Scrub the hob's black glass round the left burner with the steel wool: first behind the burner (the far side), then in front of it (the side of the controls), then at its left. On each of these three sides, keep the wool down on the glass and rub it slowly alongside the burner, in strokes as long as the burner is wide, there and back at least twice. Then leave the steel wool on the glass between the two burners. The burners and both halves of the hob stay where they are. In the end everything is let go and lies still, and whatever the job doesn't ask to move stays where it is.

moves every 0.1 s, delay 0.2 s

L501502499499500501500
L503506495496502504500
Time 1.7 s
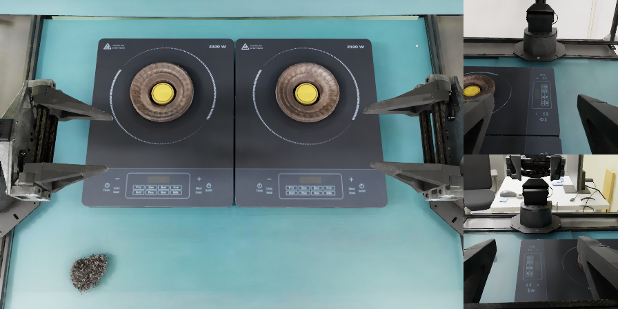C574 R546617293400494501502496600065 L463624295600503503503497400065

L506514489492504509500
L509519482488505514500
L511523477485506518500
L511527471482506521500
L508533467480505526500
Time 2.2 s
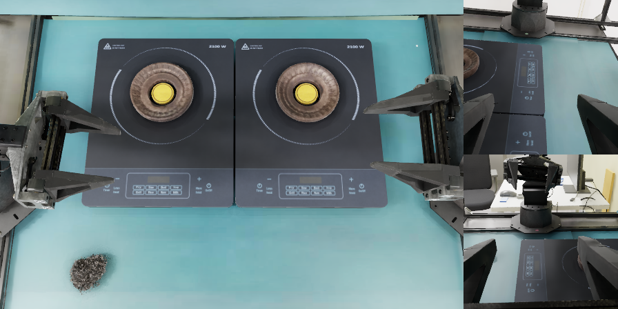C574 R546617293400494501502496600065 L465632290598520496500484401065

L504536463479503529500
L499539461480501532500
L493541460483498535500
L488541461487496536500
L482540463491495536500
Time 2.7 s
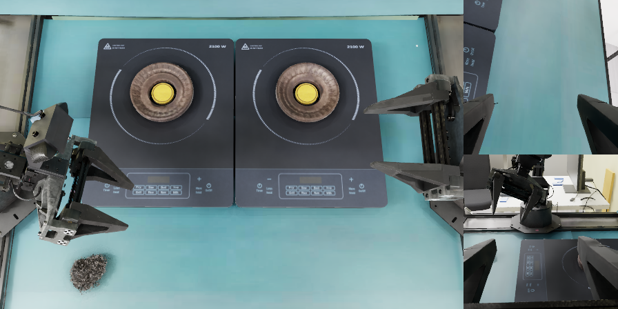C574 R546617293400494501502496600065 L465652274578560481514455412065

L477536467494493536500
L472533471497491535500
L470528474501489533500
L469523478504488529500
L471519482507488526500
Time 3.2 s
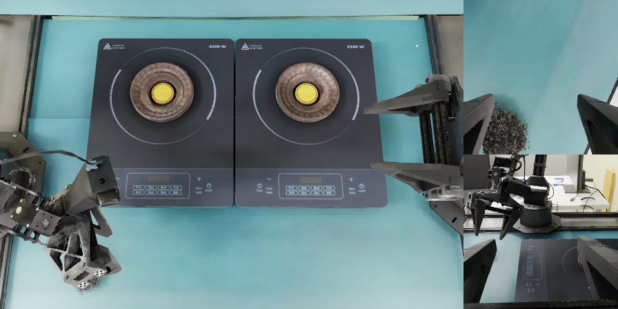C574 R546617293400494501502496600065 L452671260535592482550466420065

L473514487508489522500
L476510490509491518500
L481506493508492514500
L486502494507494509500
L492499496504496505500
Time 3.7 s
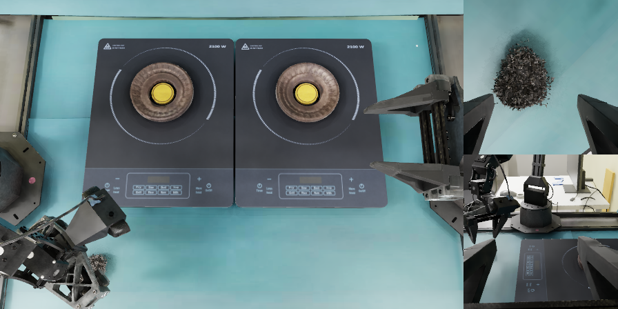C574 R546617293400494501502496600065 L441678255505600496569494428065

L497497497502498502500
L501496499
L502495498
L503494498
L503494498
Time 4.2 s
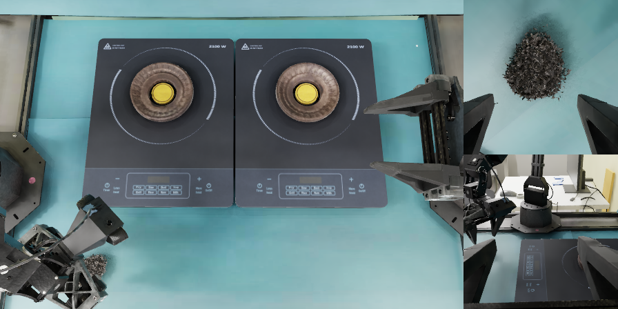C574 R546617293400494501502496600065 L437680254497600502572504431065

L503494498
L502495499
L501497499
L501497499
hold
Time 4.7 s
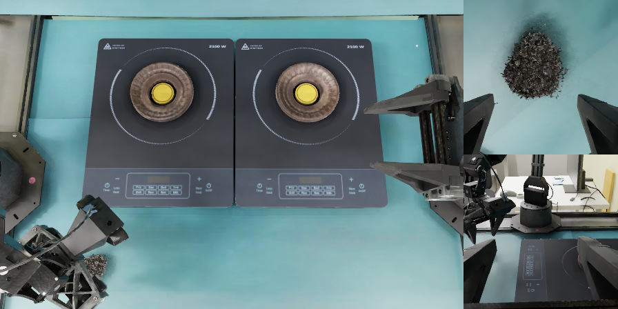C574 R546617293400494501502496600065 L438679254497600502572503431065

hold
hold
hold
L500503499496500503500
L499508500493500506500
L500512500490499510500
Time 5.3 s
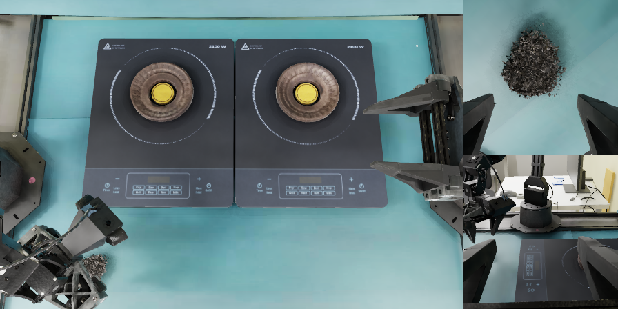C574 R546617293400494501502496600065 L437678253497600501572503430065

L499517502489498513500
L498521503490498513500
L498521502491498510500
L498516502495498507500
L496515503498498504500
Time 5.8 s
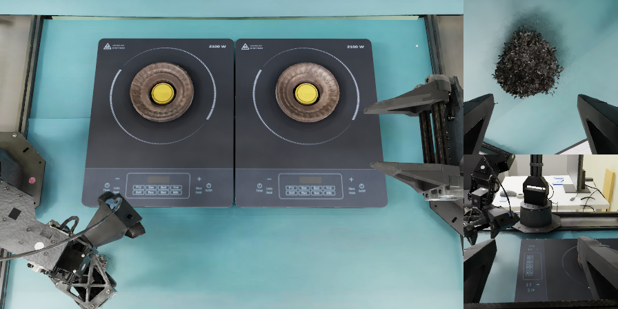C574 R546617293400494501502496600065 L438683252484598487571502429065

L496515503499499503500
L496515503
L496515504
L496514504
L496510505
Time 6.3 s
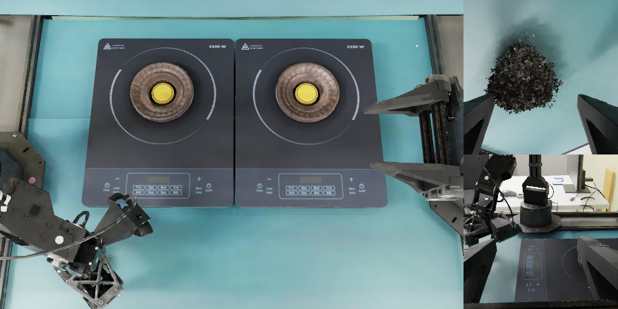C574 R546617293400494501502496600065 L438688252481597483571501429065

L495510505
L496511504
L496510504
L496508505
L495506505
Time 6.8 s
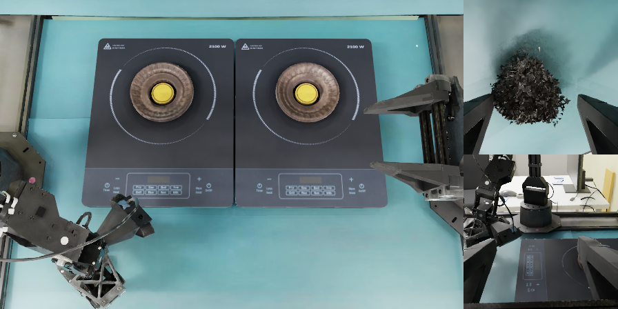C574 R546617293400494501502496600065 L439691252481597483571501430065

L495505505
L496505505
L496505505
L497503503
L498502502
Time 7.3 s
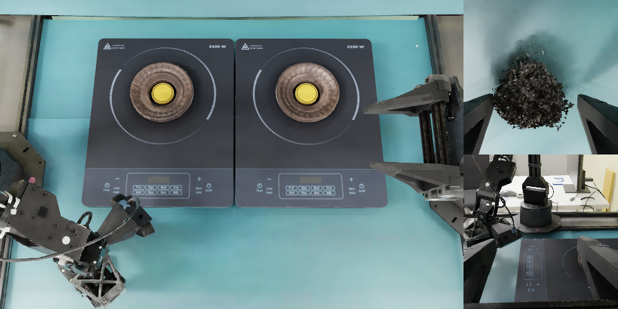C574 R546617293400494501502496600065 L438691253480597483571502430065

L498501501
hold
hold
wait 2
L500500500500499500460
L500500500500500500460
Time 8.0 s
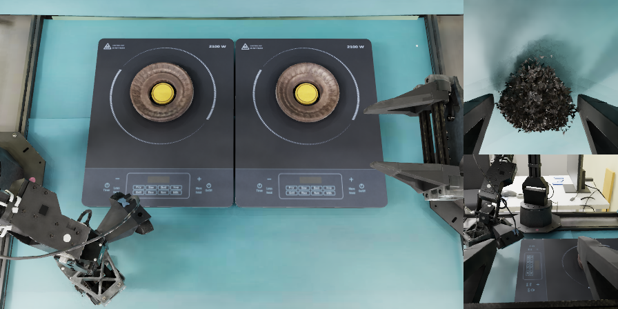C574 R546617293400494501502496600065 L437692253480596483571503430065

L500500500500500500460
L500500500500500500460
L500500500500500500460
L500500500500500500460
L500496500
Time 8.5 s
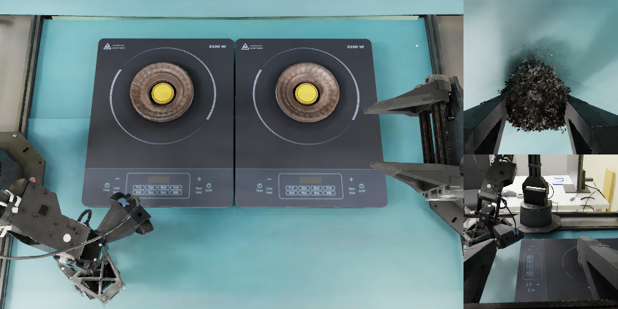C574 R546617293400494501502496600065 L437692253480596483572503430040

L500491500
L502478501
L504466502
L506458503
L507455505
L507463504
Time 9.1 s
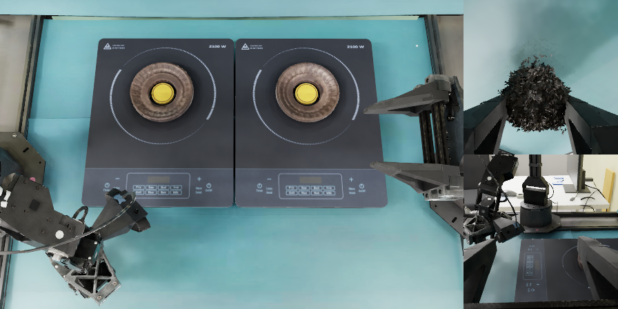C574 R546617293400494501502496600065 L436684254478596483571504430040

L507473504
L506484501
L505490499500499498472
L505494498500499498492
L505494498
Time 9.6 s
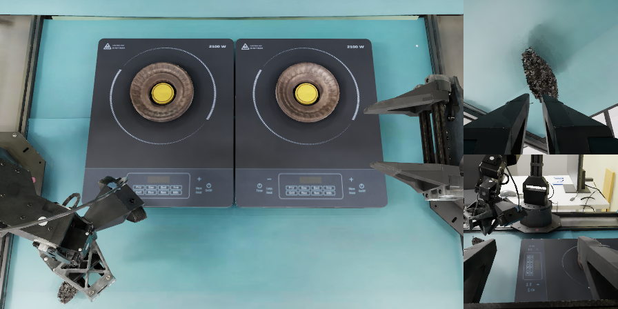C574 R546617293400494501502496600065 L437675256478596483571504430000

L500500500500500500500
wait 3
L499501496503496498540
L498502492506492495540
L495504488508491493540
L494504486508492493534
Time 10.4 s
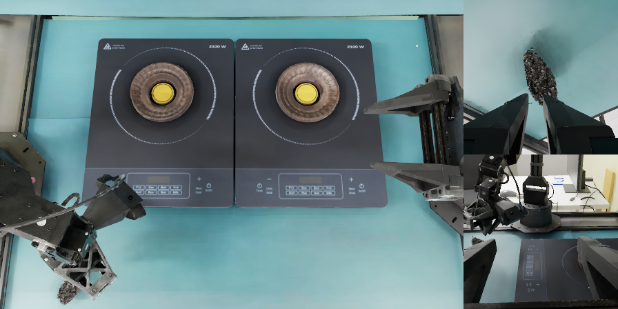C574 R546617293400494501502496600065 L438675256481597486576505435029

L494504487508492493521
L495504488509492493509
L495504488509492492500
L495504488509492492500
L496509492506496495500
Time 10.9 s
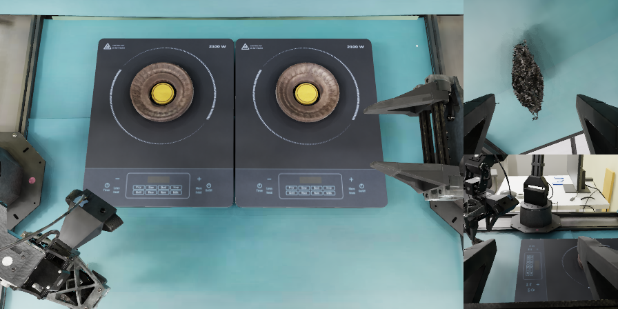C574 R546617293400494501502496600065 L436677250493600496586505449063

L498513496503500498500
L501516499
L502516499
L504512497
L507509496
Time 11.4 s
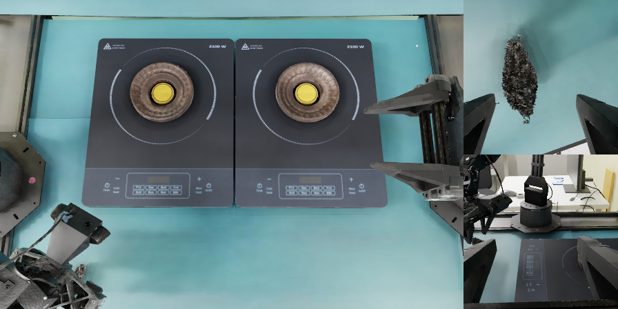C574 R546617293400494501502496600065 L435680248497600501588503453063

L511505494
L515501492
L516498492
L515497492
L511493495
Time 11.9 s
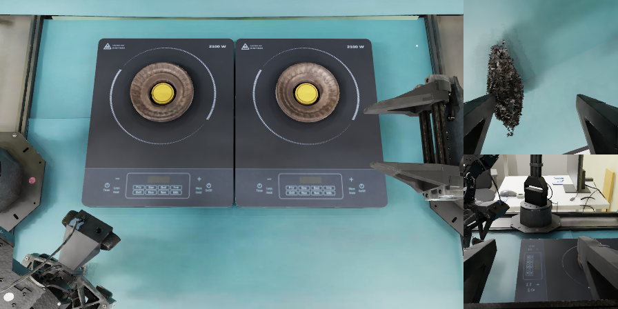C574 R546617293400494501502496600065 L438684246496600501588504453063

L506489497
L500488501
L496485503
L495487502
L494491502
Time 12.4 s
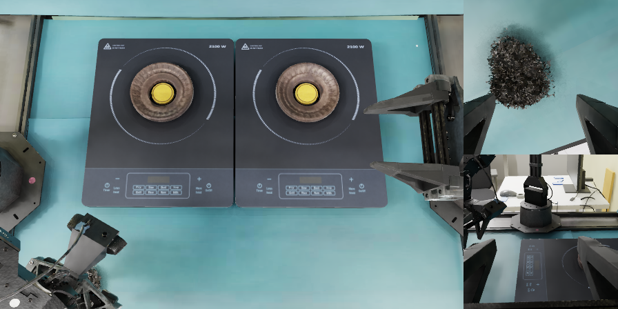C574 R546617293400494501502496600065 L440680245496600502588504453063

L495496502
L497498501
L498499501
L498499501
L498499500
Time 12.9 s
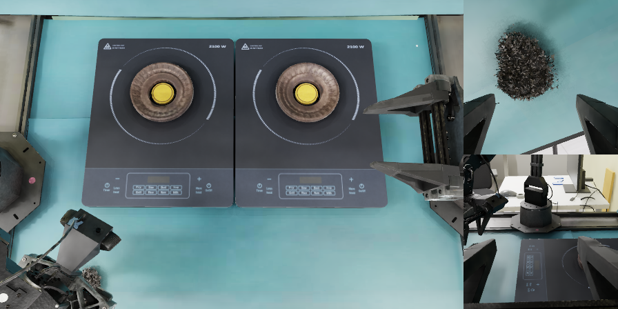C574 R546617293400494501502496600065 L439678246497600501588503453063

L498499500
hold
hold
hold
hold
hold
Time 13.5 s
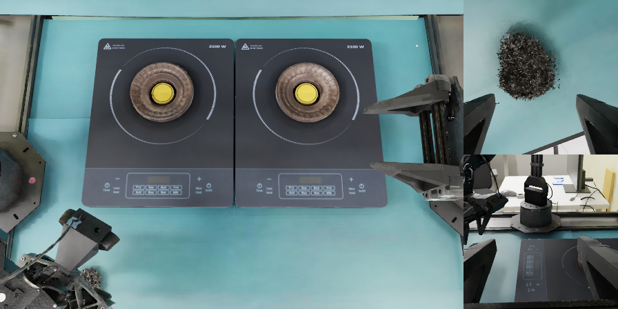C574 R546617293400494501502496600065 L439678246497600501588503452063

hold
L498504500496495501500
L497507500492490503500
L497511500488485504500
L499512502486482505500
L500513501485482505500
L500514500485482505500
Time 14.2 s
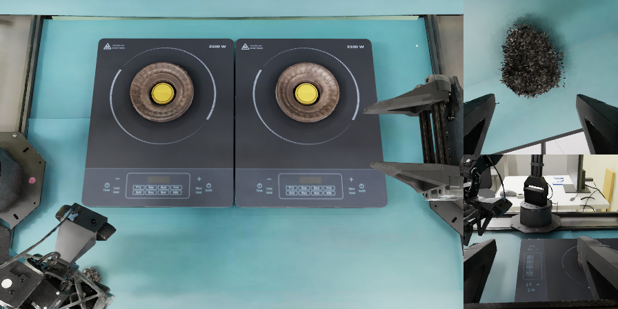C574 R546617293400494501502496600065 L437681245493599489594503465063

L501515500490488503500
L502516501495493502500
L501515501499497501500
L502513502
L501512501
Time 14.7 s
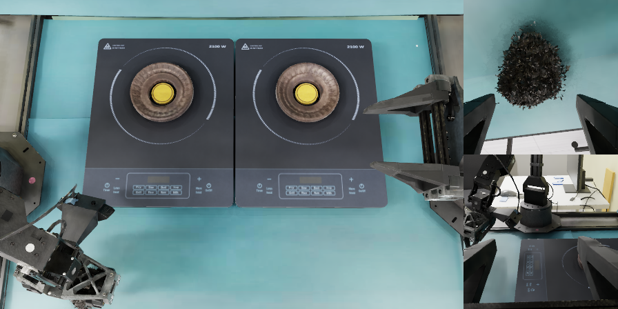C574 R546617293400494501502496600065 L437686245492597475598503479063

L501510501
L500509501
L500510501
L500511502
L500508501
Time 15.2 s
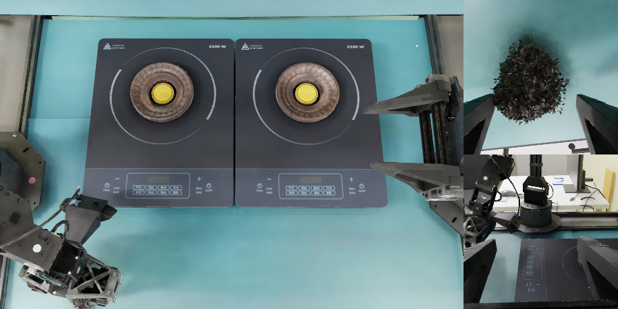C574 R546617293400494501502496600065 L437690245493597475598502480063

L500506502
L500504501
L500503501
L500504502
L499504502
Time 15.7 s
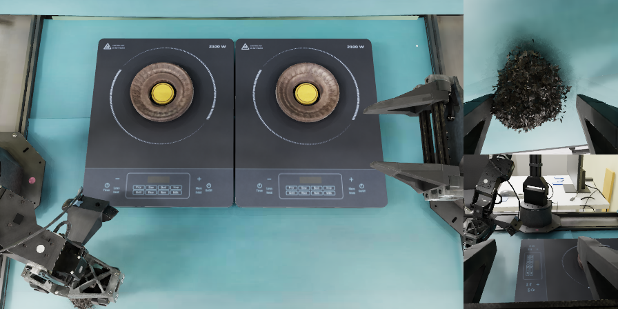C574 R546617293400494501502496600065 L437691245493597475598502480063

L500502501
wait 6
L501501499
L500503500
L500502499500500500460
L500501499500500500460
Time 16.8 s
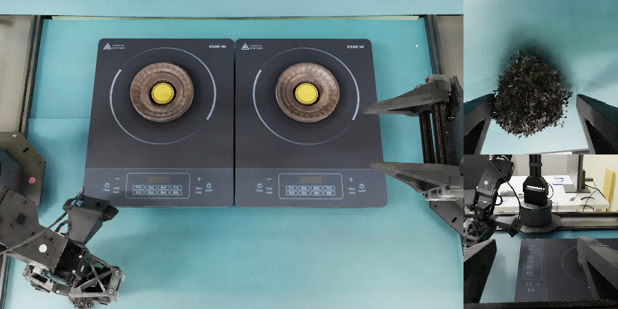C574 R546617293400494501502496600065 L437692245492597475598503480063

L499501500500500500460
L500501499500500500460
L500500500500500500460
L500500499500501500460
L500500499
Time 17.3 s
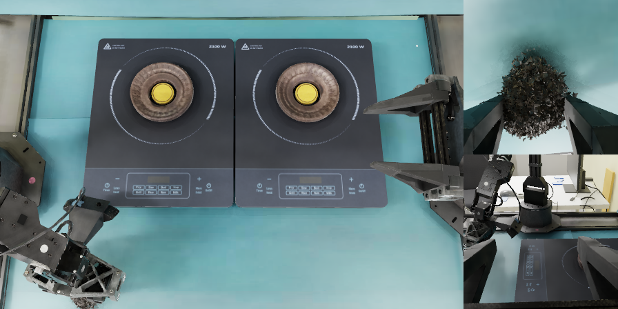C574 R546617293400494501502496600065 L437693245492597475598503481041

hold
hold
hold
L500495500
L500490500
L501477500
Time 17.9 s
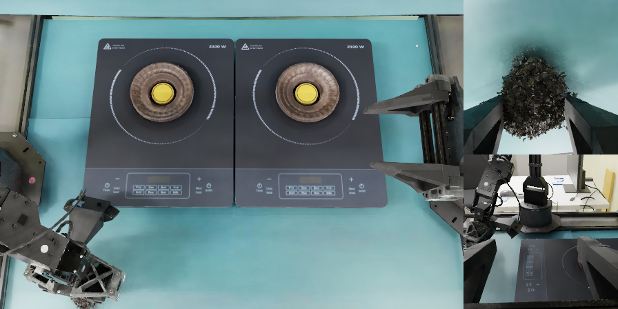C574 R546617293400494501502496600065 L437693245492597476598503480041

L503466501
L506457503
L507454507
L508463506
L507473505
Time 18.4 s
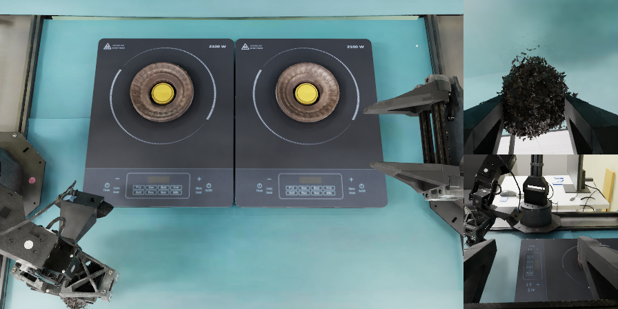C574 R546617293400494501502496600065 L436682246490597476598504478041

L505484502
L505490500
L505494499
L505495499
L505495499
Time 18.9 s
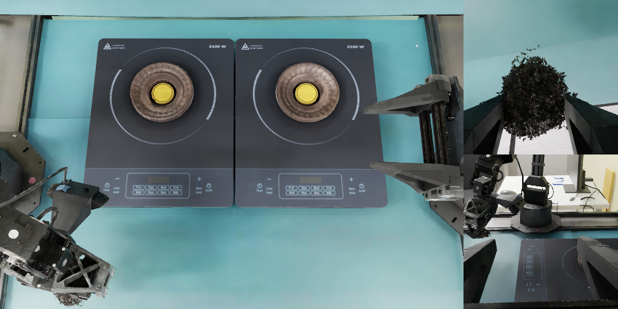C574 R546617293400494501502496600065 L437675248490597476597504478041

L505495499
L504497499
L503498499
hold
hold
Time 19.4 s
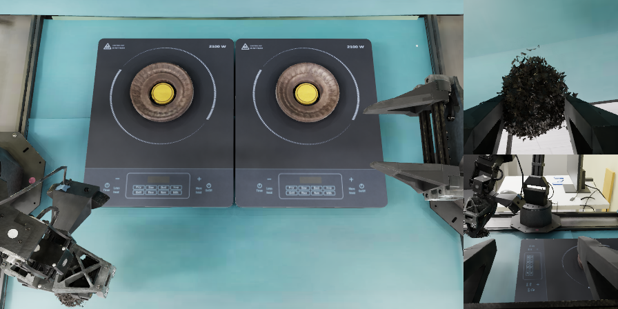C574 R546617293400494501502496600065 L438674248491597475598503479041

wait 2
L502496505500502500490
L504493512501504500490
L509490523501509499490
L513490532502512498490
L514490533502511498490
L515493535502512498490
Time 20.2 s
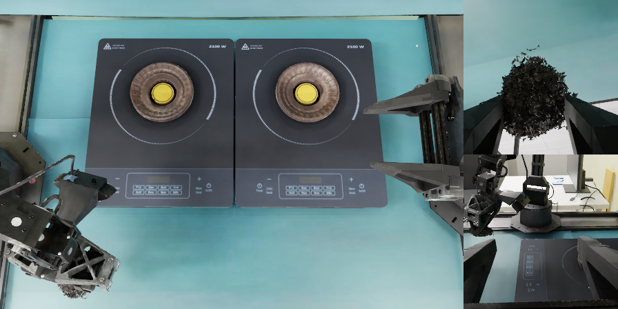C574 R546617293400494501502496600065 L441671255491597477596502471041

L515497536502514498490
L516499539502514498490
L511501529502510500490
L511502528502510500490
L512502531502512499490
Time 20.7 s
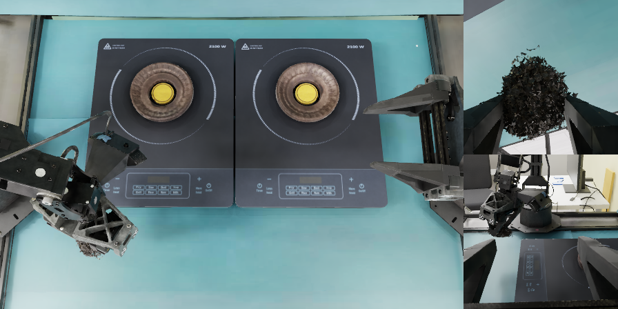C574 R546617293400494501502496600065 L448668270491598481589499454041

L516502538502513498490
L512502530501510499490
L512502529501510500490
L514502531502512499490
L516502538502513499490
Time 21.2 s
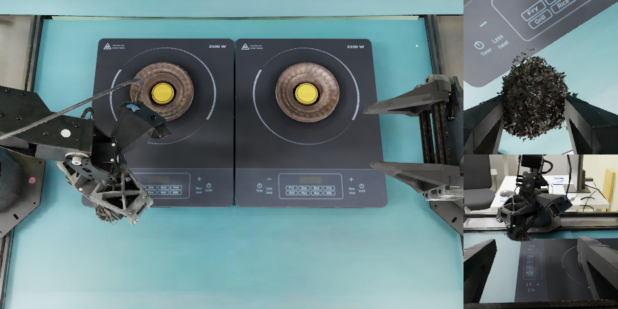C574 R546617293400494501502496600065 L453669283491598484580498439041

L512502529502510499490
L512502529502510499490
L514502531502513499490
L517501538502514498490
L513501529501510499490
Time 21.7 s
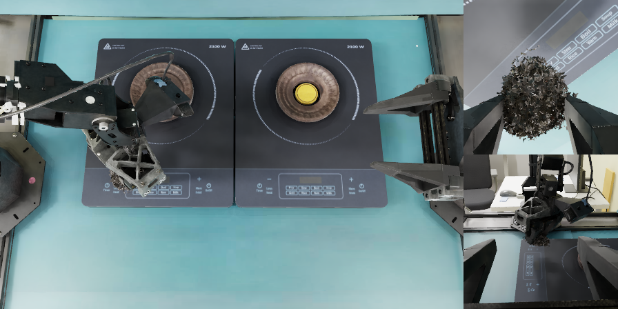C574 R546617293400494501502496600065 L459669296491599488569498428041

L512501529501510499490
L514501532501512498490
L517501538502514498490
L513501530502510499490
L513501529502511499490
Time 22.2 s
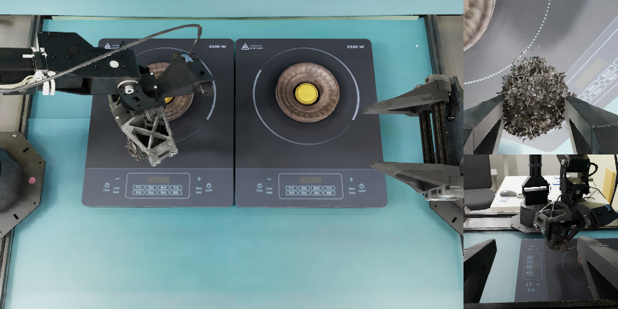C574 R546617293400494501502496600065 L465669311492599492554498416041

L515501531501513498490
L516500537502513498490
L512500529501510498490
L513500529501510498490
L515500532502512498490
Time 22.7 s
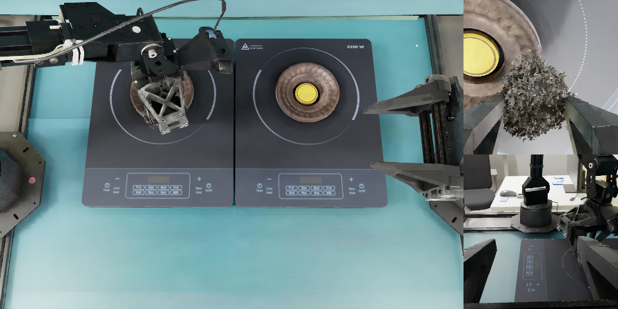C574 R546617293400494501502496600065 L472670327493600496538499407041

L518499538502514497490
L513499529502510498490
L513499529501510498490
L515499532502512498490
L517499538502514497490
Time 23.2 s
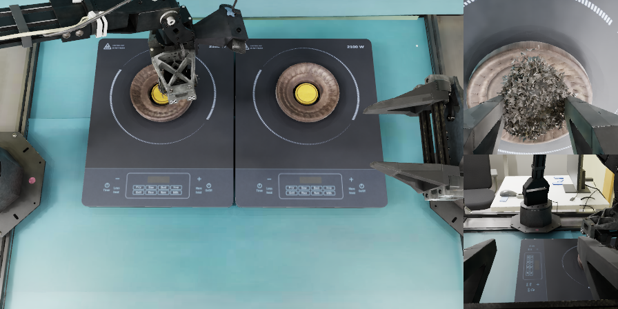C574 R546617293400494501502496600065 L478670339495600498523500403041

L513498529502510498490
L513500530501508498490
L515501530501508498490
L515501530501508498490
L512499525501506498490
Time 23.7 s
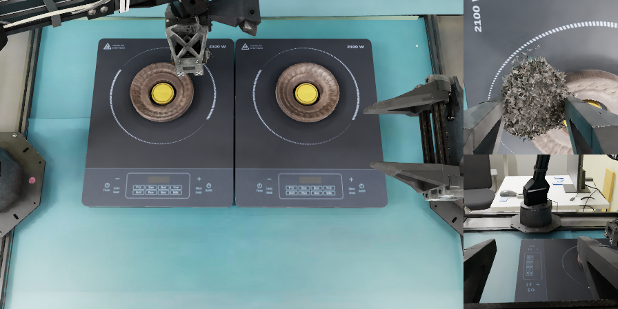C574 R546617293400494501502496600065 L484671354498600501506501400041

L509504517501504498490
L507507511
L506508508
L505506508
L505505507
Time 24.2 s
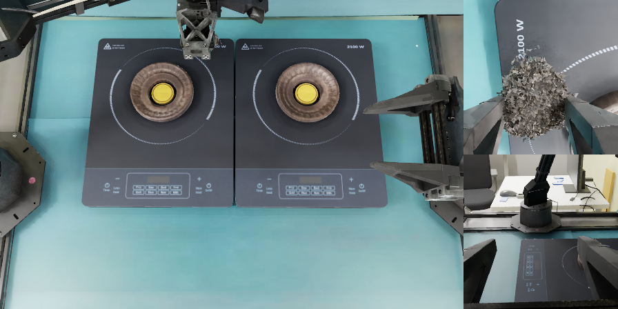C574 R546617293400494501502496600065 L487675362498600501501501400041

L505503506
L504503504
L503504502
L503504502
L501502501
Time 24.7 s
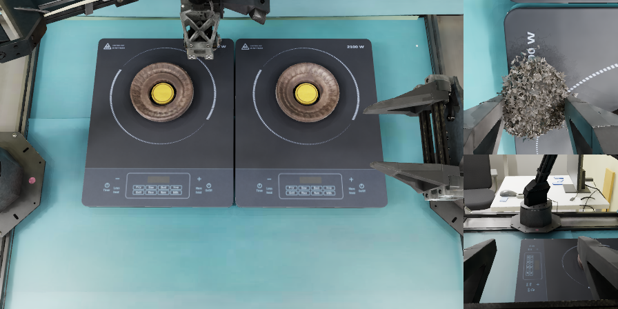C574 R546617293400494501502496600065 L488679364499600501501501400041

hold
hold
L500498499
L500498499
L500498499
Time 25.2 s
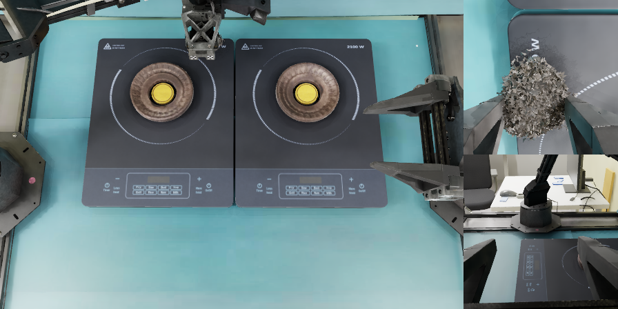C574 R546617293400494501502496600065 L489679364500600502501502400041

hold
L500498499
L500498499
L500498500
L501497500
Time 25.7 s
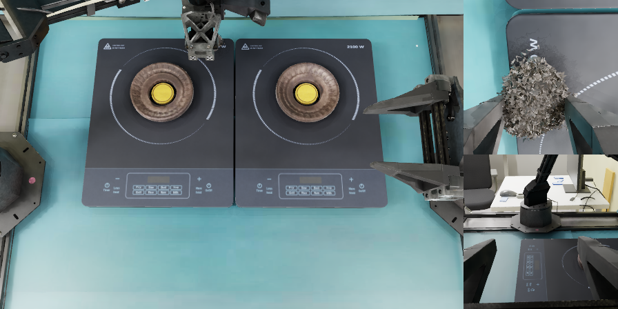C574 R546617293400494501502496600065 L489680364499600502500502400041

L501497500
L501497500
L501497501
L495495499
L489493498
L481494498
L474499501
L470501501
L468503501
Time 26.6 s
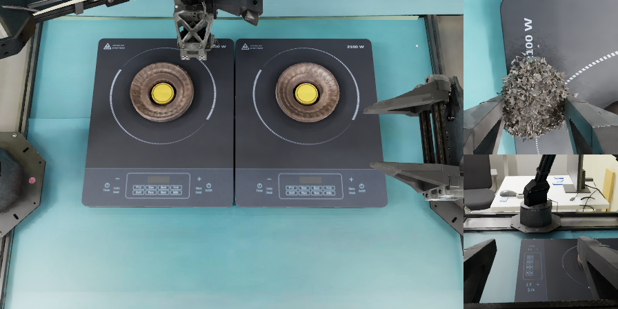C574 R546617293400494501502496600065 L483678363500600502500502400041

L468503500
L468504500
L468504500
L468505499
L468505500
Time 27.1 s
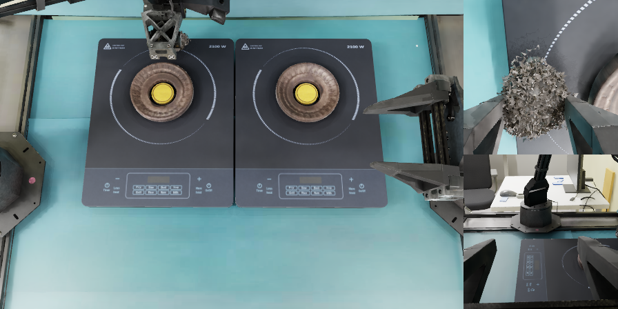C574 R546617293400494501502496600065 L470678364500600502500502400041

L468506499
L468505500
L468506499
L474505499
L479506498
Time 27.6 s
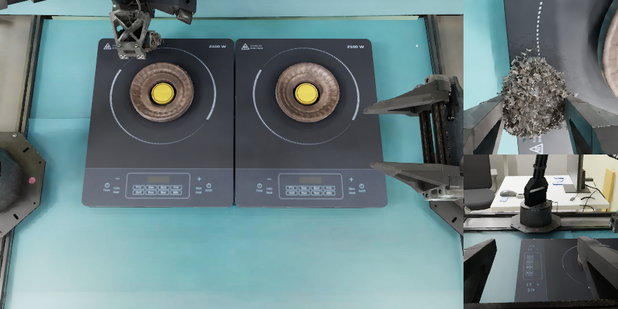C574 R546617293400494501502496600065 L456678364501600503500503400041

L494506498
L506506498
L518505498
L527506499
L533507497
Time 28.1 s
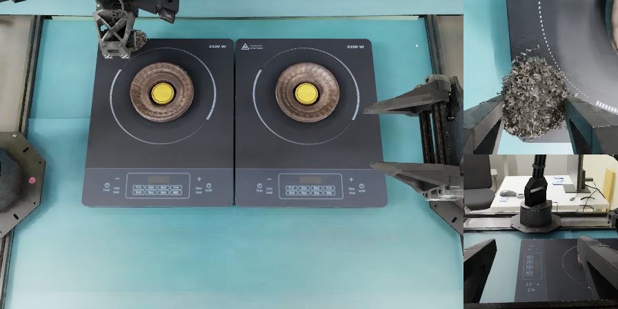C574 R546617293400494501502496600065 L453678365501600503501503400041

L534507497
L535506498
L534506497
L535506497
L535506497
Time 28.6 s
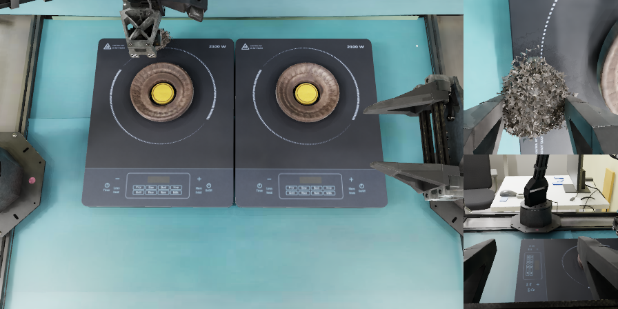C574 R546617293400494501502496600065 L466677364501600503501503400041

L535507497
L535506497
L535506497
L534507497
L529507497
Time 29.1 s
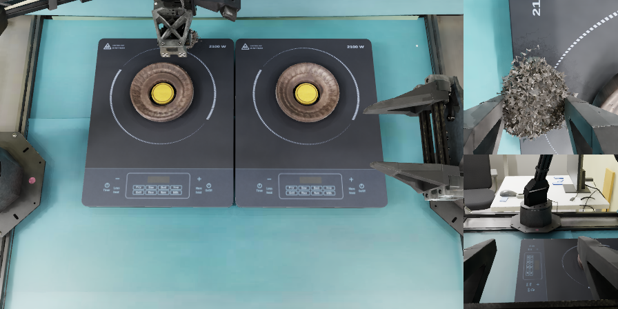C574 R546617293400494501502496600065 L478677364501600503501503400041

L523507497
L510504497
L498502497
L485503498
L476504497
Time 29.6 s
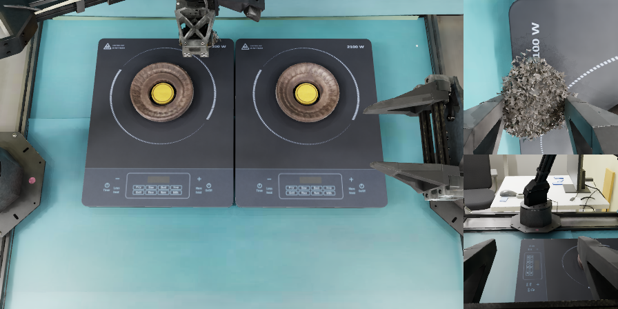C574 R546617293400494501502496600065 L487677364501600502500502400041

L470503500
L468503501
L468503501
L469503500
L469503500
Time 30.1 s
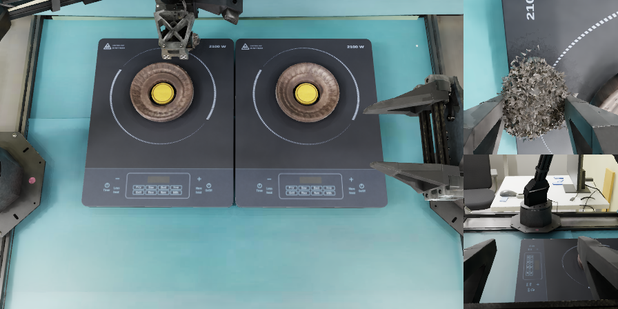C574 R546617293400494501502496600065 L476678364500600502500502400041

L468505499
L468505499
L468506500
L468506499
L468507499
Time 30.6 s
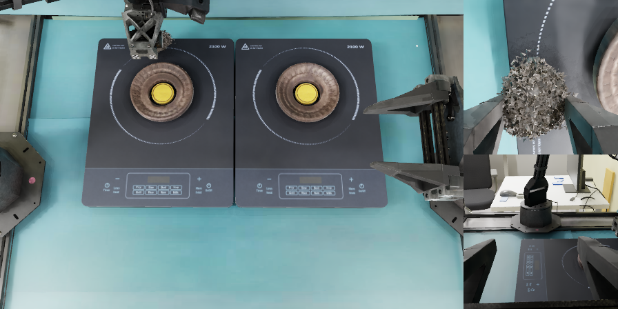C574 R546617293400494501502496600065 L461678364501600502500502400041

L473506499
L480505499
L494505498
L505506498
L517506498
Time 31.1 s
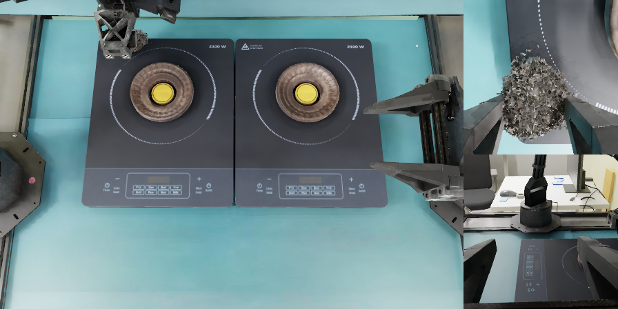C574 R546617293400494501502496600065 L452678364501600503501503400041

L527505498
L533506498
L535507497
L536507497
L535507497
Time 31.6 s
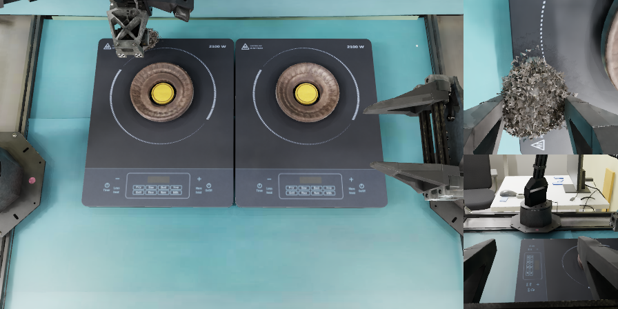C574 R546617293400494501502496600065 L461677364501600503501503400041

L535507497
L535506497
L535506498
L535507498
L534506497
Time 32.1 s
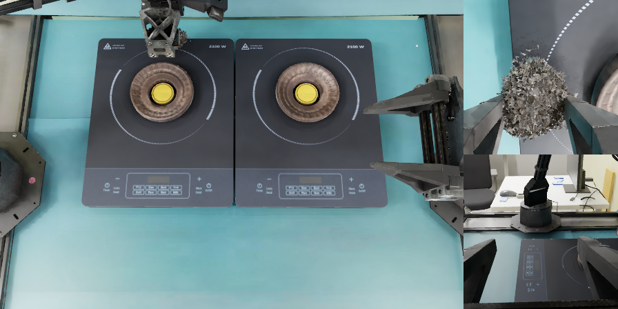C574 R546617293400494501502496600065 L474677364501600503501503400041

L534507496
L529506496
L524506496
L515505497
L509506497
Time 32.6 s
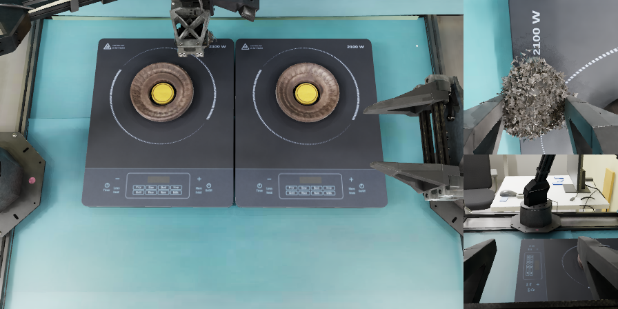C574 R546617293400494501502496600065 L486677364501600502500502400041

L505499497
L503494497
L502489494
L501484492
L500483490
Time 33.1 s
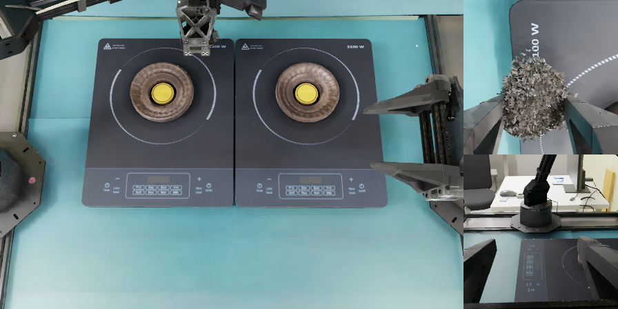C574 R546617293400494501502496600065 L487676364499600501500501400041

L499483489
L499491491
L500497492
L501501494
L502501495
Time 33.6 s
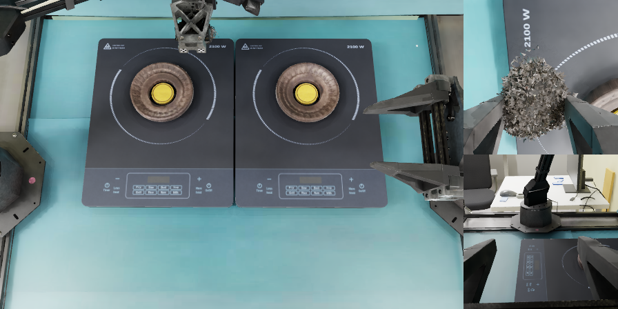C574 R546617293400494501502496600065 L486670362500600502500502400041

L502501494
L502501496
L501501497
hold
hold
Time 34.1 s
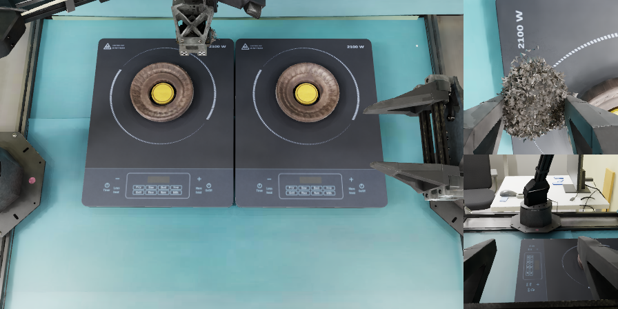C574 R546617293400494501502496600065 L486670361500600502500502400041

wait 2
L497500496
L493500491
L486500480
L480501472
L482501473
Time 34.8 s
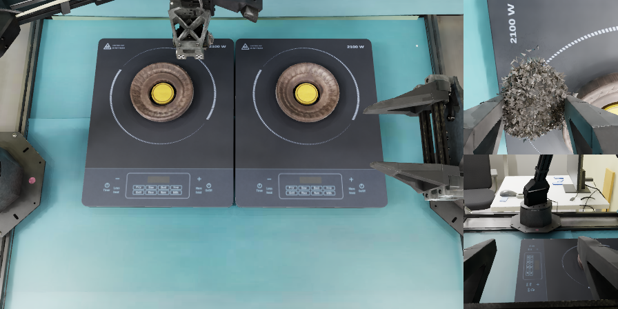C574 R546617293400494501502496600065 L483670357500600502501502400041

L480502472
L477503469
L476503467
L484503476
L483504477
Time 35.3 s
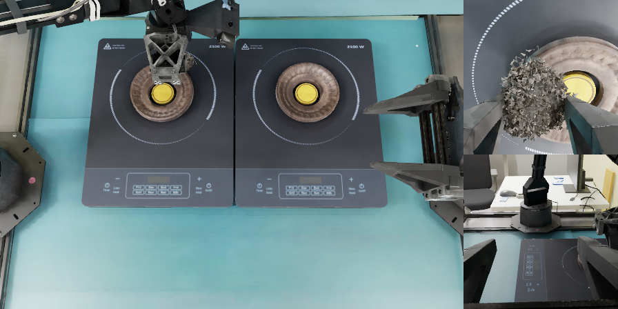C574 R546617293400494501502496600065 L474669344500600502501502400041

L479505473
L475505467
L483504476
L483505477
L479506473
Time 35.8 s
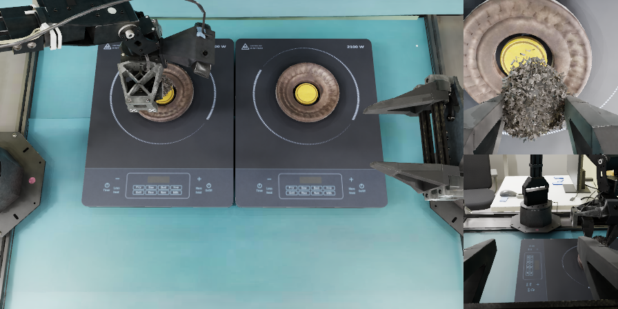C574 R546617293400494501502496600065 L466669332501600502500502400041

L475506468
L482506476
L483508477
L482511477
L482512476
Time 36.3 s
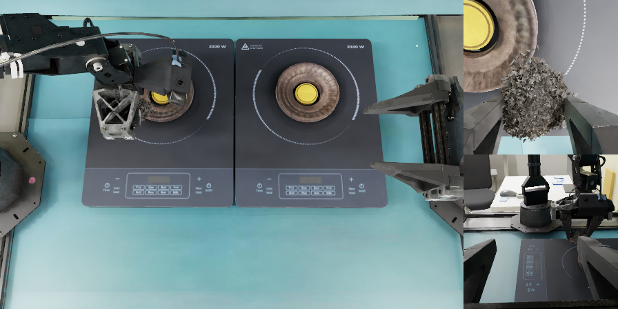C574 R546617293400494501502496600065 L457669322502600503501503400041

L486511481
L490515487
L492518491
L494519494
L496516495
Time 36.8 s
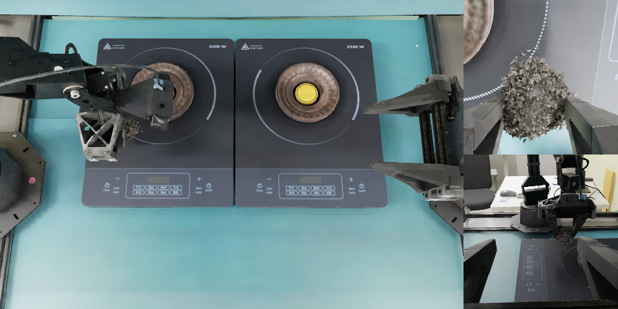C574 R546617293400494501502496600065 L452672314502600503501503400041

L496515496
L496514497500500503490
L497515498500500503490
L497516498499500503490
L497516499499500503490
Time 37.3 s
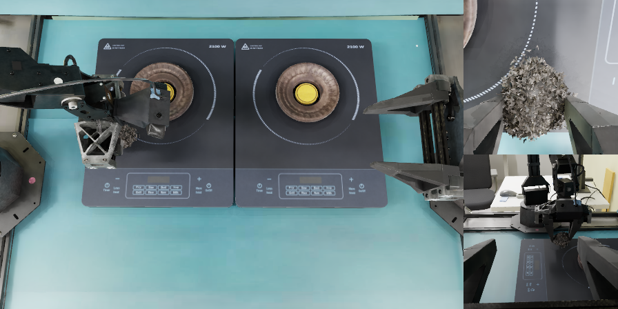C574 R546617293400494501502496600065 L451675312503600503501503400041

L498514500499500504490
L498511500499500504490
L497510499499500504490
L497509500499500503490
L497509500499500503490
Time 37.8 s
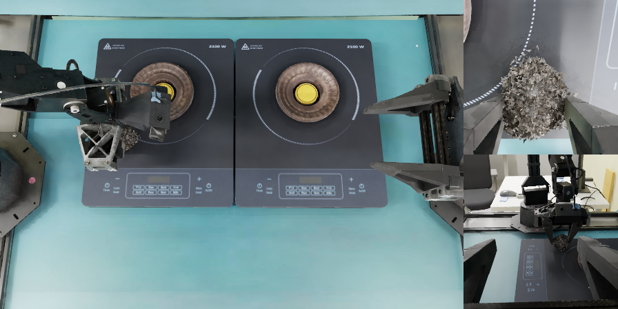C574 R546617293400494501502496600065 L451677312503600503501503400041

L497509500499500503490
L498507500
L499504500
L499502500
hold
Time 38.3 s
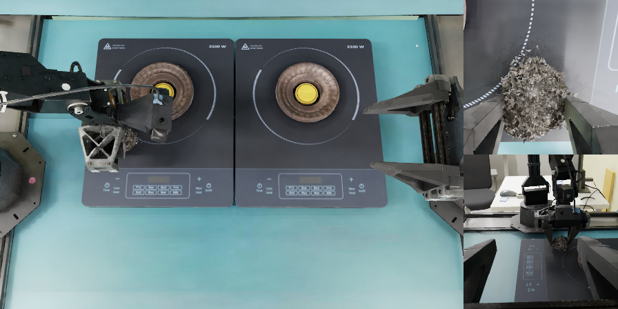C574 R546617293400494501502496600065 L450679312500600502501502400041

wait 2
L506499500
L511497500
L522496500
L530495500
L534495499
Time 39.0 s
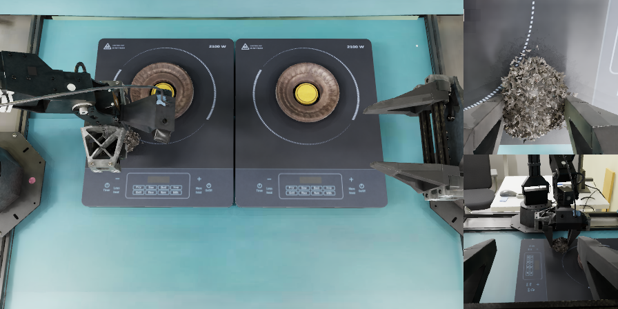C574 R546617293400494501502496600065 L452680312499600501501502400041

L535496499
L536495500
L536495500
L537494500
L536494499
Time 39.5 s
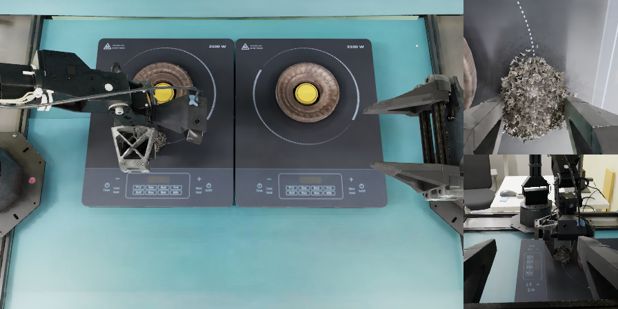C574 R546617293400494501502496600065 L465680312498600501501501400041

L537494499
L536493499
L536493499
L535493499
L530493499
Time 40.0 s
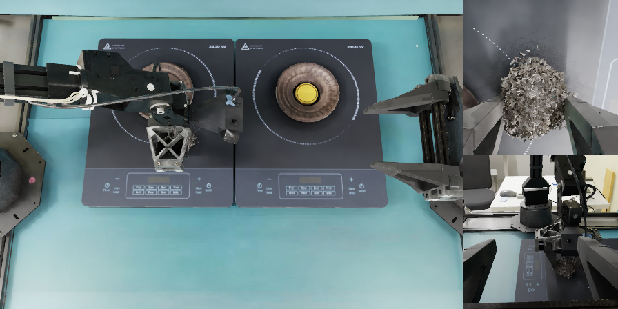C574 R546617293400494501502496600065 L478680312498600501501501400041

L525493499
L511492499
L499490499
L487490499
L478490500
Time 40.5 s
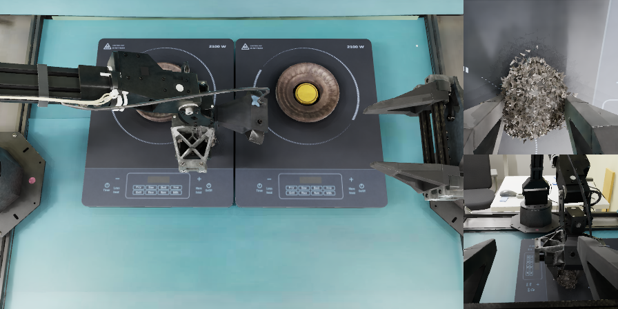C574 R546617293400494501502496600065 L486680312497600501501501400041

L474491500
L472493501
L471493502
L471493503
L470495503
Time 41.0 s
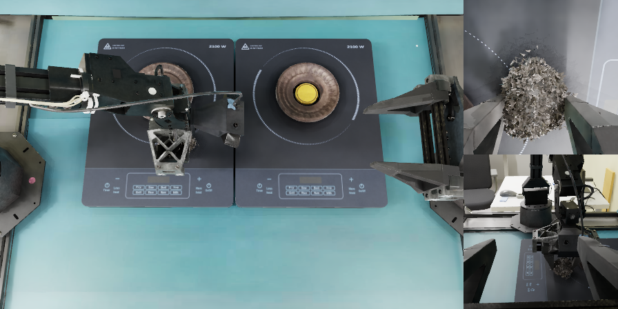C574 R546617293400494501502496600065 L474680311498600501500501400041

L470495503
L470496503
L469496503
L470497503
L471497502
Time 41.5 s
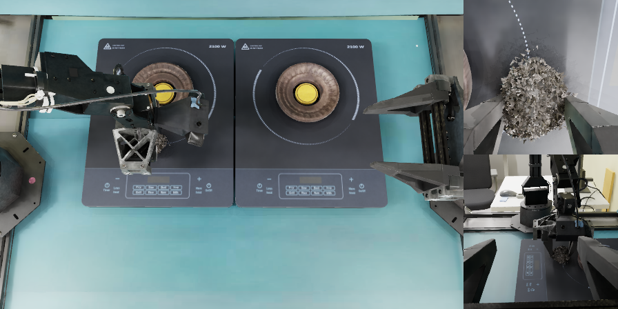C574 R546617293400494501502496600065 L460680311498600501500501400041

L476497502
L480497502
L495497502
L507496502
L519496502
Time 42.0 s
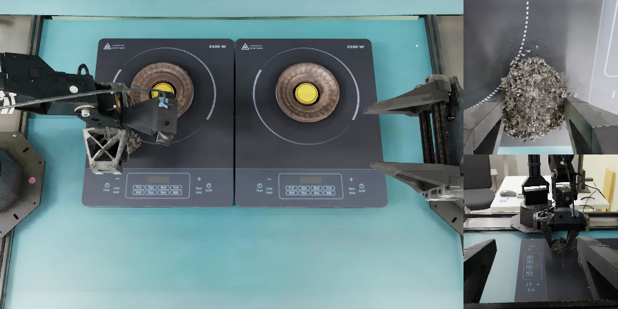C574 R546617293400494501502496600065 L451679311499600501501501400041

L529495502
L534495501
L535496500
L536495499
L536495499
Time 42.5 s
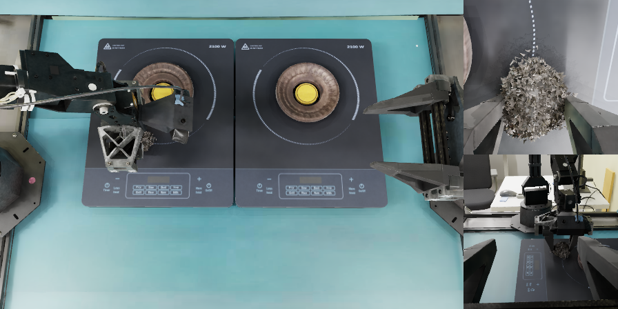C574 R546617293400494501502496600065 L460680312499600501501501400041

L536494500
L536494499
L537494500
L536494499
L536493499
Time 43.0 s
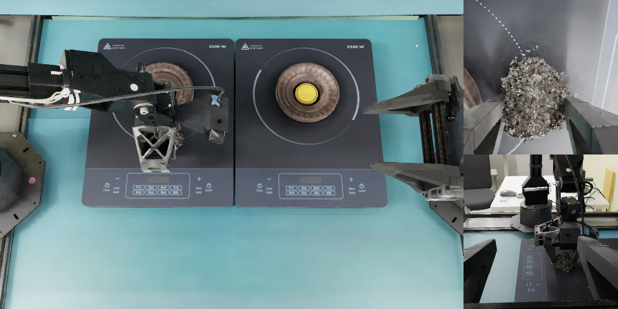C574 R546617293400494501502496600065 L474680312498600501501501400041

L535493499
L530492499
L525493499
L511491500
L499490500
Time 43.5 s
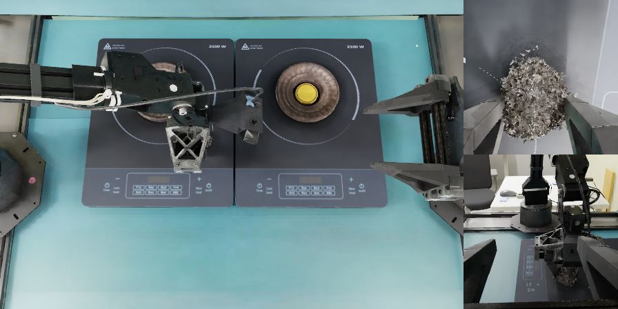C574 R546617293400494501502496600065 L485680312498600501501501400041

L487491500
L478491500
L473491500
L472492501
L471493503
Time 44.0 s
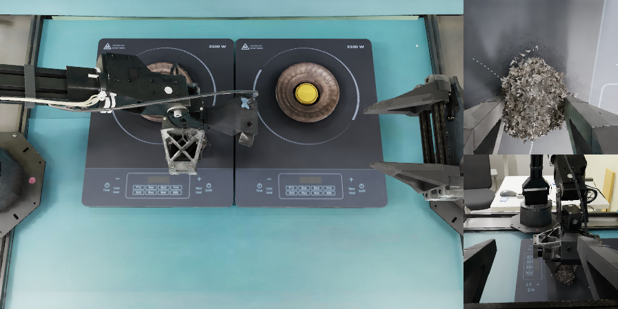C574 R546617293400494501502496600065 L479680311497600501501501400041

L470494504
L470494503
L470495503
L469496503
L470496503
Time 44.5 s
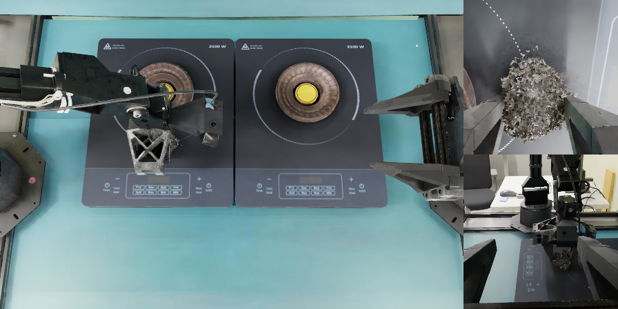C574 R546617293400494501502496600065 L466680311498600501500501400041

L470497503
L471497503
L476497502
L481497502
L485498505
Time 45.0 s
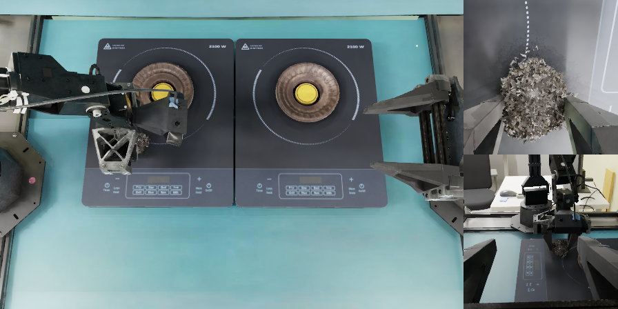C574 R546617293400494501502496600065 L454680311499600501501501400041

L489497509
L490497512
L490497513
L491497512
L493497508
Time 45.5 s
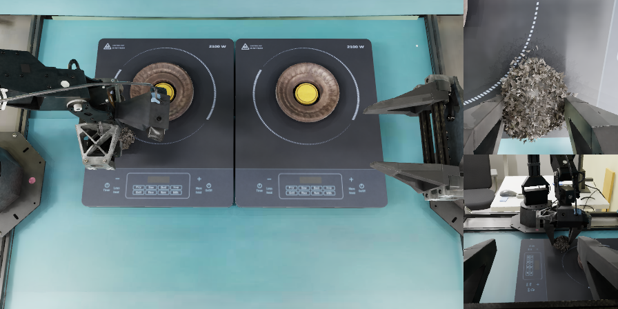C574 R546617293400494501502496600065 L448680314499600501500501400041

L494497507
L495497507
L494497507
L496496506
L496496505
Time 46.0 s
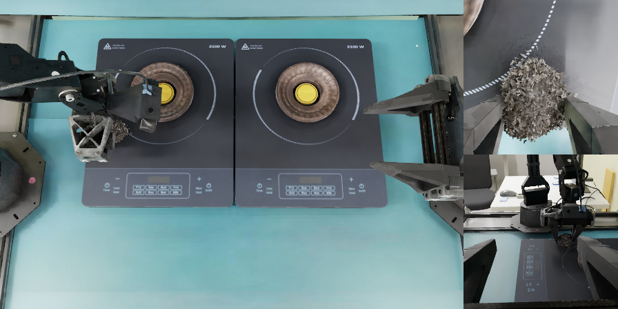C574 R546617293400494501502496600065 L445679317499600501501501400041

L496496505
L497496505
L498497503
L499497502
L499497501
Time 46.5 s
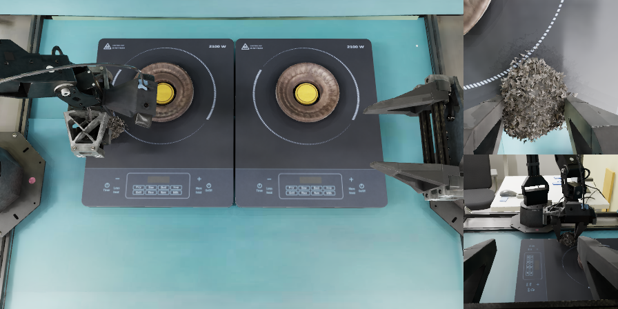C574 R546617293400494501502496600065 L444679318500600502501502400041

L500497502
L500498502
L500498502
hold
hold
hold
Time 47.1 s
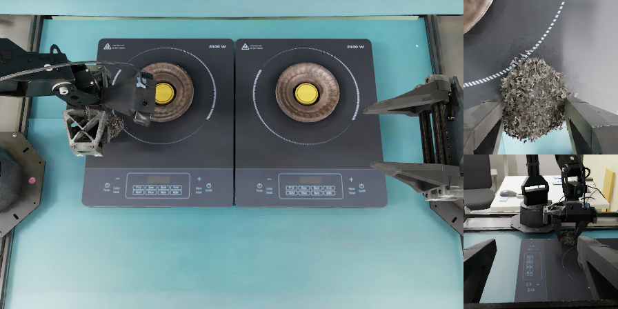C574 R546617293400494501502496600065 L443678319500600502501502400041

hold
L501503505
L500505511
L500505520
L501503526
L502501531
L504499532
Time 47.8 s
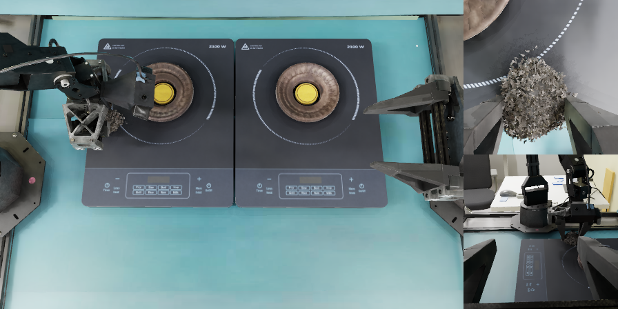C574 R546617293400494501502496600065 L442679323500600501501501400041

L504499533
L503499533
L503499532
L503499533
L503500532
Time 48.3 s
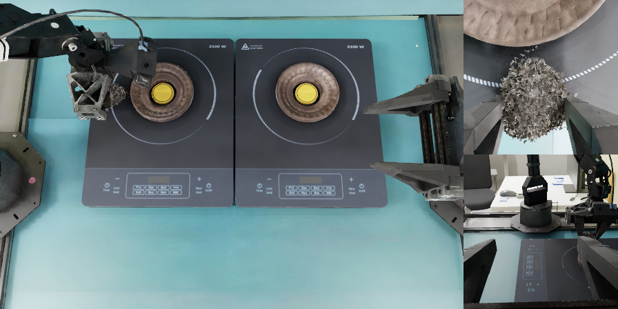C574 R546617293400494501502496600065 L443679338500600501501501400041

L502499533
L502499532
L503499532
L503498527
L502498522
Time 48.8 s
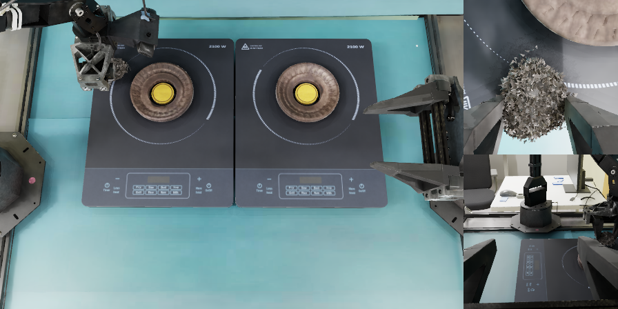C574 R546617293400494501502496600065 L443679351500600501501501400041

L503499507
L503500495
L503500483
L502500473
L503499467
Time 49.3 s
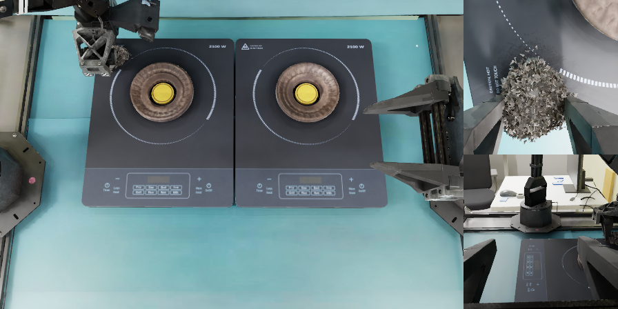C574 R546617293400494501502496600065 L443680354500600501502501400041

L503499466
L503500466
L502500466
L501500466
L501501466
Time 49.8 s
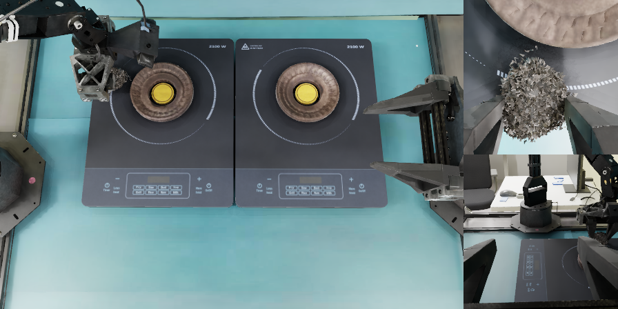C574 R546617293400494501502496600065 L443680341500600501502501400041

L501501466
L501501466
L501501466
L501501467
L501501472
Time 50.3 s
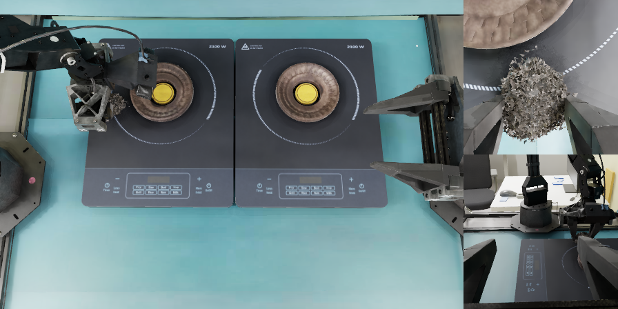C574 R546617293400494501502496600065 L443680329500600502502502400041

L500502477
L500501491
L500499503
L500499516
L500499525
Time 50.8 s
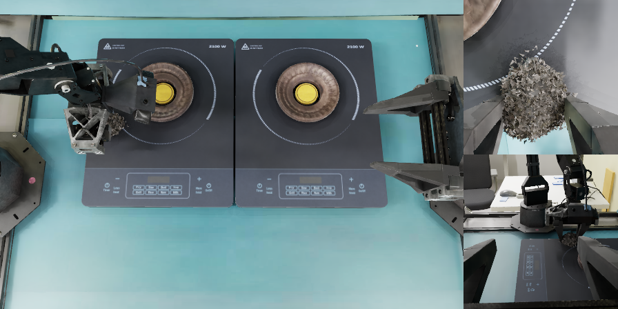C574 R546617293400494501502496600065 L443680320500600502501502400041

L502499531
L503500532
L503500532
L503499532
L503499532
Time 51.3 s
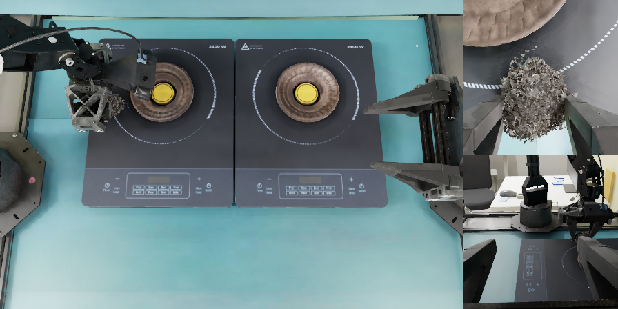C574 R546617293400494501502496600065 L443679332500600502501502400041

L503499532
L503499532
L503499533
L503499533
L502499532
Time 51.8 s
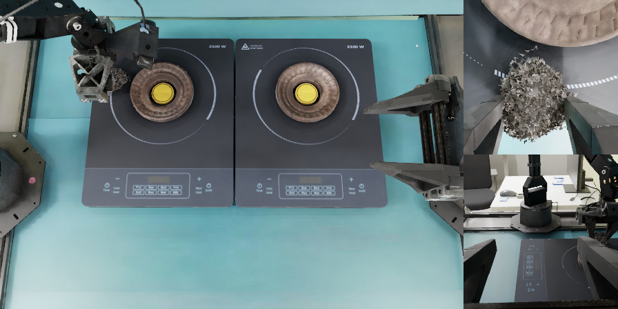C574 R546617293400494501502496600065 L443679345500600501501501400041

L503498527
L503499521
L502499507
L502499495
L503499483
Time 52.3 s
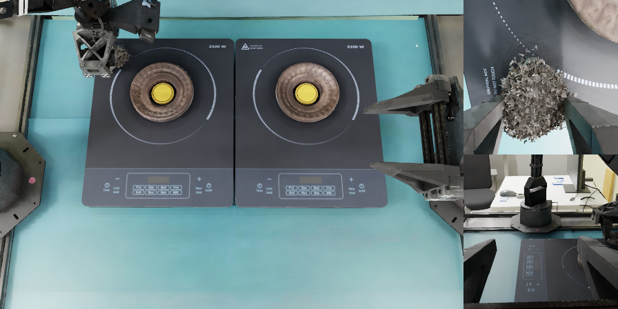C574 R546617293400494501502496600065 L443679356500600501501501400041

L502500473
L503499468
L503499467
L502500466
L502500466
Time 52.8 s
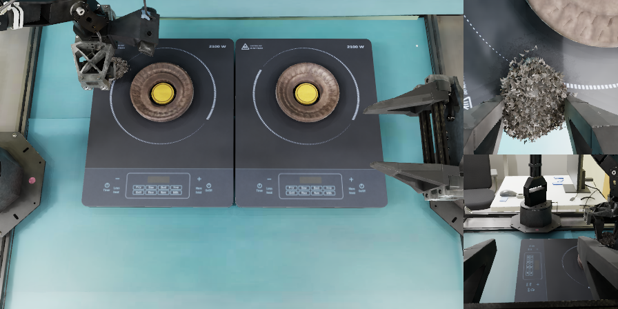C574 R546617293400494501502496600065 L443680347500600501502501400041

L502501465
L502500465
L501501465
L501501465
L500501467
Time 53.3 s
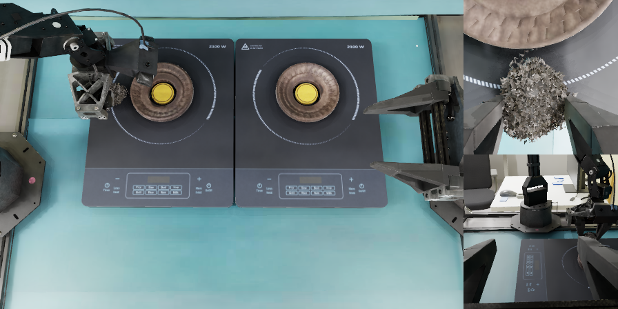C574 R546617293400494501502496600065 L443680334500600502502502400041

L500501467
L500501472
L501501477
L500501486
L500501492
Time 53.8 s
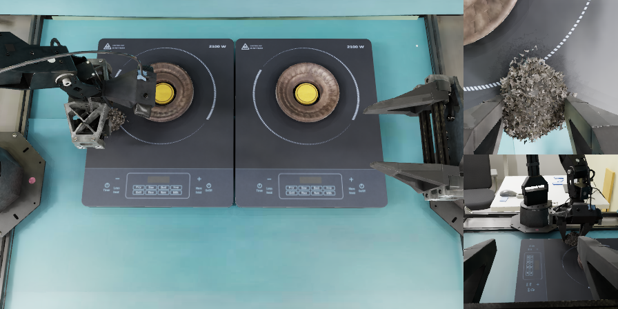C574 R546617293400494501502496600065 L443680321500600502502502400041

L501492496
L501484497
L505479498
L510477500
L512481501
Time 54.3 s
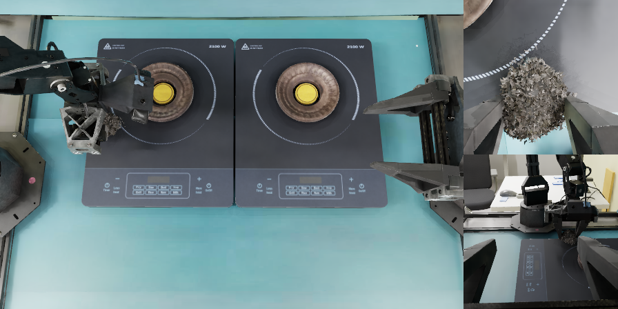C574 R546617293400494501502496600065 L442676320499600501501501400041

L515484501
L511491500
L507496499
L505499498
L505499499
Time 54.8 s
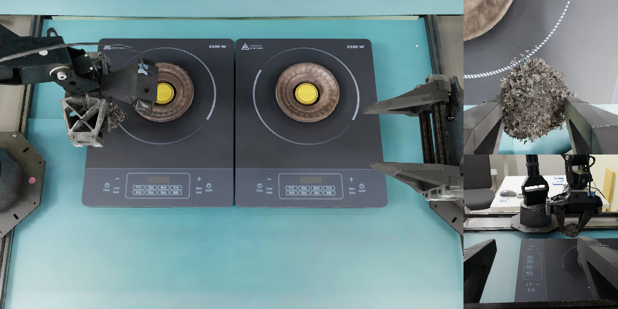C574 R546617293400494501502496600065 L446670320500600502501502400041

L505499499
L503499499
hold
hold
hold
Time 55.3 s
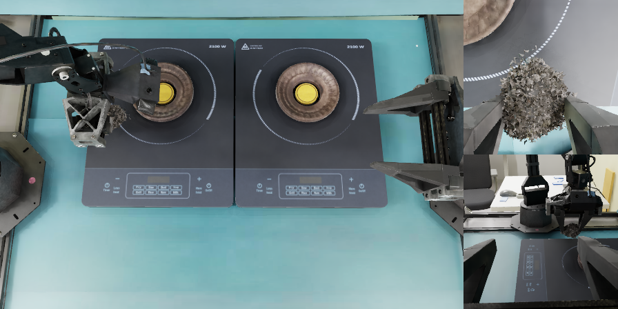C574 R546617293400494501502496600065 L447670320500600502501502400041

hold
L506500502
L512500504
L525500507
L534499509
L532498509
L533498510
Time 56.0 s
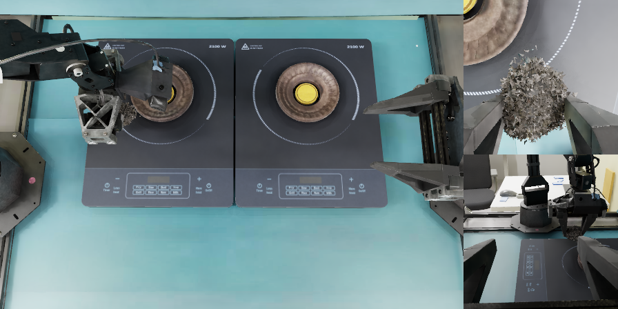C574 R546617293400494501502496600065 L454670322500600502501502400041

L536498512
L540498513
L528498508
L528497509
L532496510
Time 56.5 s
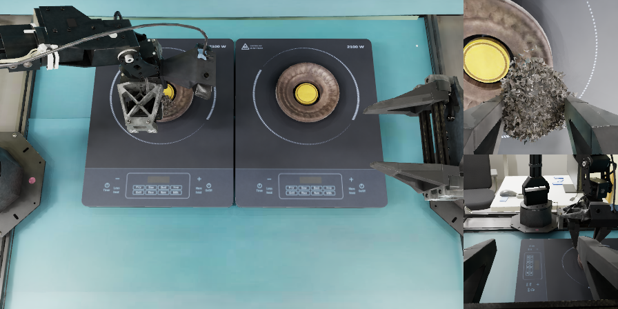C574 R546617293400494501502496600065 L469670327499600502501502400041

L539496512
L528496508
L528497509
L533496510
L539495512
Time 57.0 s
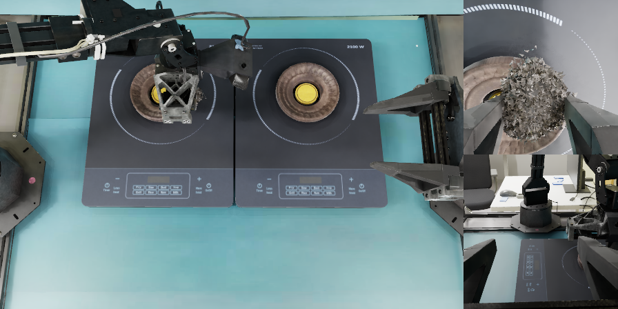C574 R546617293400494501502496600065 L481670331499600501501501400041

L528495509
L528497509
L529499509
L530500509
L523498507
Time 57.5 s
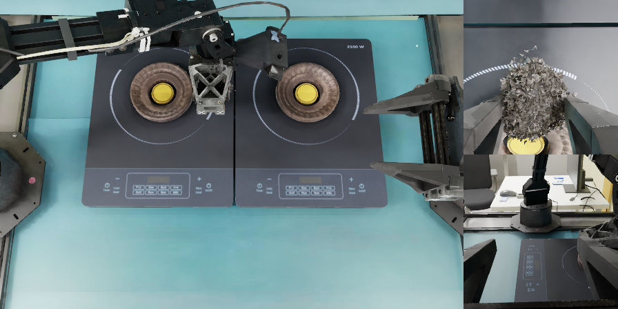C574 R546617293400494501502496600065 L496672335498600501501501400041

L514502505
L510504503
L507505502
L507503503
L506501502
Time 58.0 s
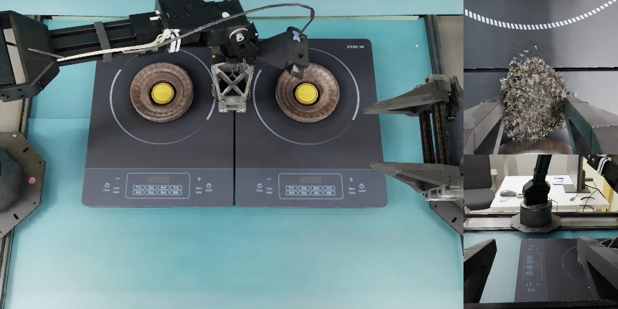C574 R546617293400494501502496600065 L502676337498600501501501400041

L505499502
L505499502
L504499501
L503500501
L502497501
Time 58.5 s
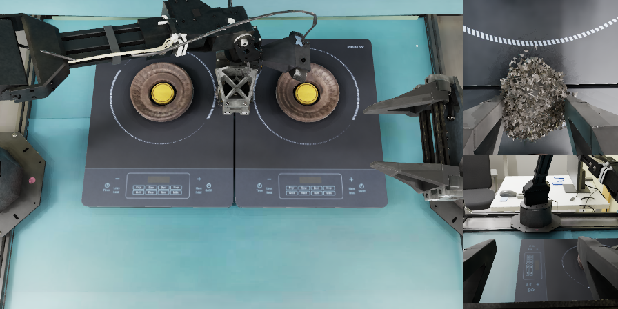C574 R546617293400494501502496600065 L504680337498600501501501400041

L501496500
L500494501
L500494501
L500495501
L500494500
L500494501
L499495500
L500495500
L500496500
L500497500
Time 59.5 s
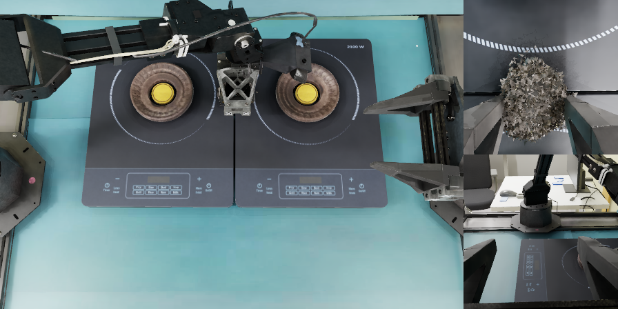C574 R546617293400494501502496600065 L504680337499600501501501400041

hold
hold
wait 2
L500500501501500500524
L500500500500501500524
L500500500500501500521
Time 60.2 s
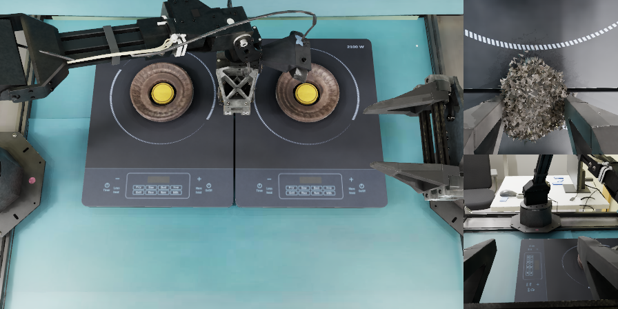C574 R546617293400494501502496600065 L504679337500600502501502400042

hold
hold
hold
hold
L500495500
L500491500
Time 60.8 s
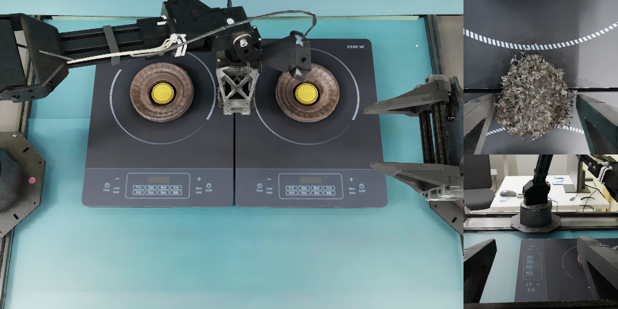C574 R546617293400494501502496600065 L504679338500600502501502400063

L500479500
L501467500
L499459501
L497458501
L497467502
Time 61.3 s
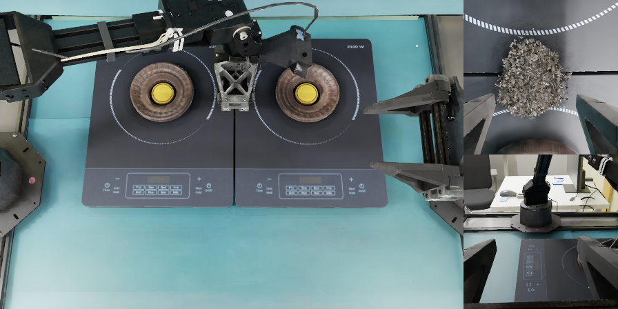C574 R546617293400494501502496600065 L503671337498600501500501400063

L498476502
L499487503
L501493503
L502495504
L502496503
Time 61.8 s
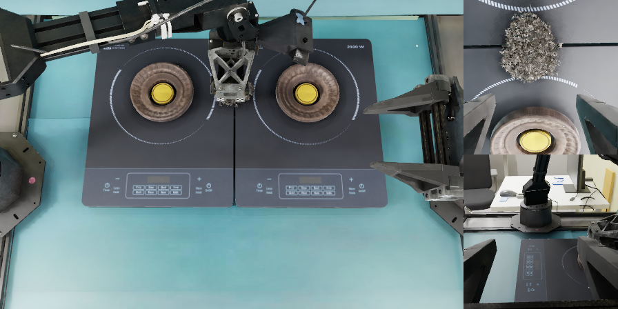C574 R546617293400494501502496600065 L502663336499600501500501400063

L502497503
L502496504
L501497503
L501500502
L500499502
hold
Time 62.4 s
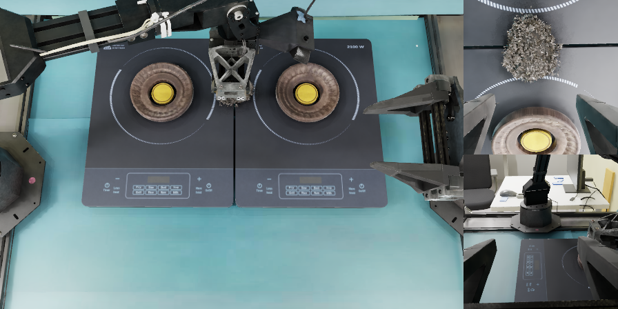C574 R546617293400494501502496600065 L502662337500600502500502400063

hold
hold
hold
hold
hold
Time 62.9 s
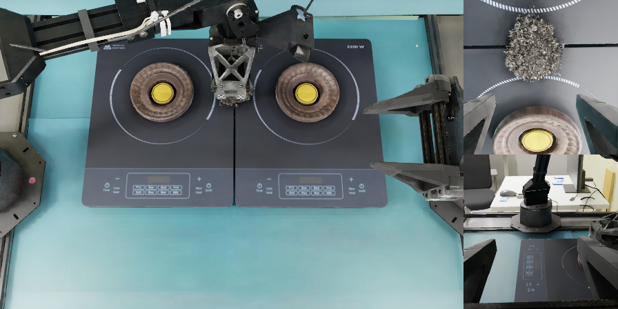C574 R546617293400494501502496600065 L502662337500600502500502400063

hold
hold
hold
hold
hold
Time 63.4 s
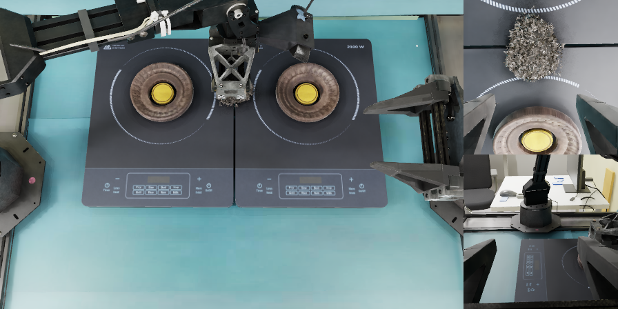C574 R546617293400494501502496600065 L502662337500600502500502400063

hold
hold
hold
hold
hold
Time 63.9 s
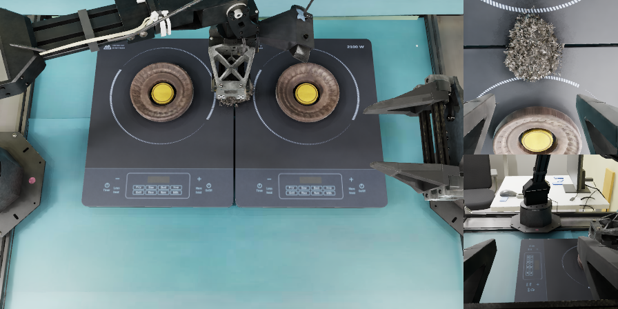C574 R546617293400494501502496600065 L502662337500600502500502400063

done
